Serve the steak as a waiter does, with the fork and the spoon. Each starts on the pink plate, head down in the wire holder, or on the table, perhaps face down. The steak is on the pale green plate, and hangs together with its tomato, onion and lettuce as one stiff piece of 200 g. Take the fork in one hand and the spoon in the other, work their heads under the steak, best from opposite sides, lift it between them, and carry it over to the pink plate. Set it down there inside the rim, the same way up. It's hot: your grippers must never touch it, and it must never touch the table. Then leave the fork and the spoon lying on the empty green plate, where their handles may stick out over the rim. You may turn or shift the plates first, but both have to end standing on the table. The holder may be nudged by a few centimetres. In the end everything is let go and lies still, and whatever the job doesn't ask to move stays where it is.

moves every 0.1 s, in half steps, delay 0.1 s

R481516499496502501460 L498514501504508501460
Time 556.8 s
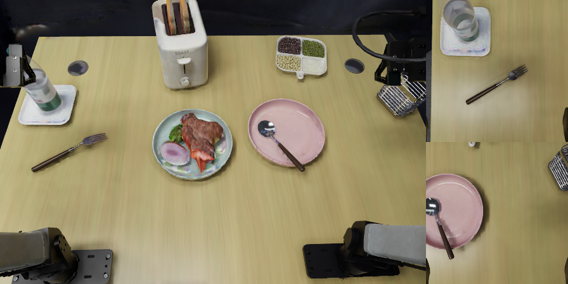C561 R589604343502589545600499498098 L410606340498589545600500504098

R462532499492502502460 L498528501509514502460
R431554499488506501460 L497546497516528504460
R414564498488512501477 L497552490522538504464
R405572495485518500489 L501564489528552504476
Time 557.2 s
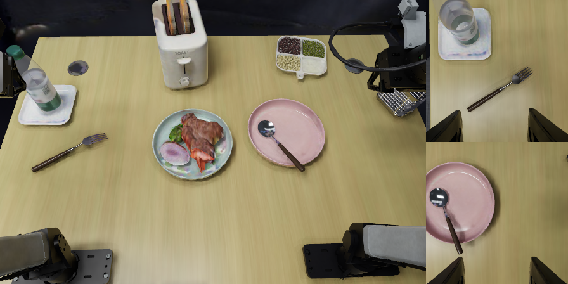C561 R577613343498593537600501502037 L408615341500587550600502497031

R407576496484524501500 L508574491531562506493
R408578498484526501500 L513582494531568506500
R409584502482528501500 L517582495533572507500
R407588502482526501500 L518578497537572506500
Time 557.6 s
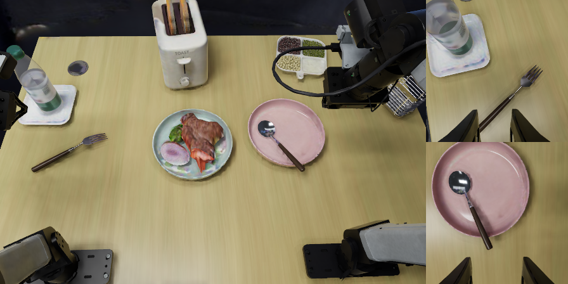C561 R559627342500597526600501499037 L405631339511580559596506473024

R403586503482526501500 L518576497540574507500
R402586500481524499500 L518572499542574507500
R400586500481524499500 L517576501542576507500
R398586499482522501500 L517578501543574506500
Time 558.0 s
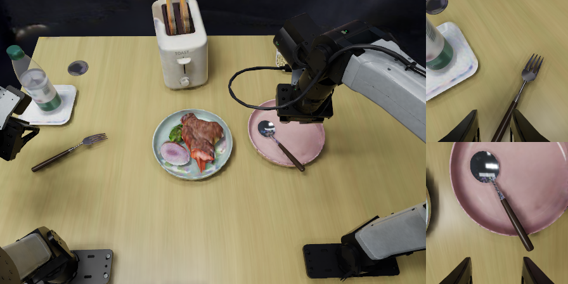C561 R542642342502599514600499492037 L404648337529572563583513446024

R396586499482522501500 L515576502546572507500
R393580498480520504500 L513562502546566507500
R388572504483518507500 L509552503546560507500
R404550507488516510500 L506532507544548508500
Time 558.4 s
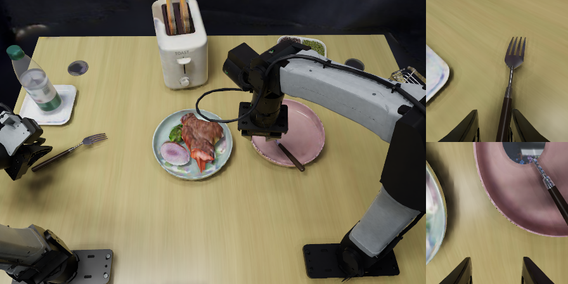C561 R526659340506600500599495486037 L405664336549563560564521426024

R423534506492514509500 L503518510540538509500
R450512506498510507500 L498496513534524509500
R467500510502508508500 L494484514527514507500
R478492509504504507500 L492478515520506503500
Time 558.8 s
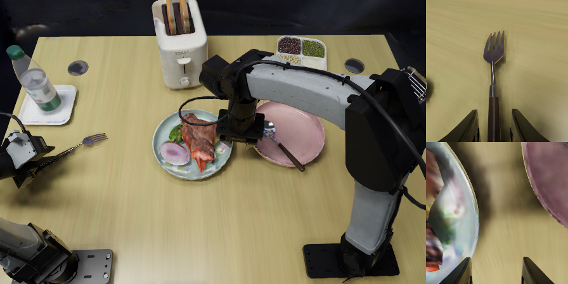C561 R519664340504600495598495481037 L406669335557559558551530419024

R480492510504504505500 L490478515516502499500
R482492509504502505500 L490480515514500498500
R482492509504502505500 L490480515512500499500
R487494506 L493482512510500499500
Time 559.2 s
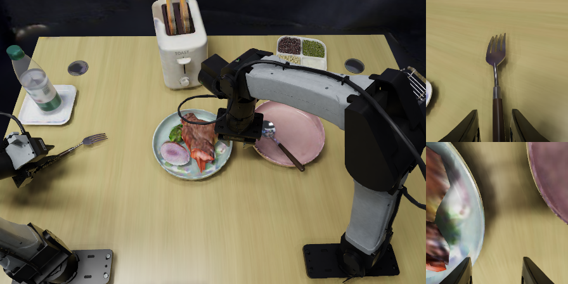C561 R518664341503600497598497480037 L406668336557556560550534420024

R492498502 L495488510506500500500
R496500501 L497494505
L499496502
L498500501
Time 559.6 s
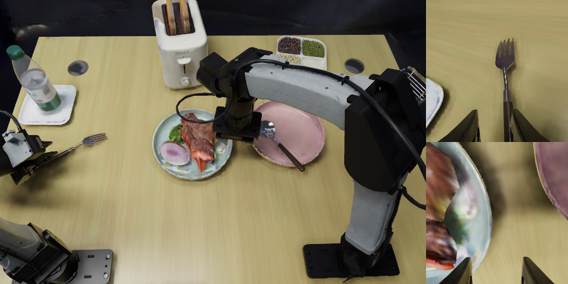C561 R517663341502600497598498480037 L405666337557554561550536421024

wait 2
R498516507 L502516501
R498532513 L506534505499500498500
R501540512 L513548502
R510538507 L526552497493500490500
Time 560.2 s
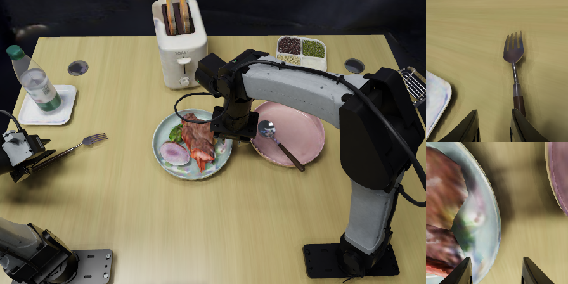C561 R514667343500600499598500480037 L403669339555554564549541423024

R515532502 L533546490492500488500
R518526497496500495500 L533534490492502488500
R521528492494500493500 L526528488493500490500
R521530492494500495500 L519524488493500492500
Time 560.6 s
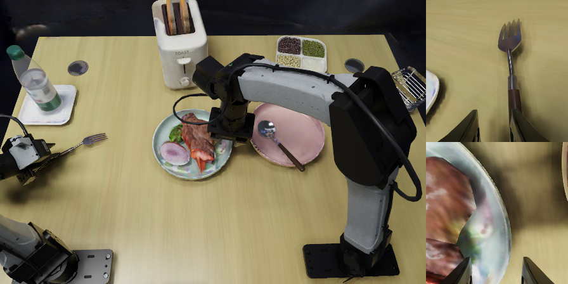C561 R513669344499600499598500480037 L403674340555554564550541423024

R521534492494500495500 L517526487493500492500
R522528491494500493500 L516526485491500492500
R522528491494500493500 L514528483490500495500
R522528491496500495500 L509532483489500497500
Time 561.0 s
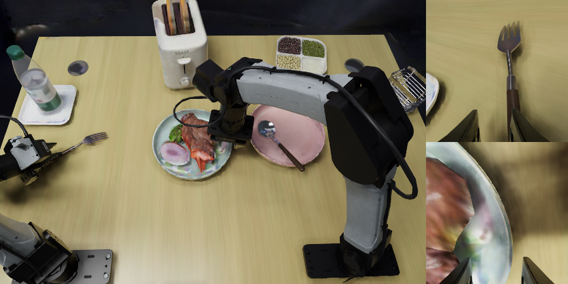C561 R513672344500600499598500480037 L404675340557550565551540424024

R522532491496500495500 L506532484489500499500
R524528491494502493500 L504528484492500500500
R522520491494500493500 L502520487494500502500
R521516492496500495500 L505516488494500502500
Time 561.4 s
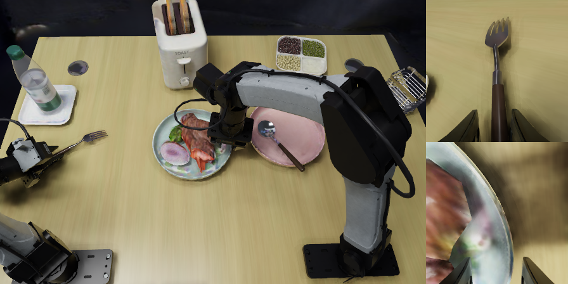C561 R513674344500600499598500480037 L404677339558551564552538423024

R521514494496500495500 L505514490494502502500
R521514492496500495500 L505514490494502502500
R521512492496500495500 L505514490494500500500
R519510494 L506510492
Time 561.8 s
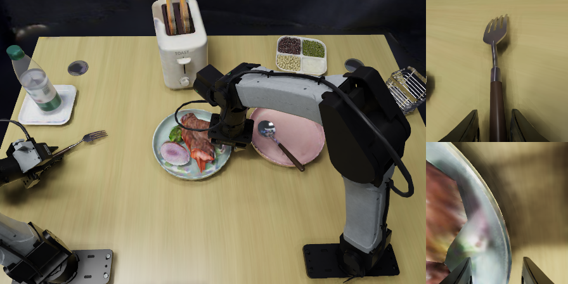C561 R514675343501600498598499479037 L404678339557552563551538423024

R513504500 L506508492
R507500502 L507506494
R502498501 L507504494
L505502496
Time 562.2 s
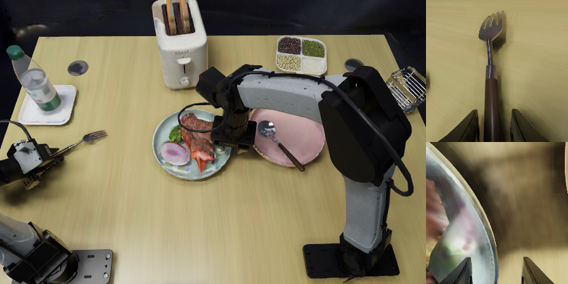C561 R516676343502600497598498479037 L404678338557553562551537422024

L505502496
R501496502 L503502497
R501496502
R501496502
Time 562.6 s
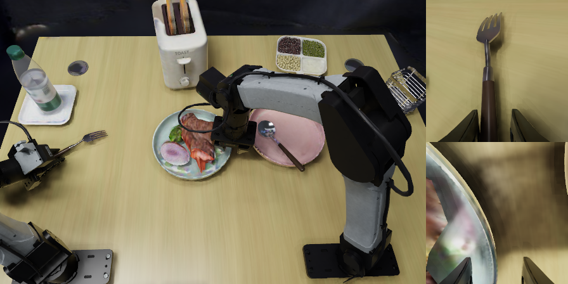C561 R516676343502600497598498479037 L405678338558553562551536422024

hold
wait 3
R498498501500500500495 L500502500501502502495
R498498501500500500495 L500502500501502502495
R498498501500500500492 L498502501501500502492
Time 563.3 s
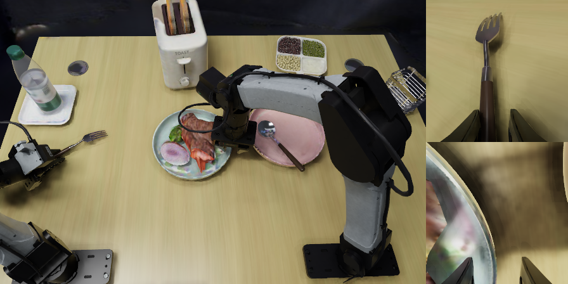C561 R516676343502600497598497479032 L405679338558553562551536422020

R498498501500500500492 L498500501501500502492
R501498512500490500492 L499476502500500500492
R504498522500478500492 L499454502502500499494
R504496536500460500492 L500424508490498503495
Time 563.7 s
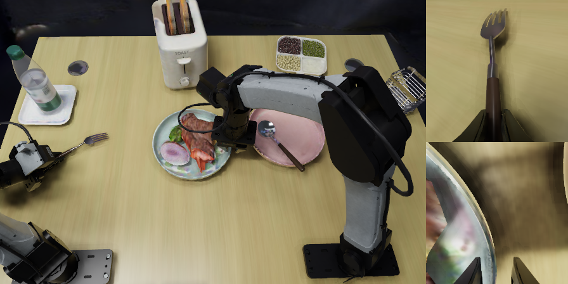C561 R517676344502600498598498483020 L406679336559554560552531420012

R501498546500448500492 L495398520483496507495
R497506547499438498493 L491398528465490508495
R496512543499434496494 L494410529448484507506
R494512537499438496495 L498426521433478505500
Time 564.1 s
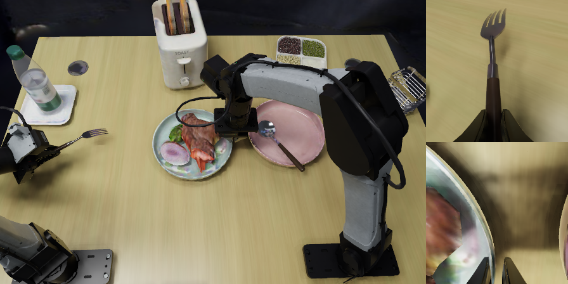C561 R517674351501600499600499508008 L408665336558565548553514416011

R491510534499444498495 L497430520429476506500
R496512522497462497500 L495436518431470499500
R497514511497478497500 L495444518433466493500
R499514504495488497500 L499462517434460482500
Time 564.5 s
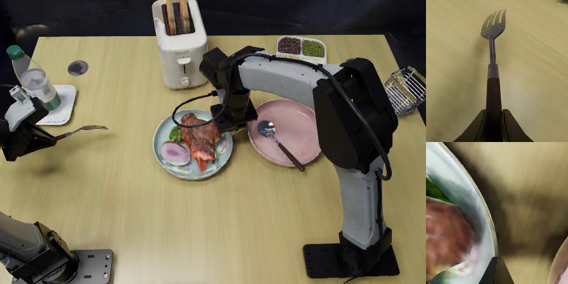C561 R516674355501600500596499530000 L410655337557579523561478424012

R499514504498494499500 L506470519436458475500
R497514505 L508472521441456469500
R499514502 L511470524444456466500
R499514502495500497522 L511474524449454463500
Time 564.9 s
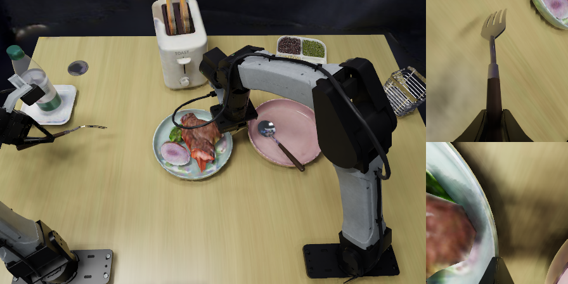C561 R516674355502600500595498532000 L411653336566575504567443453012

R500514500496500499522 L512476528455450459500
R499488498498500499512 L515478529457448454500
R499452496 L513478530457446452500
R508410498510498507500 L512484532457444454500
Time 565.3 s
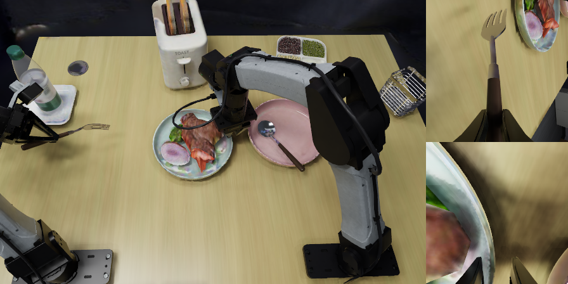C561 R517675354505600496595496532021 L414652336581559500559420489012

R514380498523498514500 L510490533458444456500
R554374484547494524500 L513496531453442455500
R588386468565492531500 L516504525447442455500
R618428455576488532500 L517510522445444456500
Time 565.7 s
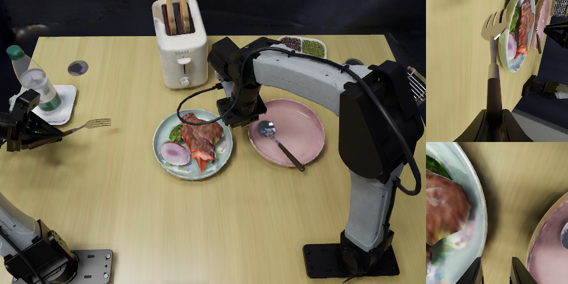C561 R522660353492598516594502534022 L416654339590543509540411524012

R627466448577488527500 L515510523448444459500
R625508444569486521500 L509512522461454468500
R617534443564484519500 L504514522472464475500
R585540450548484513500 L499518519485476484500
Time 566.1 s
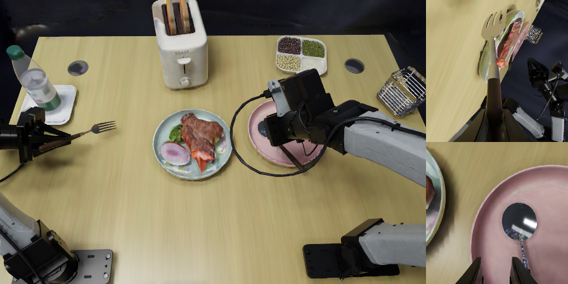C561 R544657348476577559593502536022 L418658339593532519519416550012

R553536453534480511500 L496520516491484490500
R514518471519482507500 L496520514496488493500
R496506478509484503500 L495522512498490494500
R486496487506488505500 L497512511500492494500
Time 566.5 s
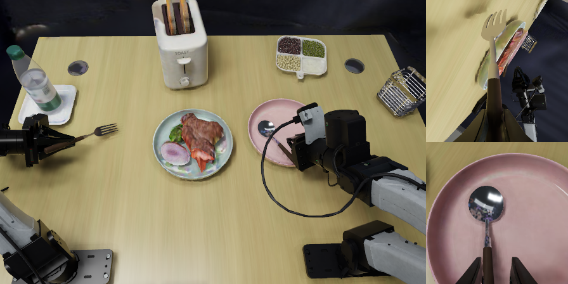C561 R552662343471569567591499541022 L418663340593531521516417554012

R489494491506492505500 L497502509500492494500
R491496490504494505500 L497496509501492496500
R493496492504494505500 L497496509501494498500
R494496493501496504500 L497496509501494498500
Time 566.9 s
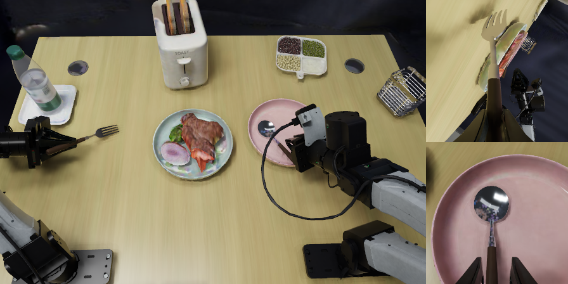C561 R551662343468567567590500543022 L419664340593530521515417554012

R497498497 L497496509501494498500
L496496507501494498500
L498496507
L497498505
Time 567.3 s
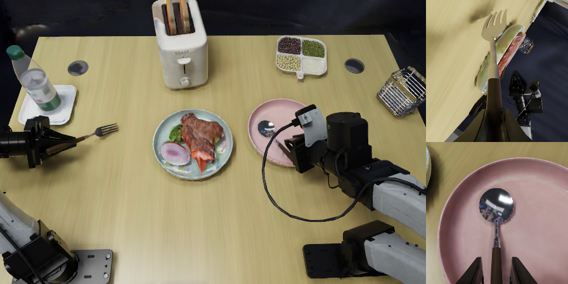C561 R551661342467566567590501544022 L418664341593530523513417554012

hold
hold
hold
hold
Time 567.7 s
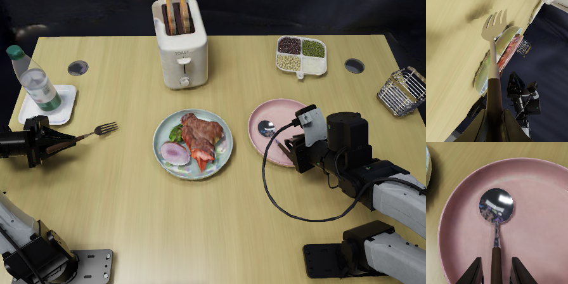C561 R551661343467566567590501544022 L418663341593529524512417554012

L500500500500500500514
R499502498 L500500500500500500507
hold
hold
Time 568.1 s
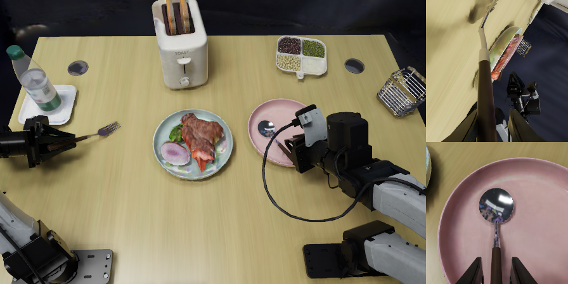C561 R551661342467566567590501544022 L418663341593529524512417554019

R499522498 L486504508
R499542496502500501500 L472506519
R500560494 L463510523507504504500
R502568491 L461510524515506508500
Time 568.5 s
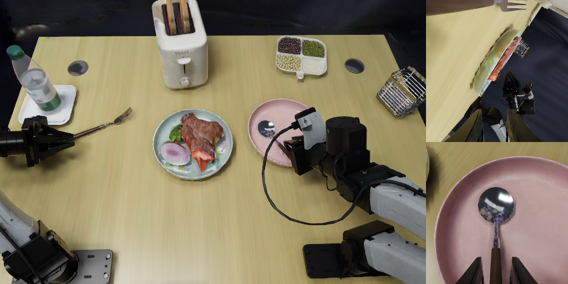C561 R551666342466564569590500544022 L415665344593528525510417556019

R500558494 L472512510534516517500
R498546494 L482514497549522523500
R499526496 L488516489558528529500
R499514498 L490518486566530533500
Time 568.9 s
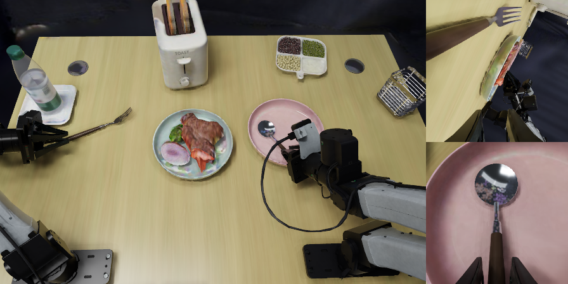C561 R551674341466565568590500544022 L412667345592530526519410539019

R498504501 L492518486566530535500
R498504501 L495518485565528537500
R498504501 L497514484564526542500
R500504500 L499506488564524546500
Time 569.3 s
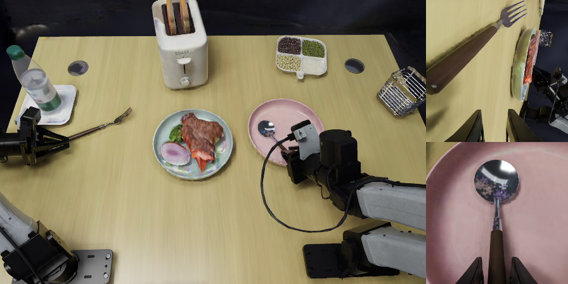C561 R551674342466565568590500544022 L411673344589537526536407507019

L497502490562522548500
L497502490560520547500
L502502491556518548500
L504500493552516549500
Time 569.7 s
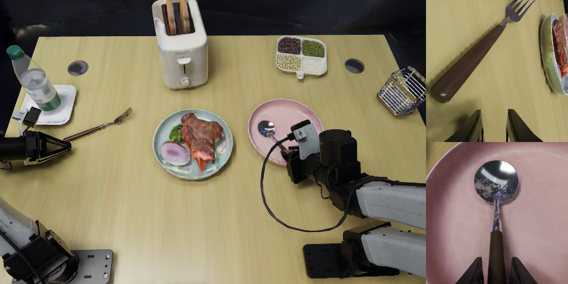C561 R551674342466565568590501544022 L410676343581548534557422474019

L504494493548514550500
L505492494546512549500
L505494494537510541500
L507494494527510534500
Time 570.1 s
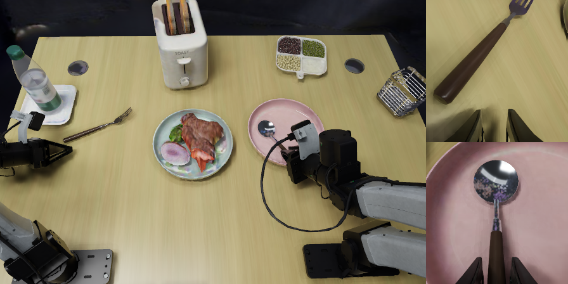C561 R551674342466565568590501544022 L410677342569557545573448455019

L507494496515508523510
L508492498508508514510
L506490500505506509506
L504490501507506508500
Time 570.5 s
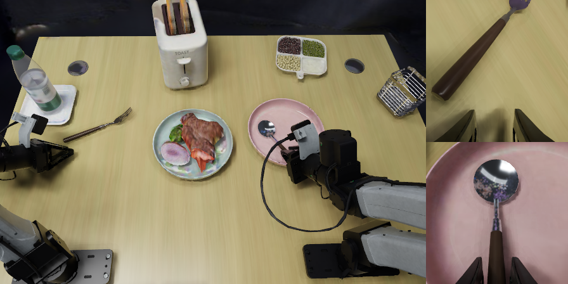C561 R551674342466565568590501544022 L410677341566559547575454452028

L506490500507506508500
L507490502507506508500
L505468503507506508500
L501448502504504505500
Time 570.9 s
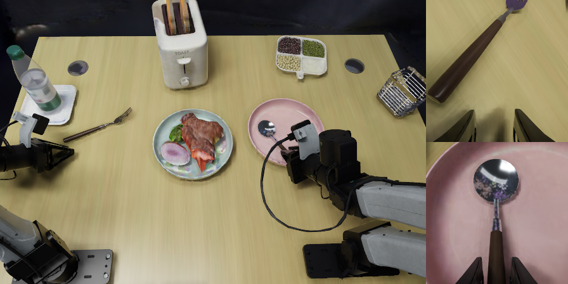C561 R551674342466565568590501544022 L411676341565560547575458450028

L499446502522500512495
L491454511542496523495
L501468504553494524493
L513480494553496518495
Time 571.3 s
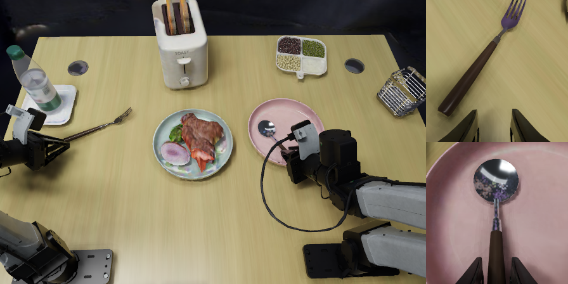C561 R551674342466565568590501544022 L410669343557558559580480443022

L514488490545496510500
L512490490534496502500
L508492491517496495500
L505492494505496490500
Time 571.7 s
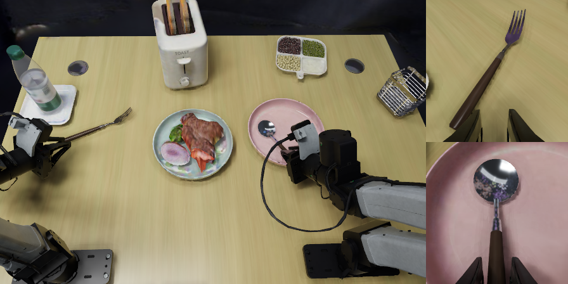C561 R551674342466565568590501544022 L412668342551548571581502441020

L499492498502496491500
L498494499502496493500
L497496497500498494500
L497496497500498492500
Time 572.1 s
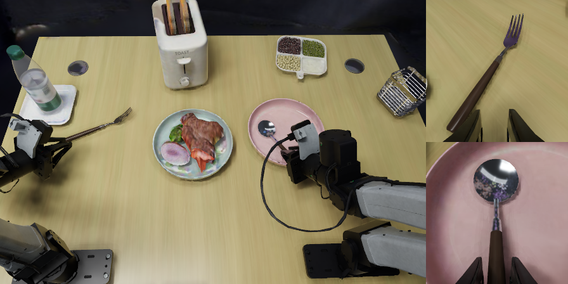C561 R551674342466565568590501544022 L412668342551547572581501441020

L498496499500498494500
hold
hold
hold
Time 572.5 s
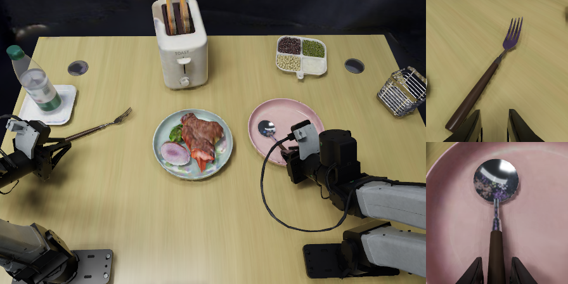C561 R551674342466565568590501544022 L412667341552545572581499442020

hold
hold
R500500500500500500478 L514494506491498505516
R500500500500500500478 L528488510484498509515
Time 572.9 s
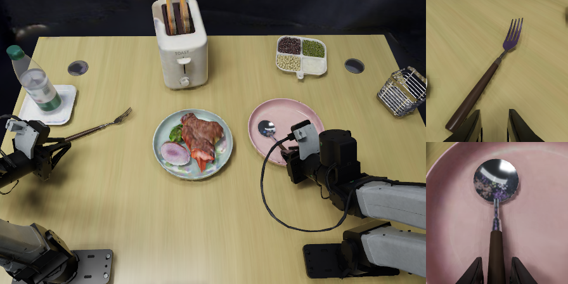C561 R551674342466565568590501544012 L412667341552545572582498442027

R498500501500500500489 L553476518472494517508
R498500501500500500489 L571474521461492522500
R500478500500500500489 L574470526452484529500
R499458498 L565464535450478536500
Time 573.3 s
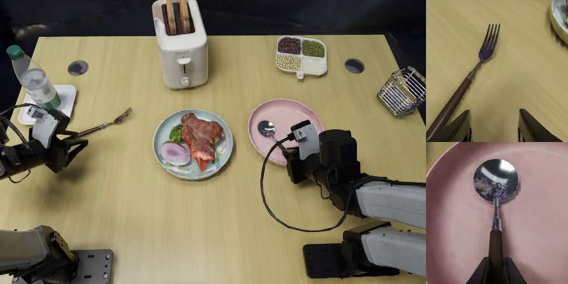C561 R551674341467566567590501544012 L428662342552561559578493438034

R492426509504492501490 L559466543449472540500
R483400522509484503490 L558472548452468543500
R462400540516458506490 L560488547451468546500
R445404556522436510490 L561502545451468546500
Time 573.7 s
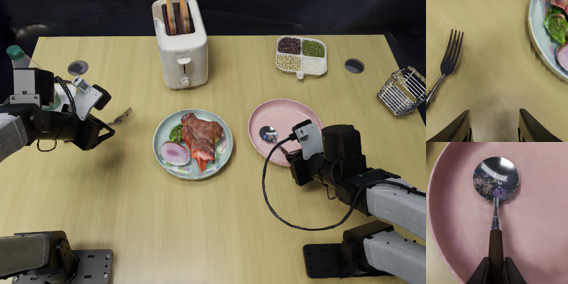C561 R551669339465572560588503548012 L444657347538585538581489443034

R432426551519416509490 L564512548453468547500
R424442539517406508490 L569514549457472546500
R421442538520400511490 L567516549464474542500
R422440540524400512490 L564518546470478538500
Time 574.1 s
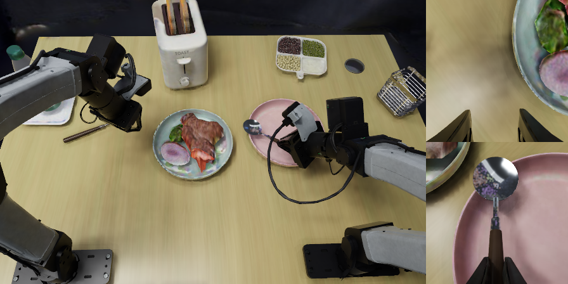C561 R543666344443573538562508578012 L458660351516598509588490453034

R426444540527404515490 L549512540480482531500
R431446541530408516490 L539510534488488524500
R444450537530426516490 L519502523497492518500
R454452536532442518490 L507500517504496513500
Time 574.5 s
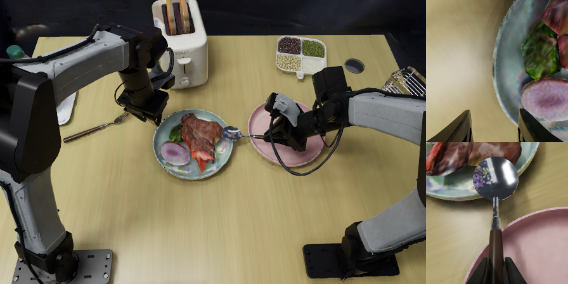C561 R535664347430571508524513596012 L466663355506600497591493460034

R467454529530462516490 L499498511505498511500
R473460522525476514490 L498498507505500509500
R478464519518486511490 L500498506503502510500
R482468518514492511490 L500498506503502510500
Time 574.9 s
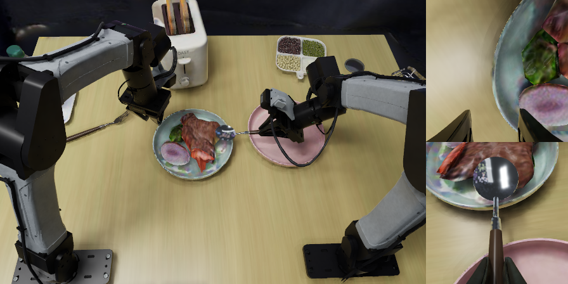C561 R533663349427568504510506599012 L466662356505600497592495462034

R484468517511494509490 L500502506504502507500
R484470515509494510490 L499504502502502506500
R487474512509496508490 L496504501
R492484507504498505490
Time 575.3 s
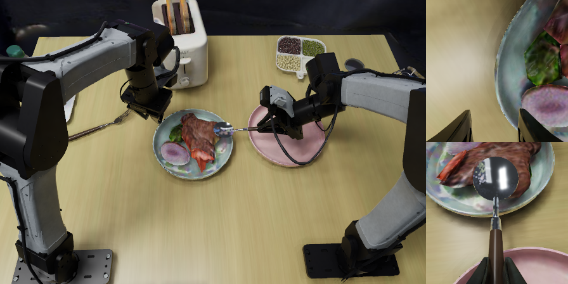C561 R531660350425566504508503600012 L466662356501600499592498461034

R497492503
R497494505
hold
hold
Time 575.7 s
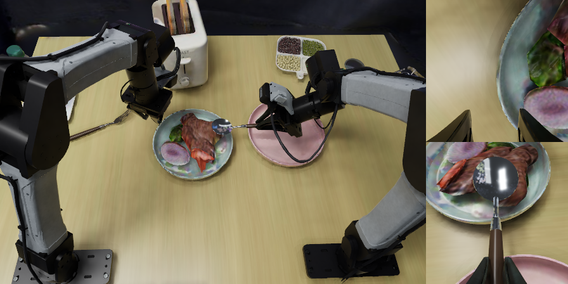C561 R531659351424565504507502600012 L466663357501600499592499461034

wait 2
L502516501
L503532503
L500532500
L496540493
L494544487
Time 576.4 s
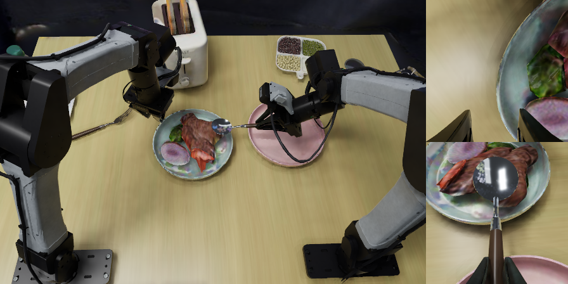C561 R531659351424565504507502600012 L467665359502600501592499461034

L494542487
L491540484495500504500
L494536485
L493536483
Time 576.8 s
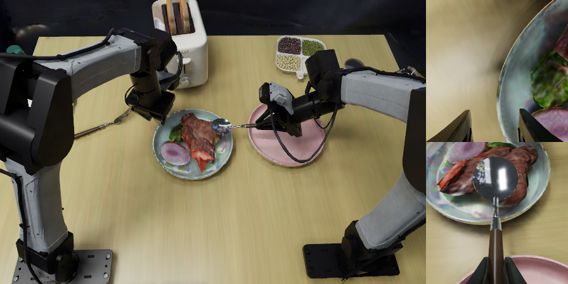C561 R531659351424565504507502600012 L467669359502600501592499461034

L493530483494500502500
L491532484492500502500
L494534485494500502500
L492536486495500504500
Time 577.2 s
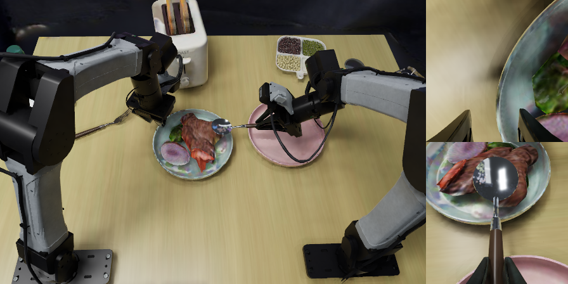C561 R531659351424565504507502600012 L467671359502600501592499461034

L491532482495500504500
L491526482495500504500
L491520484494500502500
L492518486494500502500
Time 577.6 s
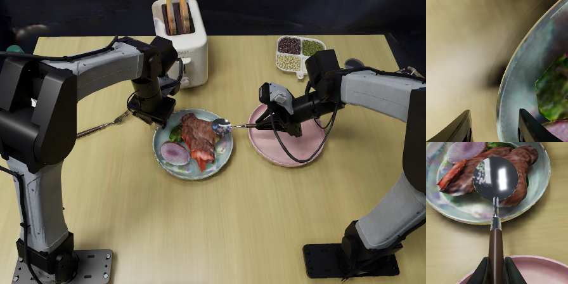C561 R531659351424565504507502600012 L467673359502600501592499461034

L494518485
L494514487
L496508493
L498504499
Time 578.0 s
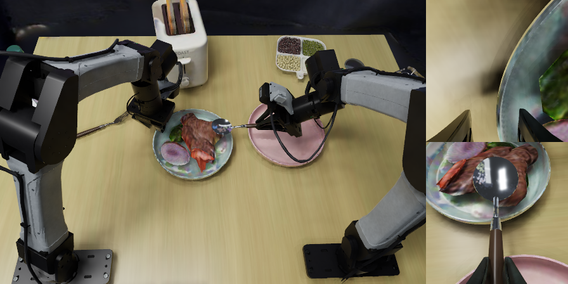C561 R531659351424565504507502600012 L466674357501600499592499461034

hold
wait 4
L498500501500500500495
L500500500500500500495
L500500500500500500492
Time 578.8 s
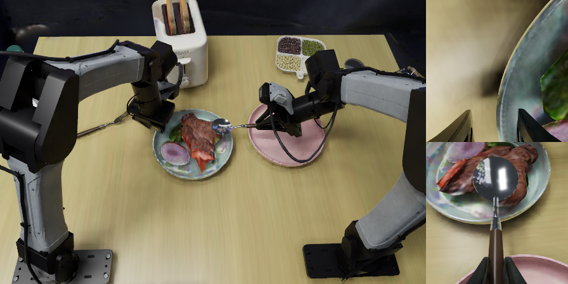C561 R531659351424565504507502600012 L466675357501600499592499461031

L500500500500500500492
L500500500500500500492
L500500500500500500492
L500500500500500500492
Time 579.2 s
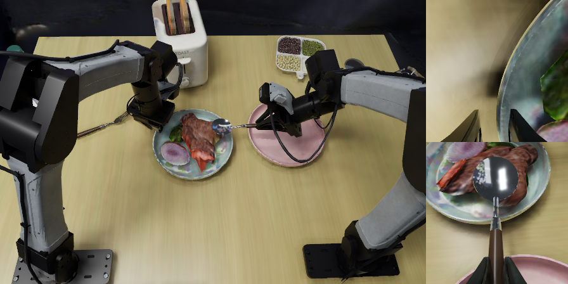C561 R531659351424565504507502600012 L466675357501600499592499461019

L500500500500500500492
L500500500500500500493
L500500500500500500494
L500500500501500502495
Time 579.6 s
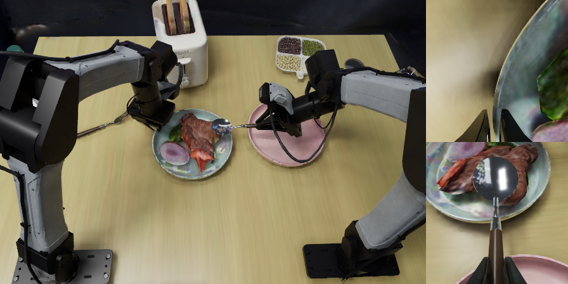C561 R531659351424565504507502600012 L467675357501600498592498461007

L498500501501500502495
L498500501501500502495
L498500501501500502495
L496500495501492502495
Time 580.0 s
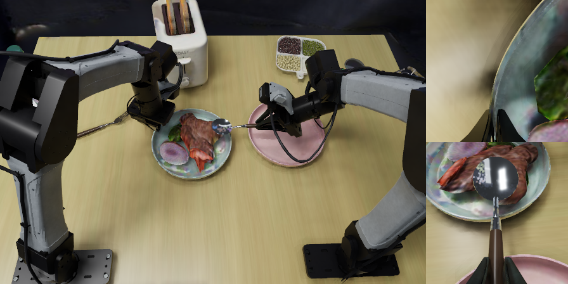C561 R531659351424565504507502600012 L467675357501600498592498461005

L494500487501486502506
L493500477501476502500
L492500467499468502500
L491500455497460503500
L493500448496456501500
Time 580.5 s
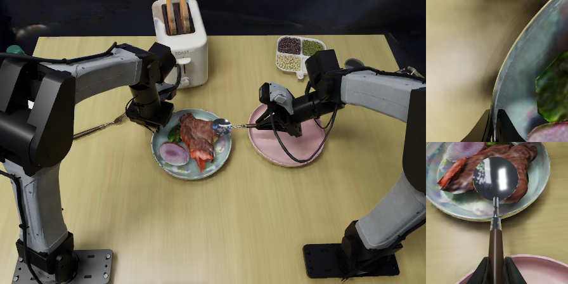C561 R531659351424565504507502600012 L466675355502600500596498472006

L497500447496454501500
L499500448496456501500
L502500458496464501500
L503500462496468501500
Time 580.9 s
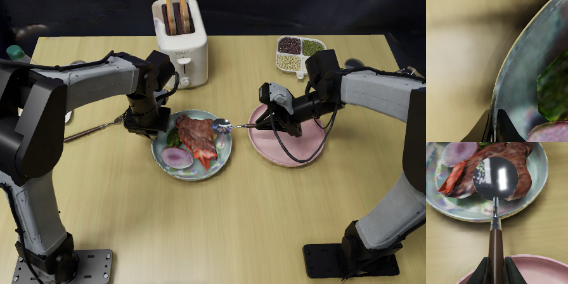C561 R531659351424565504507502600012 L465675349501600500600499491006

L504500465496472499500
L504500465496474499500
L503500468498478499500
L505500467498478499500
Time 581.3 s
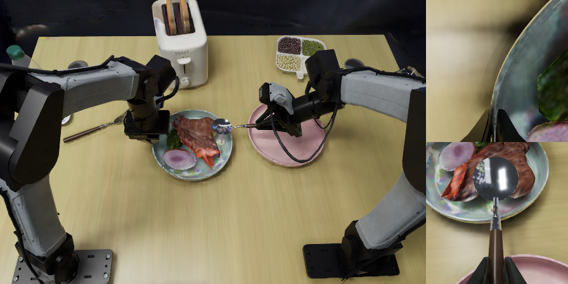C561 R531659351424565504507502600012 L465675346501600501600499503006

L504500465496478499500
L506500469496482499500
L505500474496488499500
L504500478496492499500
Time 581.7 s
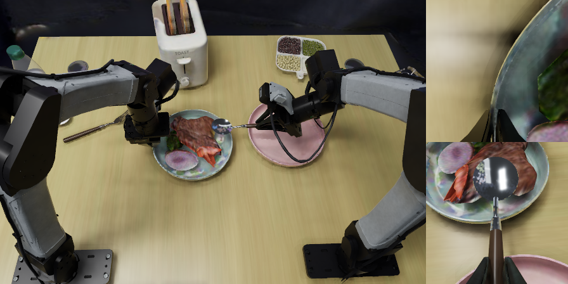C561 R531659351424565504507502600012 L466675344500600501599500511006

L505500480496494499500
L505500480
L504500484
L503500491
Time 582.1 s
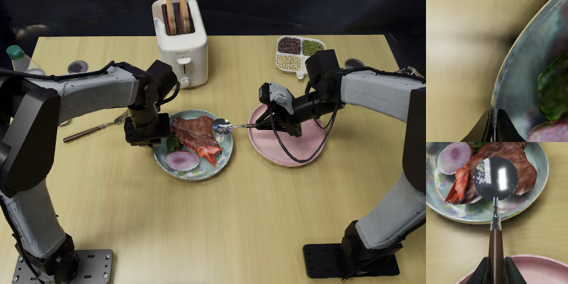C561 R531659351424565504507502600012 L466675343500600501599500514006

L503500495
L503500495
L503500495
L503500495
L503500495
L503500495
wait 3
L502500499499502498518
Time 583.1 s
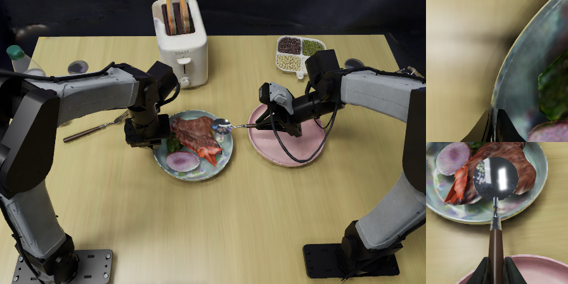C561 R531659351424565504507502600012 L466675343500600501599500514006

L502500499499502498518
L502496506502502499511
L501492518506500500500
L499492519506498500500
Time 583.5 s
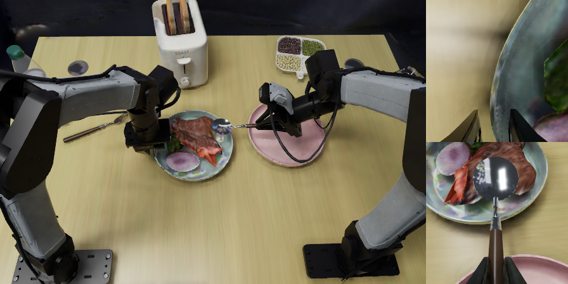C561 R531659351424565504507502600012 L466676340500600497599500512022

L499492519506498500500
L499492517506498500500
L501492516
L502470514
L501452512
L484436515513508494500
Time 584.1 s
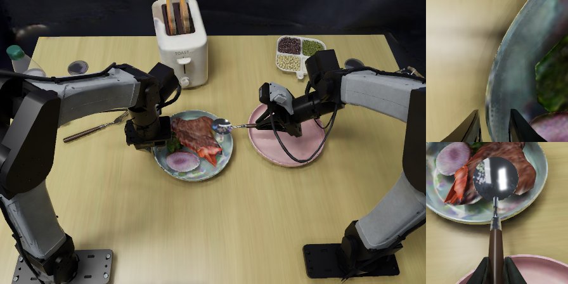C561 R531659351424565504507502600012 L467673341500600497599500512022

L466428520524516489500
L439434526539534482500
L419456522546548480500
L410482512546560480500
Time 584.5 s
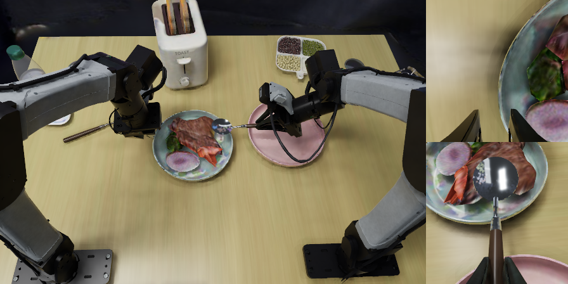C561 R531659351424565504507502600012 L459662348511598519599489501022

L414494505544568481500
L421500500546574480500
L431504499548578480500
L439510499551582477500
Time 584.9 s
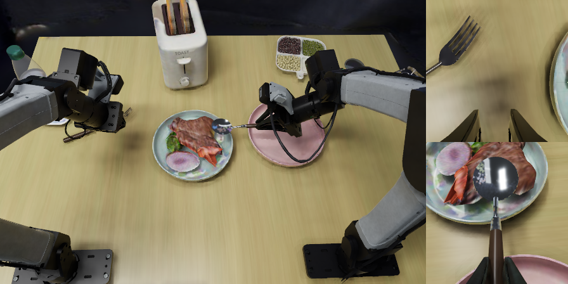C561 R531659351424565504507502600012 L441661353527588540595484472022

L448512501553584474500
L454518499556586471500
L460528499557586469500
L465524502561582467500
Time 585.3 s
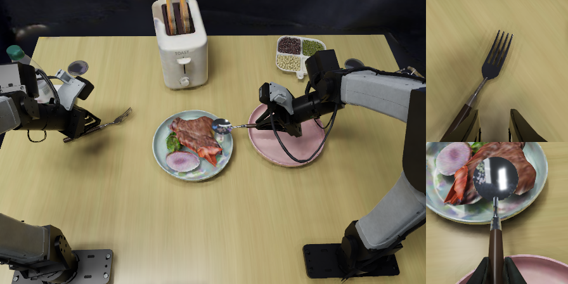C561 R531659351424565504507502600012 L426666355551573545578483439022

L465504515568576468500
L474484524567562474500
L479478527565548481500
L495476518550532487500
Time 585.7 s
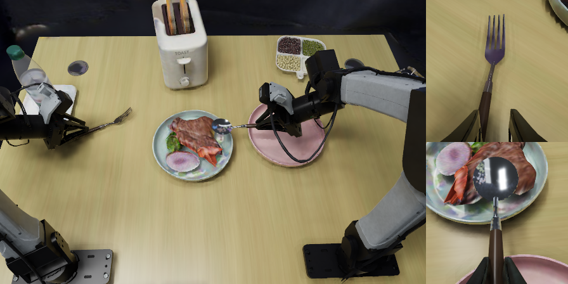C561 R531659351424565504507502600012 L419670356574556538553487416022

L500480513537518491500
L504482507525508493500
L503486503514502492500
L502490501507500490500
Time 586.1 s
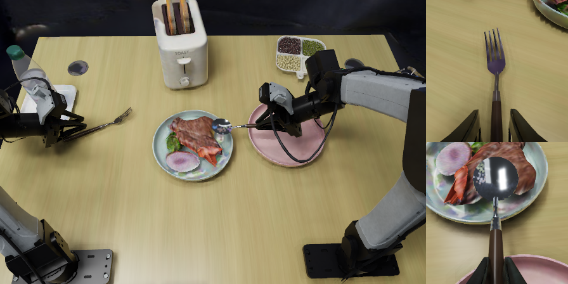C561 R531659351424565504507502600012 L419669357577550539545499411022

L502492499503500491500
L502494501503498491500
L501496502502498493500
hold
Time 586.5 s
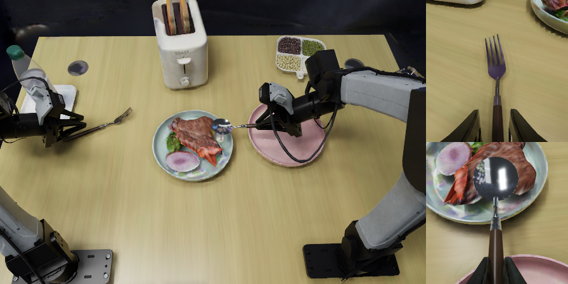C561 R531659351424565504507502600012 L419667358579546540546500411022

hold
L501504498
L501504498
L501504498
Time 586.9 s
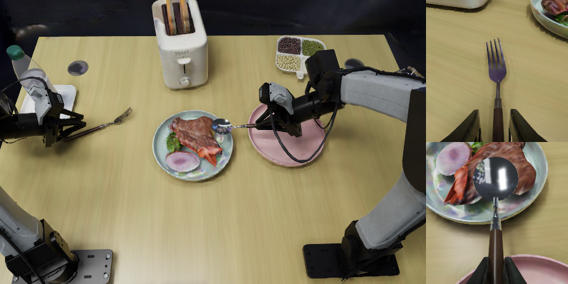C561 R531659351424565504507502600012 L419667358579545541546500411022

L501504498
L501504498
L501504498
L501524498
L501540498
L504540493
L506536492
L503528495498502499500
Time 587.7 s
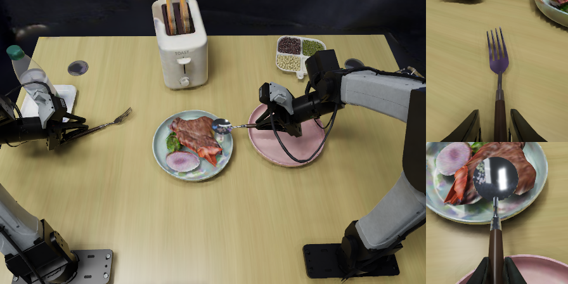C561 R531659351424565504507502600012 L419673358579545541546500411022

L503528495
L503526495
L501518498
L501516498
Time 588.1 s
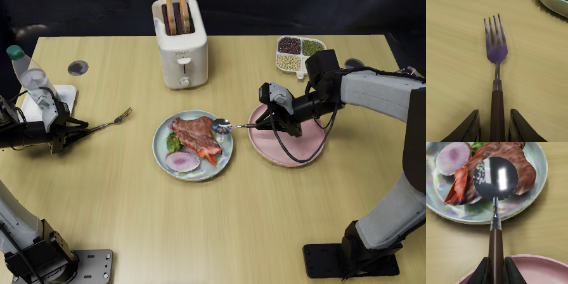C561 R531659351424565504507502600012 L419677358580545540546498411022

L501516498
L503520495
L503518495
L505512494
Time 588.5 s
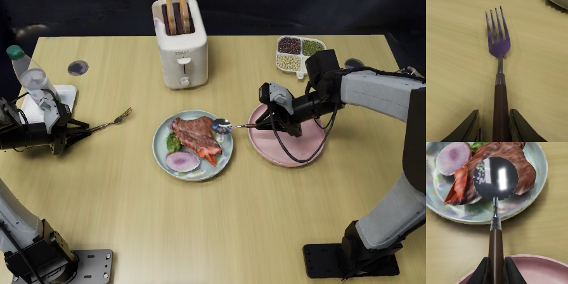C561 R531659351424565504507502600012 L419679358580545540546498411022

L505506494
L504506493
L504506493
L504506493
L502506493
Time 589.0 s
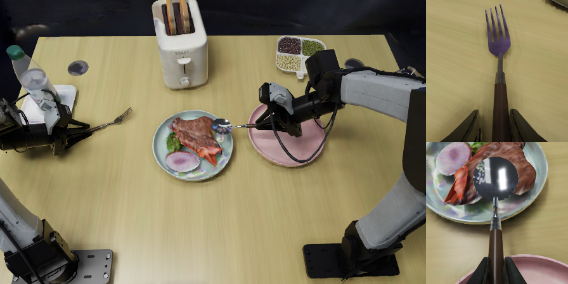C561 R531659351424565504507502600012 L419679358580544541546499411022

L501506496
L501506496
L501504496
L501504496
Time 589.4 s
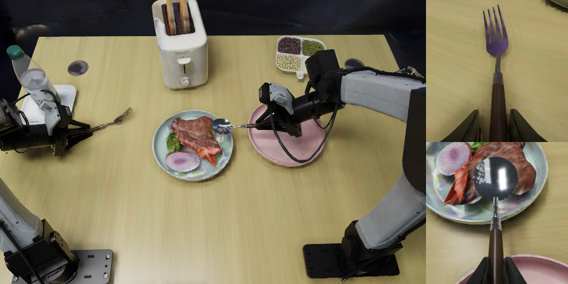C561 R531659351424565504507502600012 L419679358580544541545499411022

L499504498
L499504498
L499504498
L499504498
L499504498
L499504498
L499504498
L499504498499500502477
L499504498499500502477
L499504498499500502489
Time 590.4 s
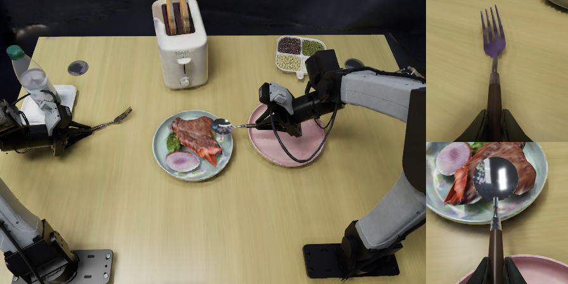C561 R531659351424565504507502600012 L419679358580544541545499411011

L499504498498500501489
L499482498498500501489
L500460500
L510422497501504504490
L518388503507508508490
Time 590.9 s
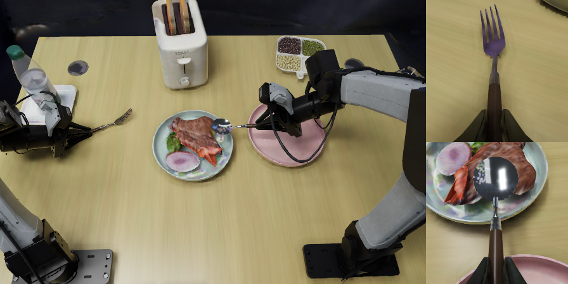C561 R531659351424565504507502600012 L420679354581547536545492411011

L537362504514518513490
L558352506521528515490
L569376507523532516490
L570398504524532518490
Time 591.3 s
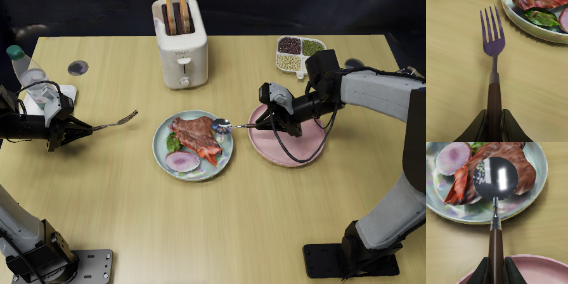C561 R531659351424565504507502600012 L428663350580555524534490407011

L565416502521530515490
L561440501518526511490
L554456507521524508490
L550466506518520505490
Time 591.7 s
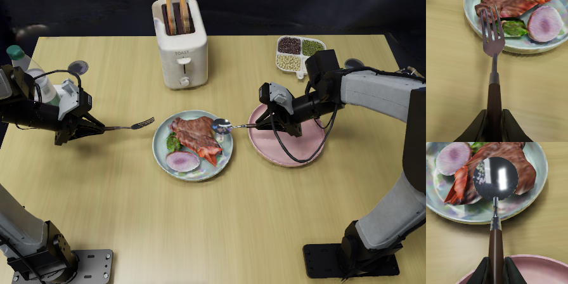C561 R531659351424565504507502600012 L438660346577563511519492402011

L545468505517516501490
L539466505516512499490
L531464507515508495490
L529464508513506494490
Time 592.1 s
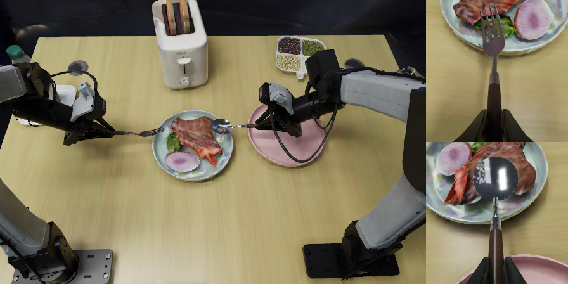C561 R531659351424565504507502600012 L442661344574567504511494401011

L529464508513506494490
L531466507512506492490
L531466507512506492490
L531466507512506492490
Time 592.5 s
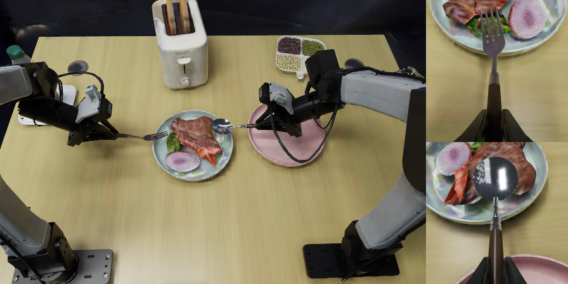C561 R531659351424565504507502600012 L444662343573569501508493401011

L531466507514506492490
L526464509514504490490
L522460510513502488490
L519458513513500488490
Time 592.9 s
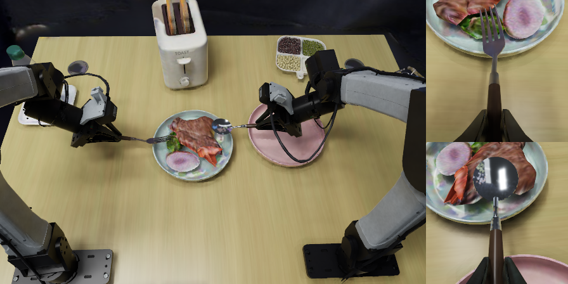C561 R531659351424565504507502600012 L445663343572570500506493400011

L519458513513500488490
L519458513513500488490
L520458513513500488490
L519460513513500488490
L515470510509500489490
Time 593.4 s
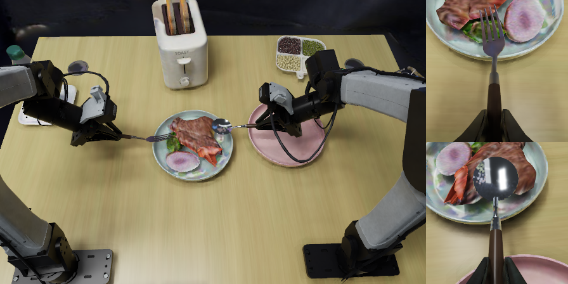C561 R531659351424565504507502600012 L447660343573569502506497400011

L511482509506500492490
L506490507503500495490
L504492505
L499494504
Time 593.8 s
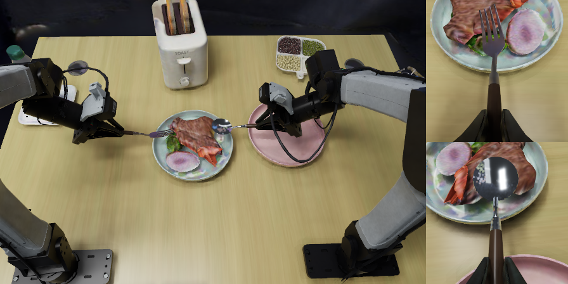C561 R531659351424565504507502600012 L448658344575566503506498400011

L499496504
L497496505
L497498505
hold
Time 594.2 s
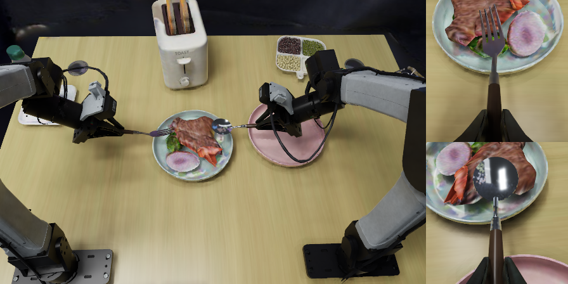C561 R531659351424565504507502600012 L448658344575565504506499400011

hold
hold
R498492499501500489490 L499498498504502507490
R496484499500500479490 L501494498508502514490
R492468507503502462490 L503490495516504525490
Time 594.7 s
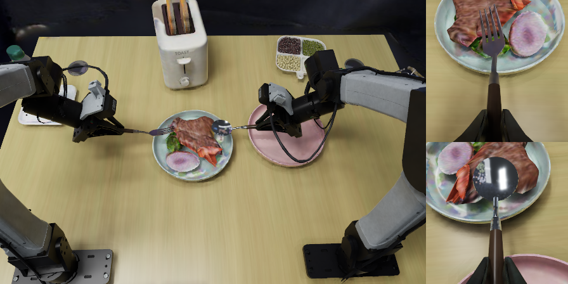C561 R530659349427568501506505600012 L448657345574567505505501400011

R492456515508504448490 L502488493518504534490
R495448520511504438490 L500494485518502541490
R500446523514506433490 L496502480515502545490
R505448526515508431490 L492508479515500550490
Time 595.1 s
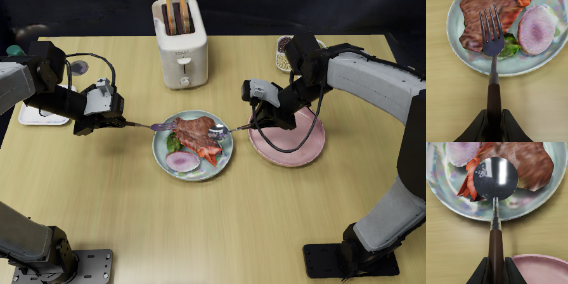C561 R526652348449586497504505600012 L451650345563576514499519402011

R508456527513510430490 L490512480515498552490
R506480527511512430490 L491528482508492550490
R505496530511510430490 L491542482502486549490
R502516529510510443490 L489552484493482542490
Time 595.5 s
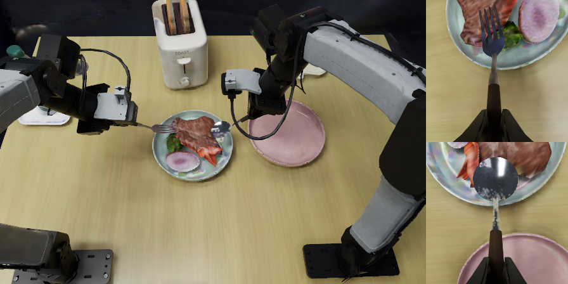C561 R524645349481598498503503600012 L454649344546586522491529405011

R500528529511510453490 L485552486490480536490
R509522522509510468490 L479542492491484526490
R512510519509508481490 L479534492492488517490
R513498517507506490490 L479532494493490512490
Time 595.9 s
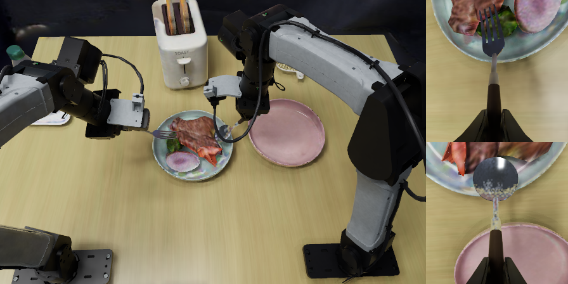C561 R522650350498600500505500600012 L454651343534591523493527404011

R510496514507504494490 L485530492493494510490
R508498512505502494490 L487530491494496508490
R509500510505502494490 L487530491494496508490
R507500508 L489526491493496506490
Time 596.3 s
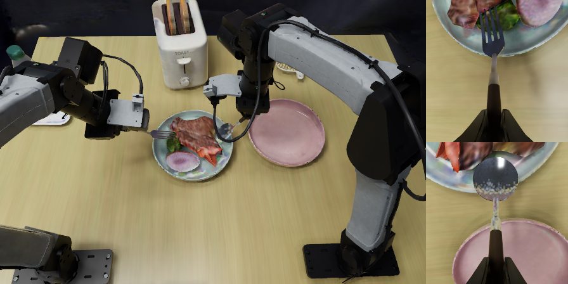C561 R523649351500600502506498600012 L453653343532592523495526404011

R506500505 L492518494495498506490
R503500503 L497510497
L499508498
hold
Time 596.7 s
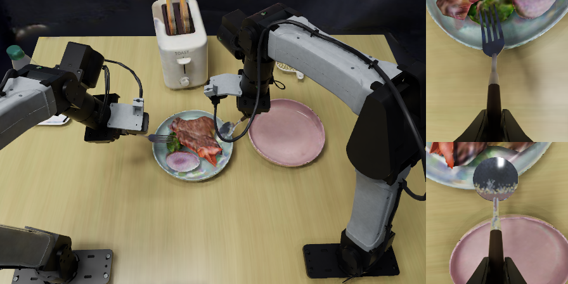C561 R524649352501600503507497600012 L452655342529593522495524403011

hold
hold
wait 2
R498510501 L502508501
R496520501 L502516501
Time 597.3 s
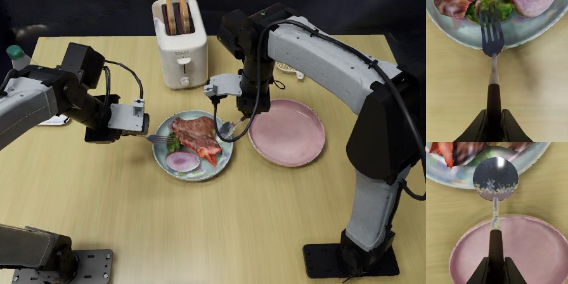C561 R524649352502600503507497600012 L452655342529593522495524403011

R498528499 L502522499
R501536496 L502524499
R502540491 L502516501
R499536490 L504508499
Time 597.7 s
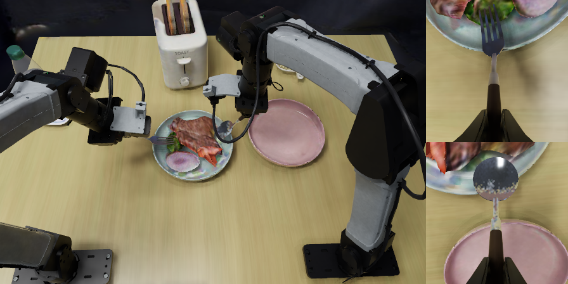C561 R523652353500600504507496600012 L453658343530593523495525403011

R497532488 L503508497
R495530489 L503506497
R492528486 L508506498
R490528486496498501490 L512506499
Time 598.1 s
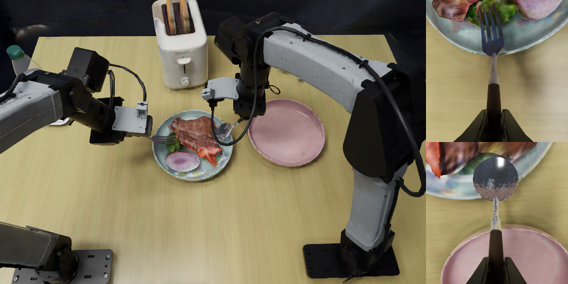C561 R522654354501600504507496600012 L454658343530593523495525403011

R489526484 L515506500
R489524484 L513504500
R493520483 L513504502
R495518485 L516504504
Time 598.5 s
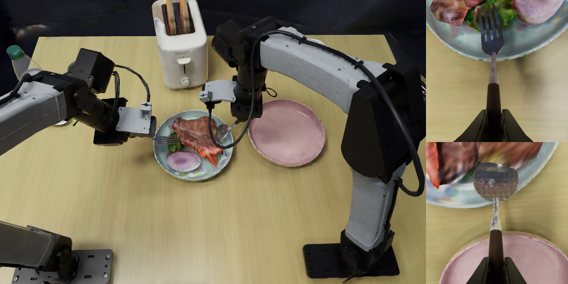C561 R520656354500600505507495600012 L456659343530593522495525403011

R498514486 L516502504
R498514486 L516502504
R496514487 L512496507
R498514486 L512494511
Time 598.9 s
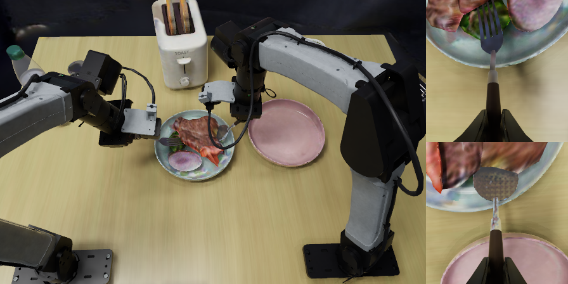C561 R520657353500600504507496600012 L458660342530593521495523403011

R497510488 L514494513
R498506492 L516494512
R499504496 L514494511
R499504496 L511494509
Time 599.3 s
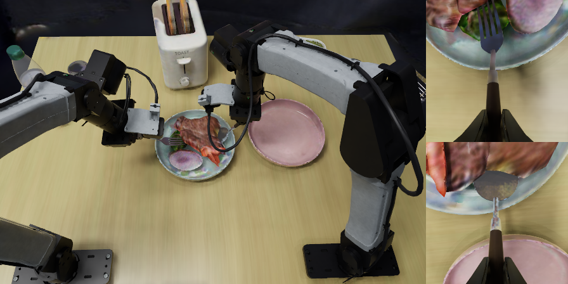C561 R520657352501600504507496600012 L459660343529593521495524403011

R498504494 L509494508
R499504496 L509494508
R499504496 L506494507
R499504496 L504494505
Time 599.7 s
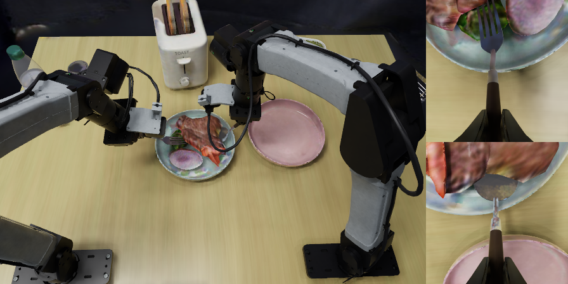C561 R520657352501600504507496600012 L460660343528593521495524403011

R499502496 L503494503
R499502496 L503494503
R499502496 L502494501
R499502496 L502494501
R499502496 L502494501
R499502496 L502494501
R499502496 L502494501
R499502496 L502494501
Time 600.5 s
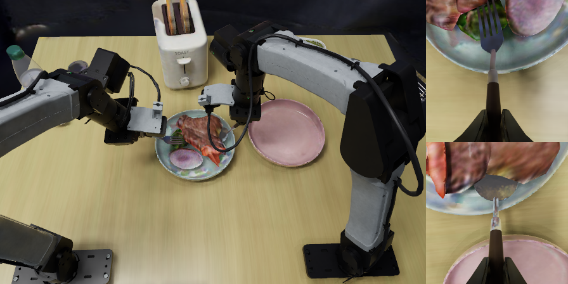C561 R520658352501600504507496600012 L460660343528594521495523403011

R499502496 L502496501
R499502496 L501496502
R499502496 L501496502
R499502496 L502496501
R499502496 L502496501
R505506494500502515490 L501498502
R512512492500506529490 L501502502
R518514491499508540490 L501504502
R517512489498508544490 L501506502
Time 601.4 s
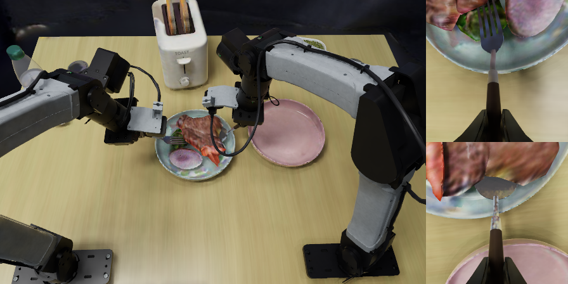C561 R522660352489599506511495599012 L460659343528594521495523403011

R502508491500502542490 L500506500
R486504496501500539490 L500504500
R474500497505496538490 L500502500
R468498497505494538490 L500500500
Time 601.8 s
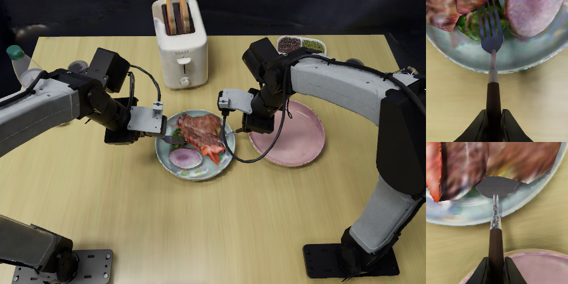C561 R523665351471595509517496599012 L460659344528593522495524403011

R463498496503494539490
R468496497503494539490
R471494502504496536490
R476494505504498536490
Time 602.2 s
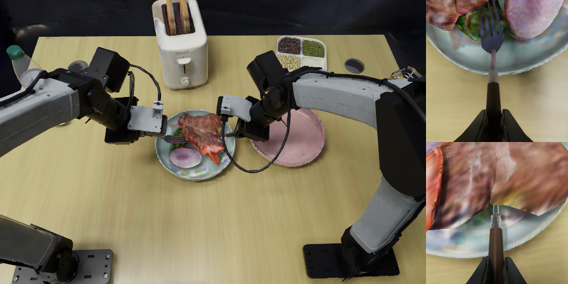C561 R517670350454588509514498599012 L461659344529593521495524403011

R475494507506500534490
R473496508504500534490
R479488508501500525490 L496504499
R485482506499500517490 L495504497
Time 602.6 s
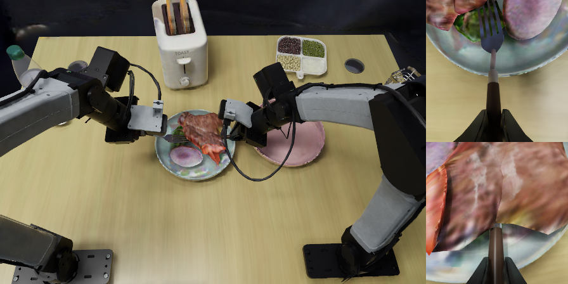C561 R515673350443581512515496599012 L461659344530593522495524403011

R487480506500500513490 L482502497
R487480506500498513490 L470500496
R489480505499498511490 L457490510501512502490
R490478507501498510490 L448484522502520506490
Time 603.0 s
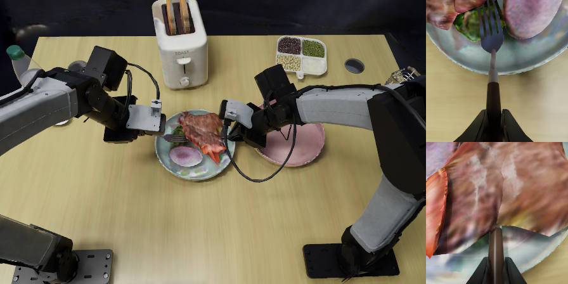C561 R514673350441580511515498599012 L459659344531593520494523403011

R493478510502500508490 L451478533504526507490
R493480512504500505490 L472488527504524505490
R496482514505500503490 L479494521501522504490
R496482514505500503490 L480496516499520504490
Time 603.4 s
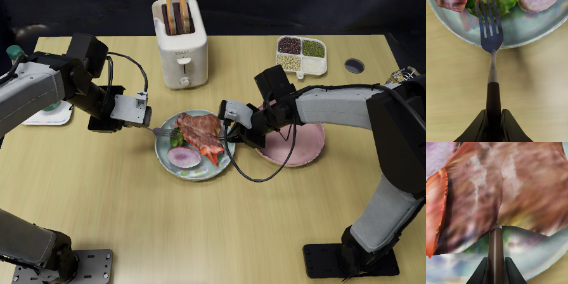C561 R514672349439578509514500599012 L453655348531593518484524404011

R496484516507502502490 L479494521501518504490
R498486513 L480496518501516502490
R500490508 L481498514499514502490
R500490508 L483500511499512502490
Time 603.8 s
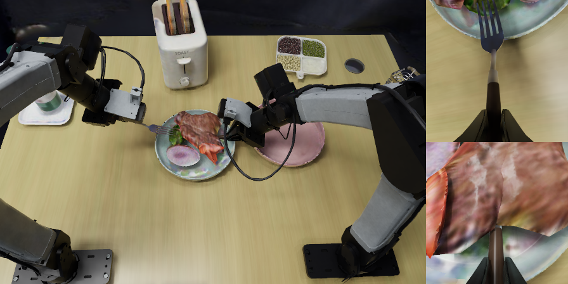C561 R513672350438578510514499599012 L450653351532593516476524406011

R500492508 L483500513499512502490
R500492508 L483500511499510502490
R502494506 L486502508499508502490
R501494504 L490504503
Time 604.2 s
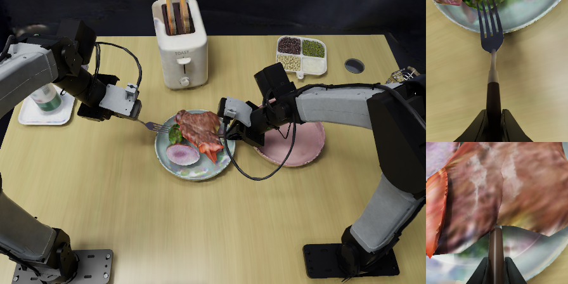C561 R513671351438578510515499599012 L449652353533593515471525408011

R501496502 L492506500
R502496501 L492506500
L492506500
L494504502
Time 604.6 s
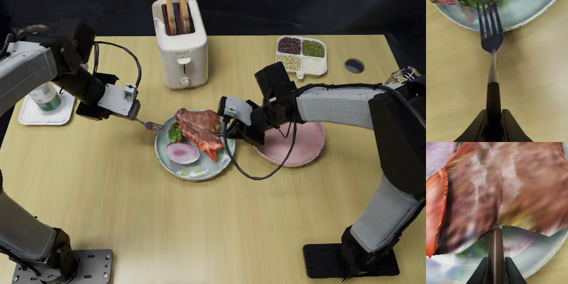C561 R513670351438577512515497599012 L448653353533593514470524408011

L496504501
hold
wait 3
R502500499 L506476507503502518490
R504498499 L512452513504506536490
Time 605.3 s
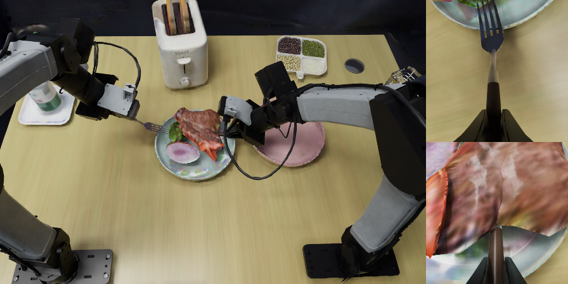C561 R513670351438577512515497599012 L447652353531594512469522407011

R506496498499498502490 L521436523510510549490
R508494498 L526438526512510555490
R511486495 L514474519510502543490
R514480492 L504504513508496527490
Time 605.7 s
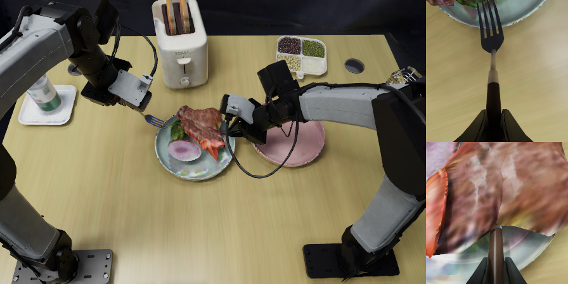C561 R515670352438578513517498599012 L453642356511598515457518412011

R515472494501494504490 L497524505505494515490
R513468496502494506490 L505528503503496510490
R505476496502494506490 L507536494498498507490
R497484497502494506490 L504546486496498507490
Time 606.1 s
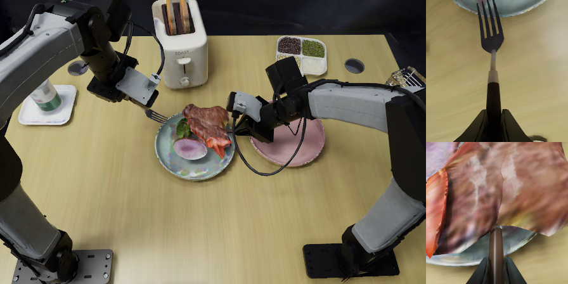C561 R519666352438578513518497598012 L454643359507598519457520412011

R493490496501494504490 L502550487495498506490
R493494496499494504490 L502550485495498506490
R493494496499494504490 L504542486494498502490
R493494496499494504490 L506534486493498498490
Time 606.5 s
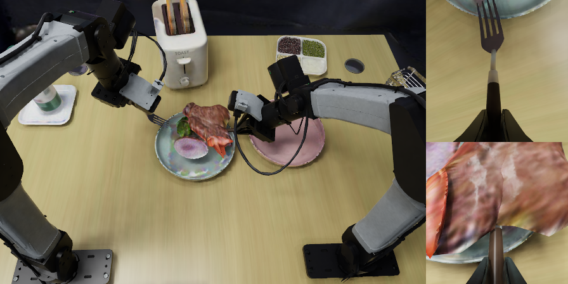C561 R519666351438577513517497599012 L454648359506598519458520412011

R493494498 L507540488491498478490
R496496499 L507550488490498457490
L508560483487500443490
L515558481487504435490
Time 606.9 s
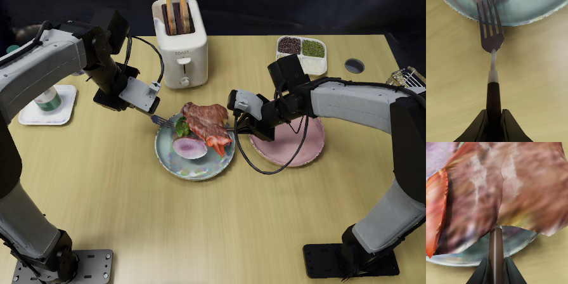C561 R518665351436576512515497599012 L453655360521596518464525410011

L531554476488508431490
L541556476487510429490
L538532472488510445490
L532502468487508462490
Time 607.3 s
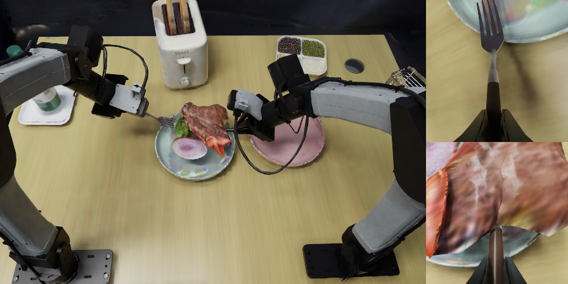C561 R518665351436576511515497599012 L454663361550586515473532409011

R500496500 L524476476493506477490
R500490500 L518470482496504487490
R500482500 L510464493502502491490
R499478502 L508458500507502494490
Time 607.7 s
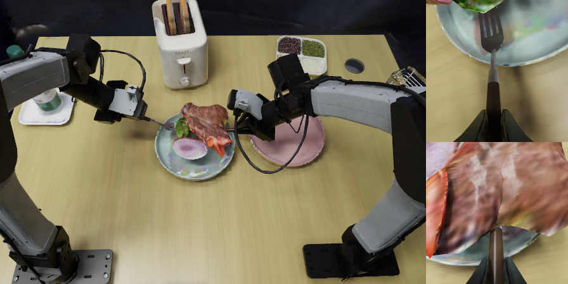C561 R518664351437577510515499599012 L457662357556582509473528408011

R499480502 L507462502507502494490
R499484502 L506466500507502496490
R499486502 L507470502509502495490
R500490500 L506474500507502496490
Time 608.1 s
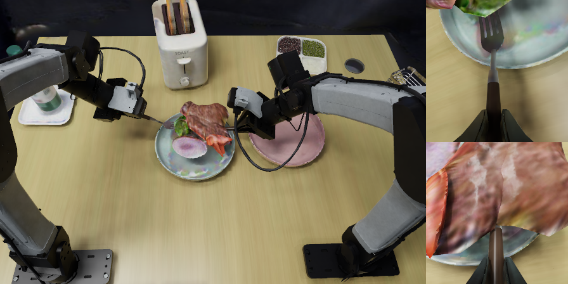C561 R518663351437577510515499599012 L457660358557582509473528408011

R500490500 L506474500507500496490
R500490500 L506474500507500496490
R500492500 L506476500507500496490
R500496500 L504486499
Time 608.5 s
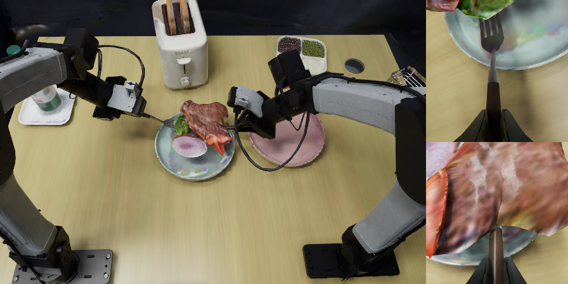C561 R518661351436576511515498599012 L457657358558581511473531409011

L502496499
hold
L501504498
L501504498
L501504498
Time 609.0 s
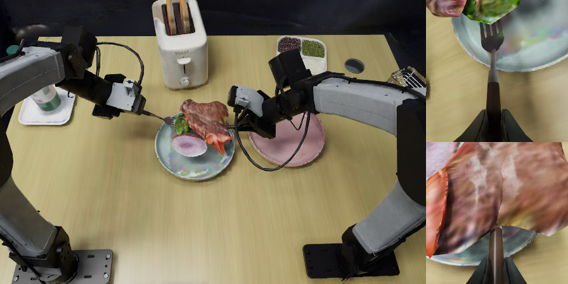C561 R518661351436576511515498599012 L457656358558580512473533409011

L501504496
L501504496
L501506496
L501504496
L501504496
L499504496
L499504496
L499504496
hold
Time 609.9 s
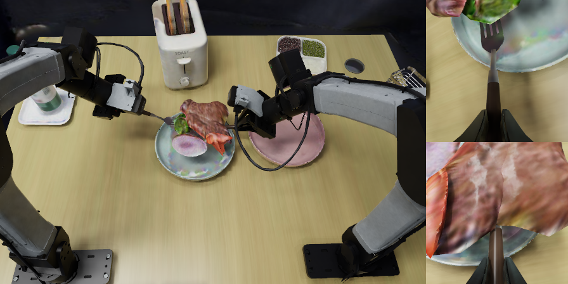C561 R518661351436576511515498599012 L457657358558580512474532409011

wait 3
R504500501 L504498501
R506500500499500498490 L507498502
R513500502 L513498502
R518498505501502496490 L521496502502502499490
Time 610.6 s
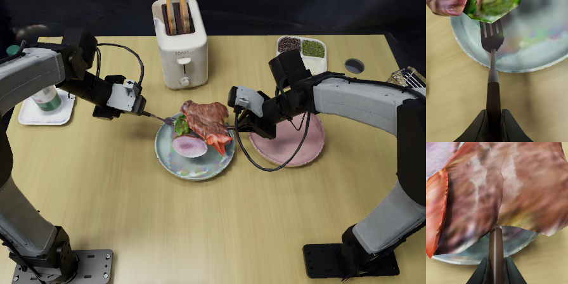C561 R518662351437577510515499599012 L458657358558580512474532409011

R525496507 L530496504
R529496508 L534494502
R534496511 L537494504
R536498508 L542494507
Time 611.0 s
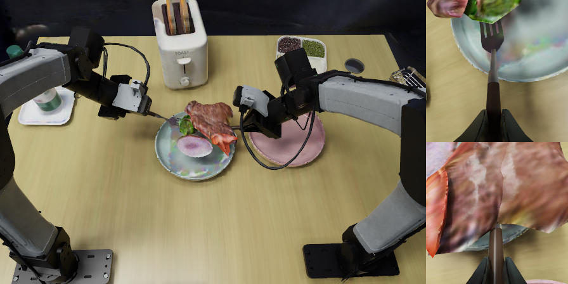C561 R523661351438578511516499599012 L462657358558580511473532409011

R540498507 L544496508
R542500507 L547496511
R545500505 L551496512
R547500505 L555496515
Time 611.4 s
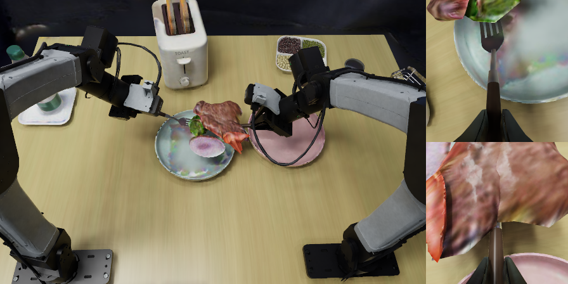C561 R530661352438578511517499599012 L469656357558580511472533410011

R551500504 L558496519
R552500506504494499490 L561496522
R554498507504494499490 L564498525
R553498509506494500490 L564498527
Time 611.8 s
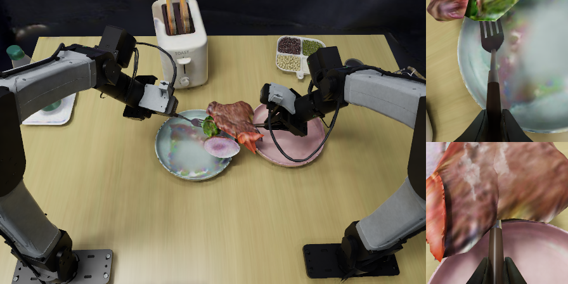C561 R539661353439578511517500598012 L477656357558580511472533410011

R555500509504494501490 L566498526
R554504507502494501490 L566500524
R556506506502494501490 L567500524
R554510507501494502490 L568500526
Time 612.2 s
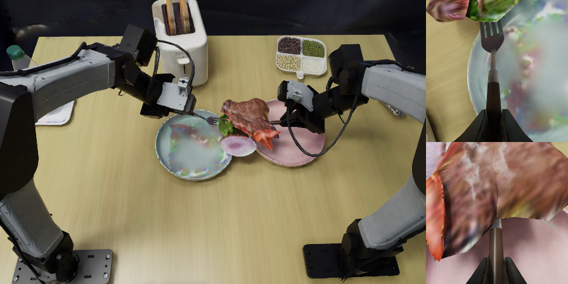C561 R549659354439578514517496598012 L487656358559580511472533410011

R554514507499494502490 L566502526
R554516505499494502490 L566502526
R552516506499494504490 L564502525
R551516504499494504490 L564502525
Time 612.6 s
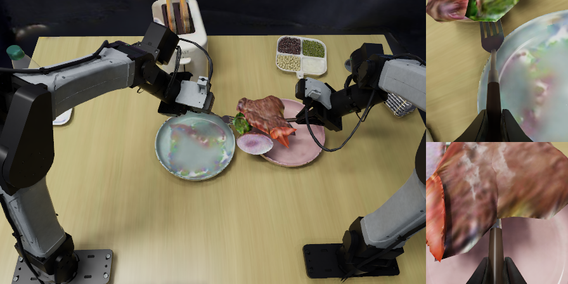C561 R559659356440579514517496598012 L497656359559580510472532410011

R547516505497494505490 L562502526502498501490
R547516503497494503490 L562504526
R543516504497496503490 L557504525
R540518503497496503490 L554504522
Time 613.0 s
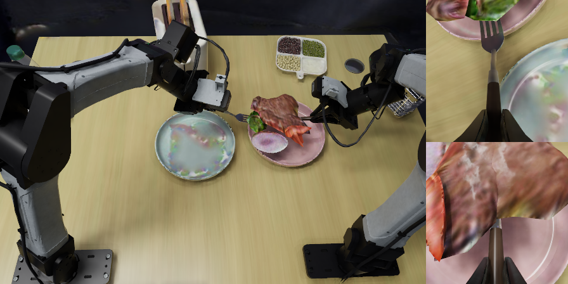C561 R568659357440578514517495598012 L506655361559580510472532410011

R538518501497496503490 L552504520
R533520499495496504490 L547504519
R522520498495496504490 L536506516
R518520497493496504490 L530506516
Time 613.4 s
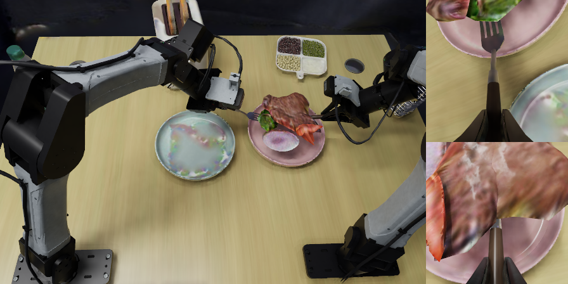C561 R574659358440578515516494598012 L512655362559580510472533410011

R515520495493498504490 L530506516
R518520497493498504490 L530506516
R517520495493498504490 L529508514
R515522495491498505490 L529508514
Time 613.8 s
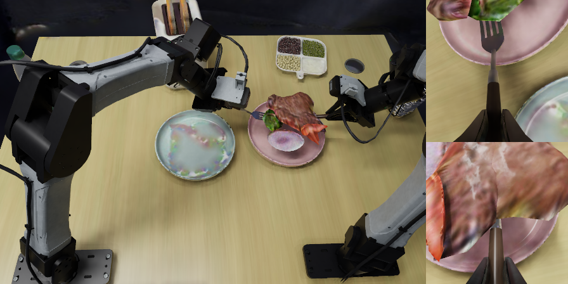C561 R577659358439578515515493599012 L515655362559580511472533410011

R512522497491498505490 L525508515
R511522495491500505490 L523508514
R509522495493500504490 L521508515
R507520494491500505490 L519508513
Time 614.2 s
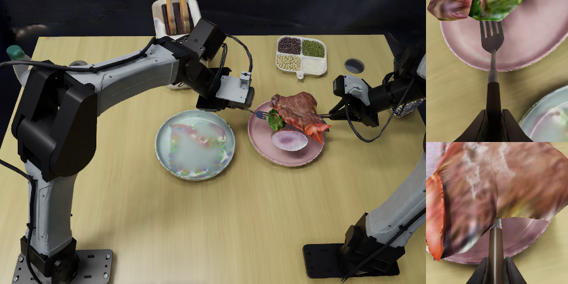C561 R579659358439578515515493599012 L517655362559580511472532410011

R502520493491500505490 L517508514
R500520494491500505490 L514508513
R500522494490500503490 L512508513
R500522494490500503490 L512508513
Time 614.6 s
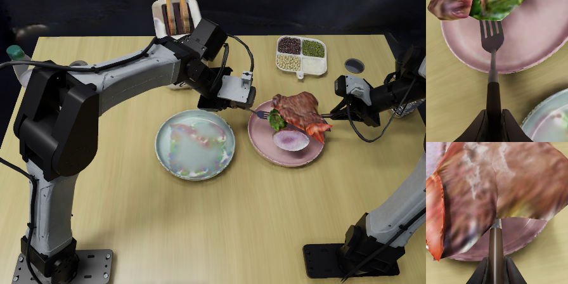C561 R579659358439578514515493599012 L517655362559580511472532409011

R500518494490500503490 L512508513
R500510494494500502490 L511506509
R499504498 L508500506
L505496503
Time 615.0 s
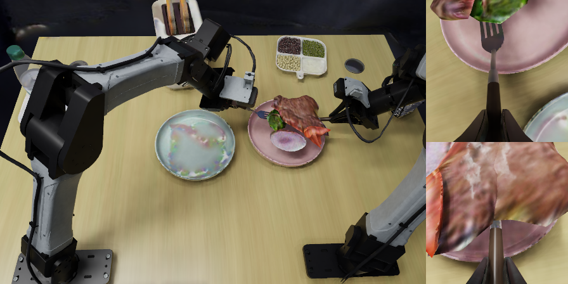C561 R579661357438578512515497599012 L519656364558581511472533410011

hold
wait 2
R502508501 L502506501
R503514503 L505512503
R505520503 L506518505
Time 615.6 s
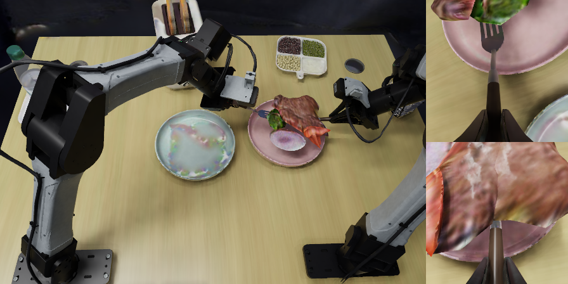C561 R579662357438578511515498599012 L519657364558581512472533410011

R506522505 L507520504
R507522504 L506520505
R507524502 L505522503
R504520501 L502528501501502502490
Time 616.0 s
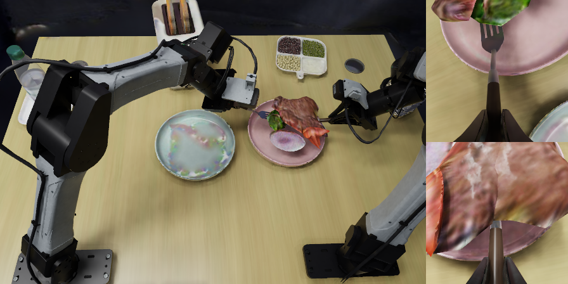C561 R580664359438578512515497599012 L520660365558581512473533410011

R501514498 L498534499502502506490
R501508496 L477520494502500514490
R501506496 L458508492500500523490
R499506496 L441498492503500530490
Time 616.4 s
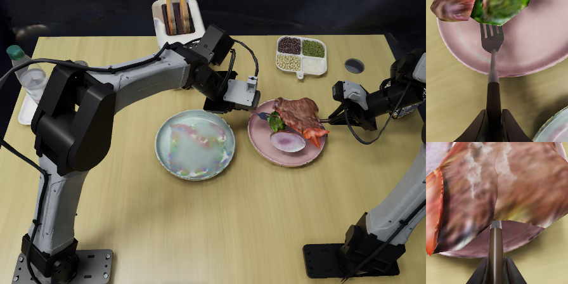C561 R580665359439578511515497599012 L518663364554584510471529409011

R499506496 L442478502510500528490
R499504496 L444464508514502527490
R496504495 L440458507515502529490
R497504497 L447454509516500520490
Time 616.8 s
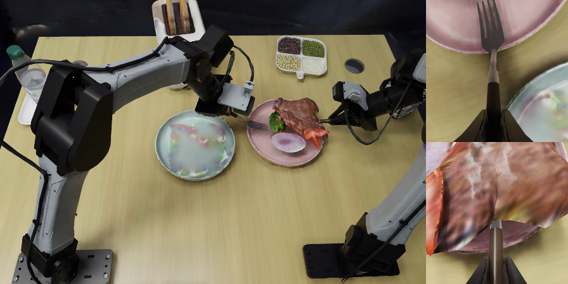C561 R581666359439578512515497599012 L512662361541591508466523409011

R498502499 L456454515516500512490
R489504499 L462452513513500500490
R481508499499500498490 L465448508510500491490
R474510497498500494490 L463446509508500485490
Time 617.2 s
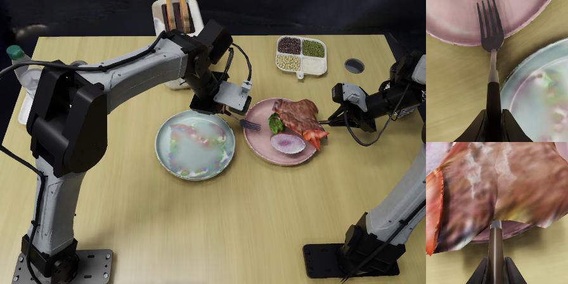C561 R580667358439578512515497599012 L509658362538592511465526410011

R470506498498500492490 L461450503505500482490
R474500497497500490490 L469466493500502479490
R483494499499502488490 L475478486498504478490
R488488503502502485490 L480484483495504476490
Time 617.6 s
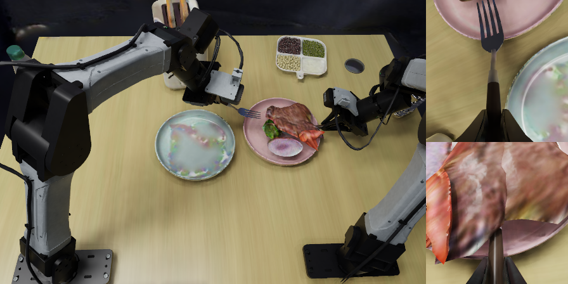C561 R577671357440580509514500599012 L507653364548587514469531410011

R488486503501502483490 L482482482495504474490
R491478505502500479490 L491488482497502474490
R495474504501502475490 L496494478497502476490
R499472502502502472490 L499502475493502477490
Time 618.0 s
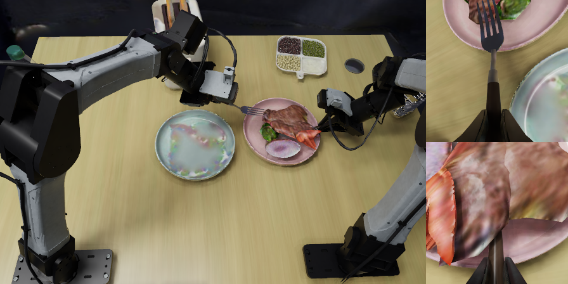C561 R575671357446584507514500599012 L508653364559579513472535411011

R503472503502502470490 L499506475491500478490
R507468502501502466490 L492500479493500483490
R511464503501502460490 L484494482493498492490
R516460504500502456490 L481486487496498495490
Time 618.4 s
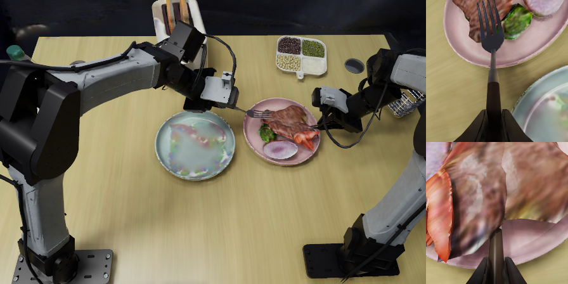C561 R574669357456589506514500599012 L510655362566575510474535410011

R523456506500502452490 L481486491
R529458508500504452490 L479486492
R538458510503504453490 L479488492
R543460510505504453490 L484488496
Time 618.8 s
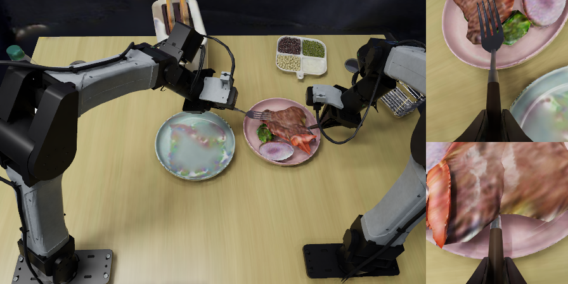C561 R574665356470595502512502599012 L509654361566574510475534409011

R545460512505504453490 L491494498
R545460510505502453490 L495502497
R547460511505502455490 L497506497
R548462509506502457490
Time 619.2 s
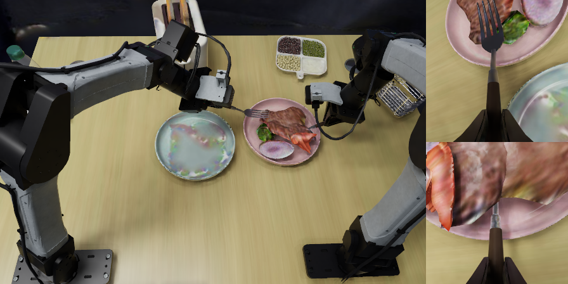C561 R577663356483599500512502599012 L508653361567574510476534409011

R549462511506502457490
R547460509505502459490
R545456510505502461490
R542450508506502471490
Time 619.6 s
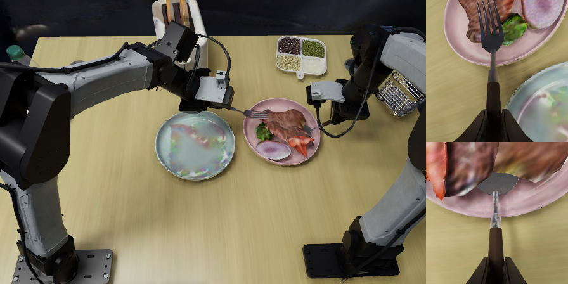C561 R581661355496600499512502599012 L508653361567574510476534409011

R538448510509502481490
R536448510511502486490
R532454509511502488490
R530452510511500488490
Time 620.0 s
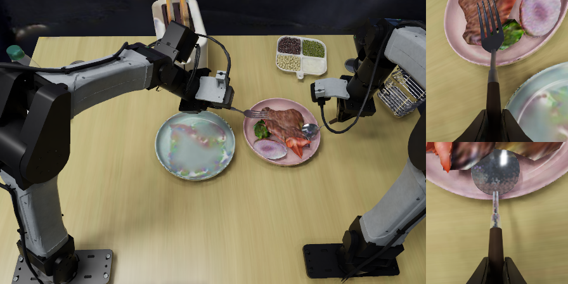C561 R584657355498600498514502599012 L508653361567574510476534409011

R526452509512498490490
R524450510510498491490
R523450508510498493490
R522452510510498493490
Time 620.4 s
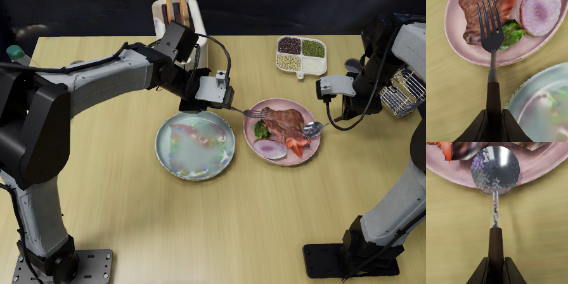C561 R585655355498600498514502599012 L508653361567574510476534409011

R519458509510500493490
R517462508510500491490
R515466508510500491490
R514468506510498491490
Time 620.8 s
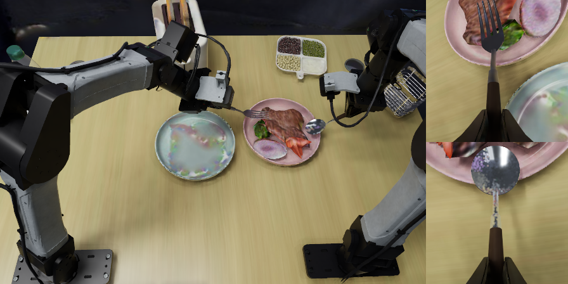C561 R586653356497600498514502599012 L508653361567574510476534409011

R515468508510498491490
R514468506510500491490
R514472506508500491490
R513484502506500492490
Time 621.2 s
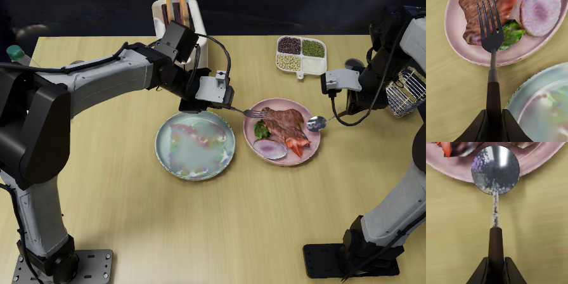C561 R586650357497600502513498599012 L508653361567574510476534409011

R511496501502500493490
R506502498
R504504499
hold
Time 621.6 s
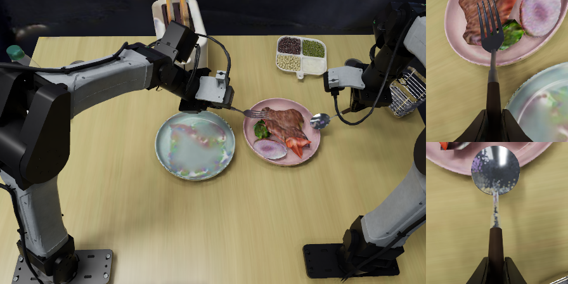C561 R588649357500600503513497599012 L508653361567574510476534409011

hold
R498504499
R497504497
R497504497
R497504497
R497504497
R499504496
R499502498
hold
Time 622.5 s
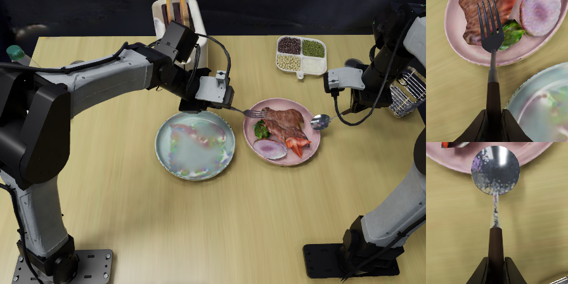C561 R588649356500600503513497599012 L508653361567574510476534409011

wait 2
R479498494500498506490 L491500498500498500490
R458498485500496515490 L484498496
R435496477501494525490 L476498495500494500490
R411494474501492533490 L471500494500492500490
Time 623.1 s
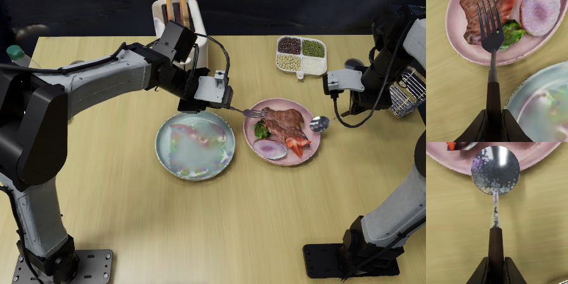C561 R585649354497600502512498599012 L506652360567573512477536409011

R403494476502492535490 L471504492498492501490
R400498477502492535490 L466508491496492501490
R398502480500494535490 L464510490496492501490
R398502480500494535490 L461512488496490501490
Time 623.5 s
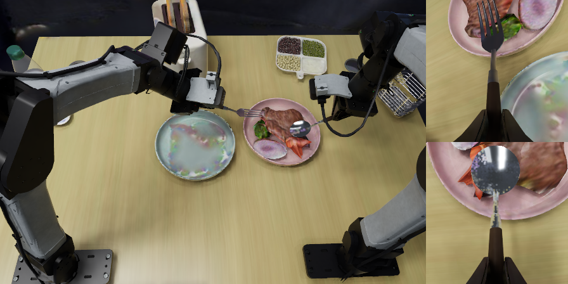C561 R572649349483599503506498600012 L501652359567573514480536409011

R397506482500496535490 L461516487498492501490
R395510483499498534490 L459520487496492501490
R397512482497498532490 L457526488496492501490
R399514484494498531490 L459528487496492501490
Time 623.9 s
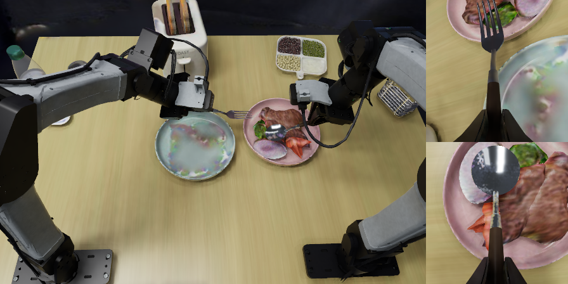C561 R557652347470595504502497600012 L495653357567572518484537409011

R399516484494500529490 L460528485496494501490
R402516485494500529490 L463528486
R401516481493500527490 L461528487496496499490
R401514481491500528490 L462528484
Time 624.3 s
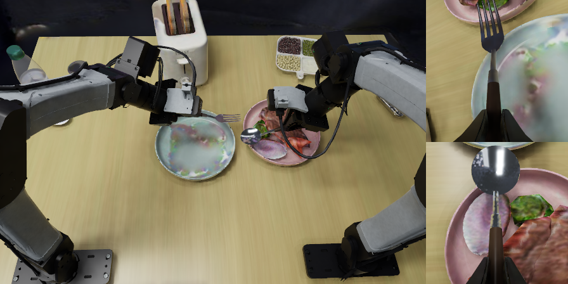C561 R543655346460591504500495600012 L488657356565573520488537408011

R403516481491500528490 L463526482498498499490
R404518478490500528490 L470524482498498499490
R403522476487498527490 L470522484
R405524476485498525490 L472522483495500497490
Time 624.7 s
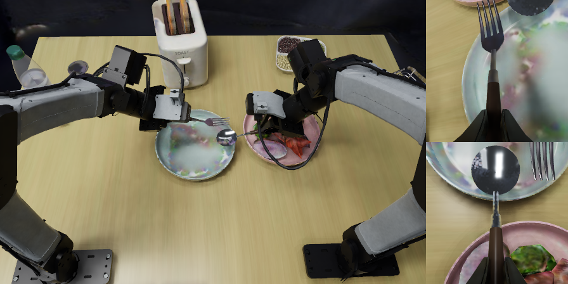C561 R529657345449586506498491600012 L482659354565573522491537407011

R414528475483498522490 L477520486
R426530474480500518490 L483518486497500497490
R439528476482500516490 L490514486
R448524480483500513490 L490514486
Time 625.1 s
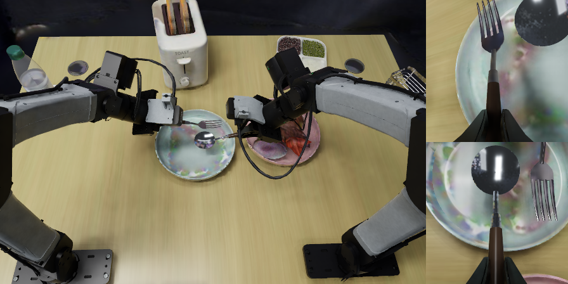C561 R517660344441581505497491600012 L478661353565573524492537407011

R457524481484498511490 L492512488
R468520482486498508490 L495512491
R470520484485498506490 L497510490
R472518483487498506490 L497510490
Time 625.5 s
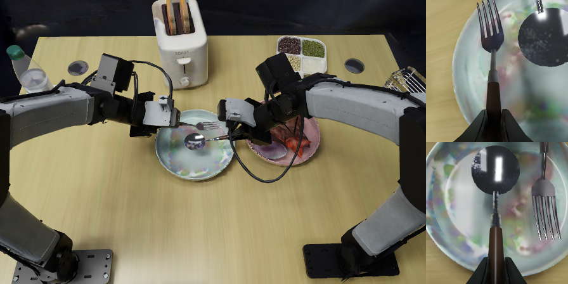C561 R513661343439579504498493600012 L477662353565573524492537407011

R470520484488498508490 L495512491
R471518486488496508490 L495512491
R472522483487496506490 L495512491
R473520485487496506490 L497510490
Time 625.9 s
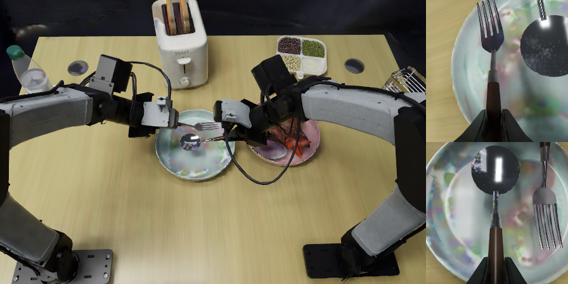C561 R510662343437578504497493600012 L476662352565573524492537407011

R479516485489498505490 L499508490
R485516486488498503490 L500508492
R488514487488498503490 L500508492
R488514487488498503490 L500510492
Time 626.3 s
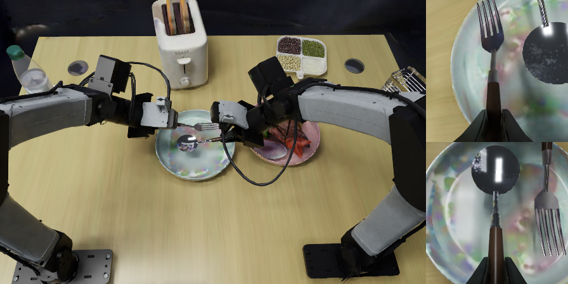C561 R509662343436577504497493600012 L476662352565572524492537408011

R488514487488498503490 L502508493
R489510491492498502490 L503508495
R494506493 L501508498
R496502499 L499508498
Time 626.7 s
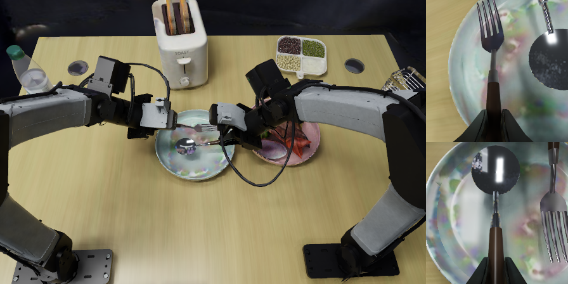C561 R508664341436576500497497600012 L476663352566572523492537407011

R498500501 L499508498
L499508498
L499508498
L500506500
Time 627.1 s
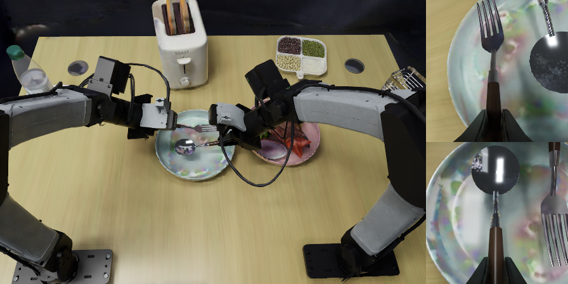C561 R507664341435576500497498600012 L476663351566572522492536407011

L500506500
L500504500
hold
hold
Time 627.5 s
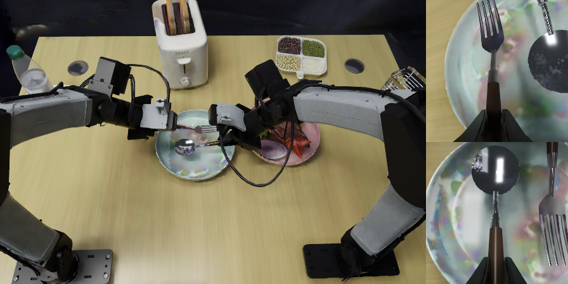C561 R507664341435576499497498600012 L476663351566572522492536407011

hold
R501516502 L501516502
R501528502499500498490 L501530502
R504534499 L499534498
R508538493494500495490 L498532494499498502490
R507532494 L499524498
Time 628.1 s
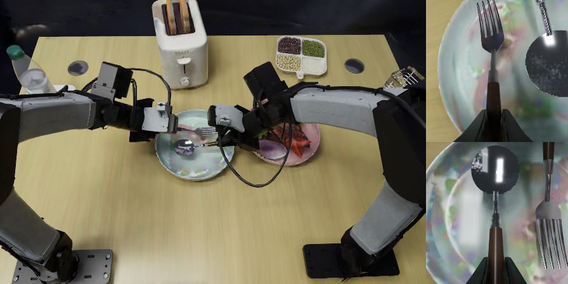C561 R507667342435576499497498600012 L476668352566572523492537407011

R507528496 L499522498
R507528496 L499522496
R507522496 L499516498
R507522496 L499516498
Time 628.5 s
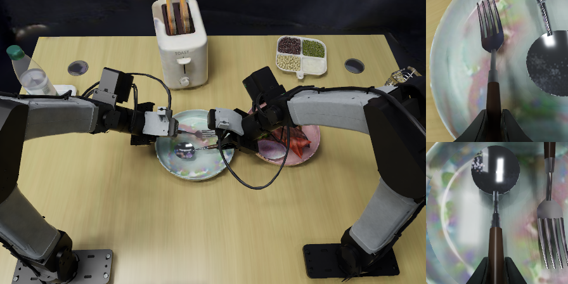C561 R507670342436576499497498600012 L476671352566572523492537407011

R507522496 L500516500
R507524496 L499520498
R509520495 L499514498
R507514496 L499508498
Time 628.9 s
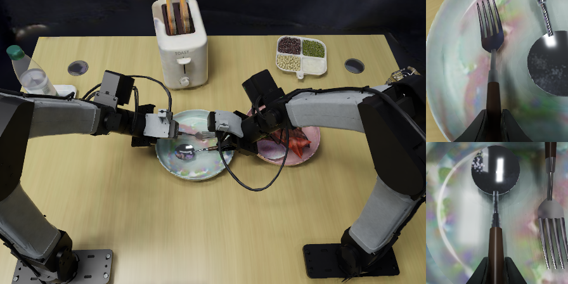C561 R507673342436577499497499600012 L476673352566572523492537407011

R507508496
R507508496
R507508496
R508508498
R506506498
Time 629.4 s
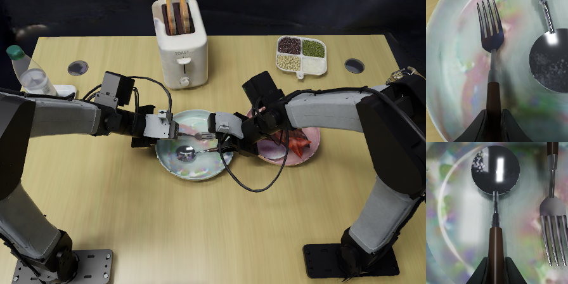C561 R507673341436577498497499600012 L476673352565572523492537407011

R504504501
hold
hold
hold
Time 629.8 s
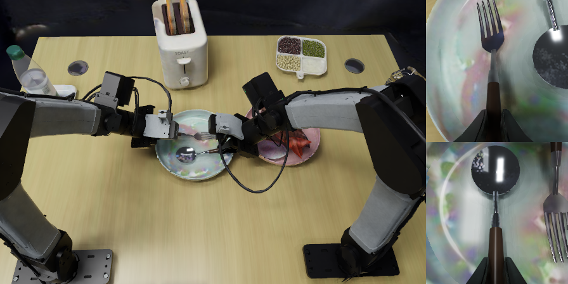C561 R507674341436577498496499600012 L476674352565572523493537407011

R500500500499498498514 L501500498500502500514
R500500500499500498512 L501500498500502500512
R501500502500500500509 L502500499500502500509
hold
hold
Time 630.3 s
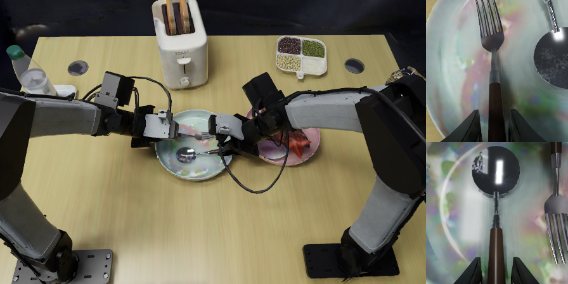C561 R507674341436577498496499600023 L476674352565572523493537407022

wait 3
R494480500 L508482491
R489460499 L516464483
R489436499 L517438478
R490412501507500504500 L510414485510500497500
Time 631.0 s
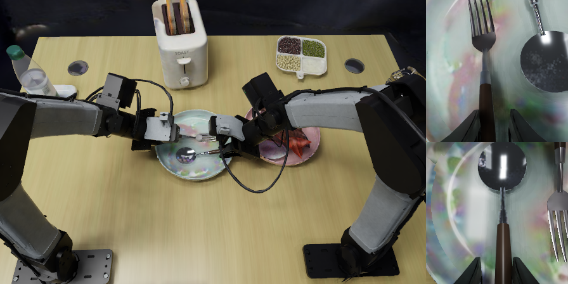C561 R508673339438579494496504600023 L477673348564574519490532406022

R512392490512502505500 L484396488511496495500
R532384482512502507500 L464390485512496497500
R537398483512502507500 L465396494513496496500
R532420488512500507500 L469404507517498493500
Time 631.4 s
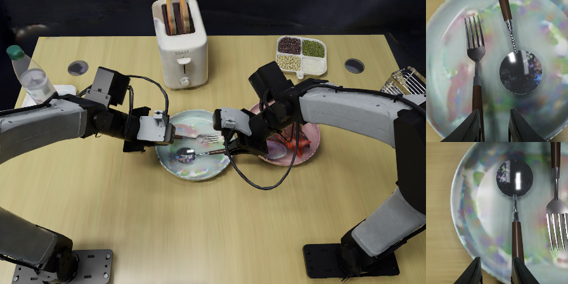C561 R513659335438579495497503600023 L473661341563575518491530405022

R517450495510500505500 L486430515515500494500
R504466501508498506500 L494452516513500494500
R499474502508498506500 L501462516513500494500
R499476502506500505500 L498466515511500495500
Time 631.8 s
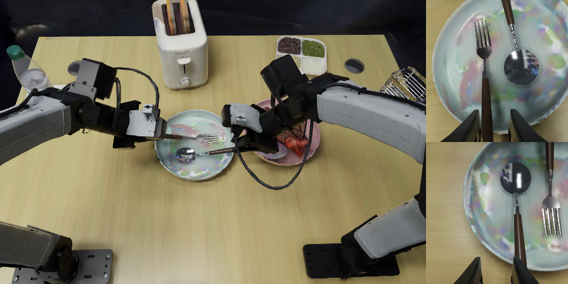C561 R515655334438579496496502600023 L471656341564574519491532406022

R499476504506500505500 L498466515511500495500
R499476504506500505500 L498466515511498495500
R497478505506500505500 L500470513510498497500
R497482503506500505500 L500480508506500498500
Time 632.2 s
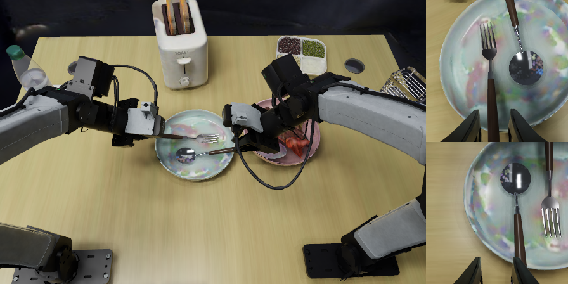C561 R515654334438578497496500600023 L471653342565573522492536407022

R497490503 L500490506
R499496502
hold
hold
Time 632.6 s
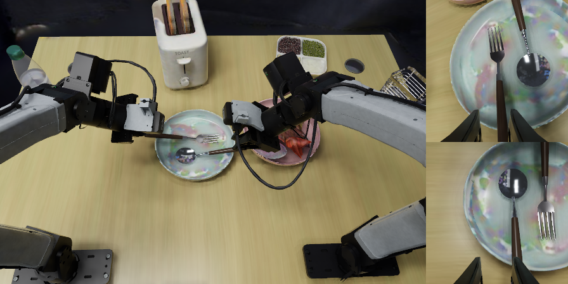C561 R515652334437577498496499600023 L471652343566572523492537407022

hold
hold
hold
hold
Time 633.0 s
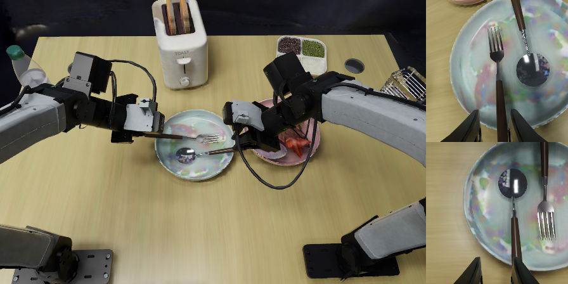C561 R515652334437577498496499600023 L471652343565572523492537407022

hold
hold
hold
hold
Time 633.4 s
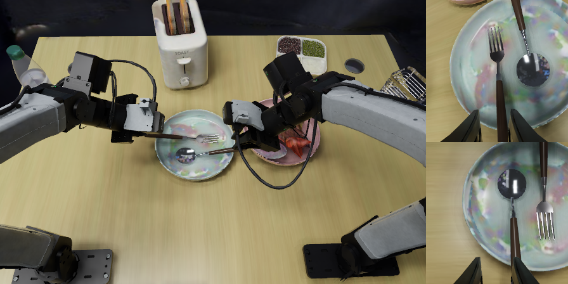C561 R515652334437577499496499600023 L471652343565572523492537407022

hold
hold
hold
hold
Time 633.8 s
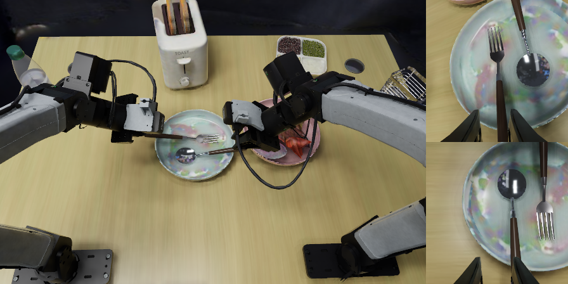C561 R515652334436577499496499600023 L471652343565572523492537407022

done
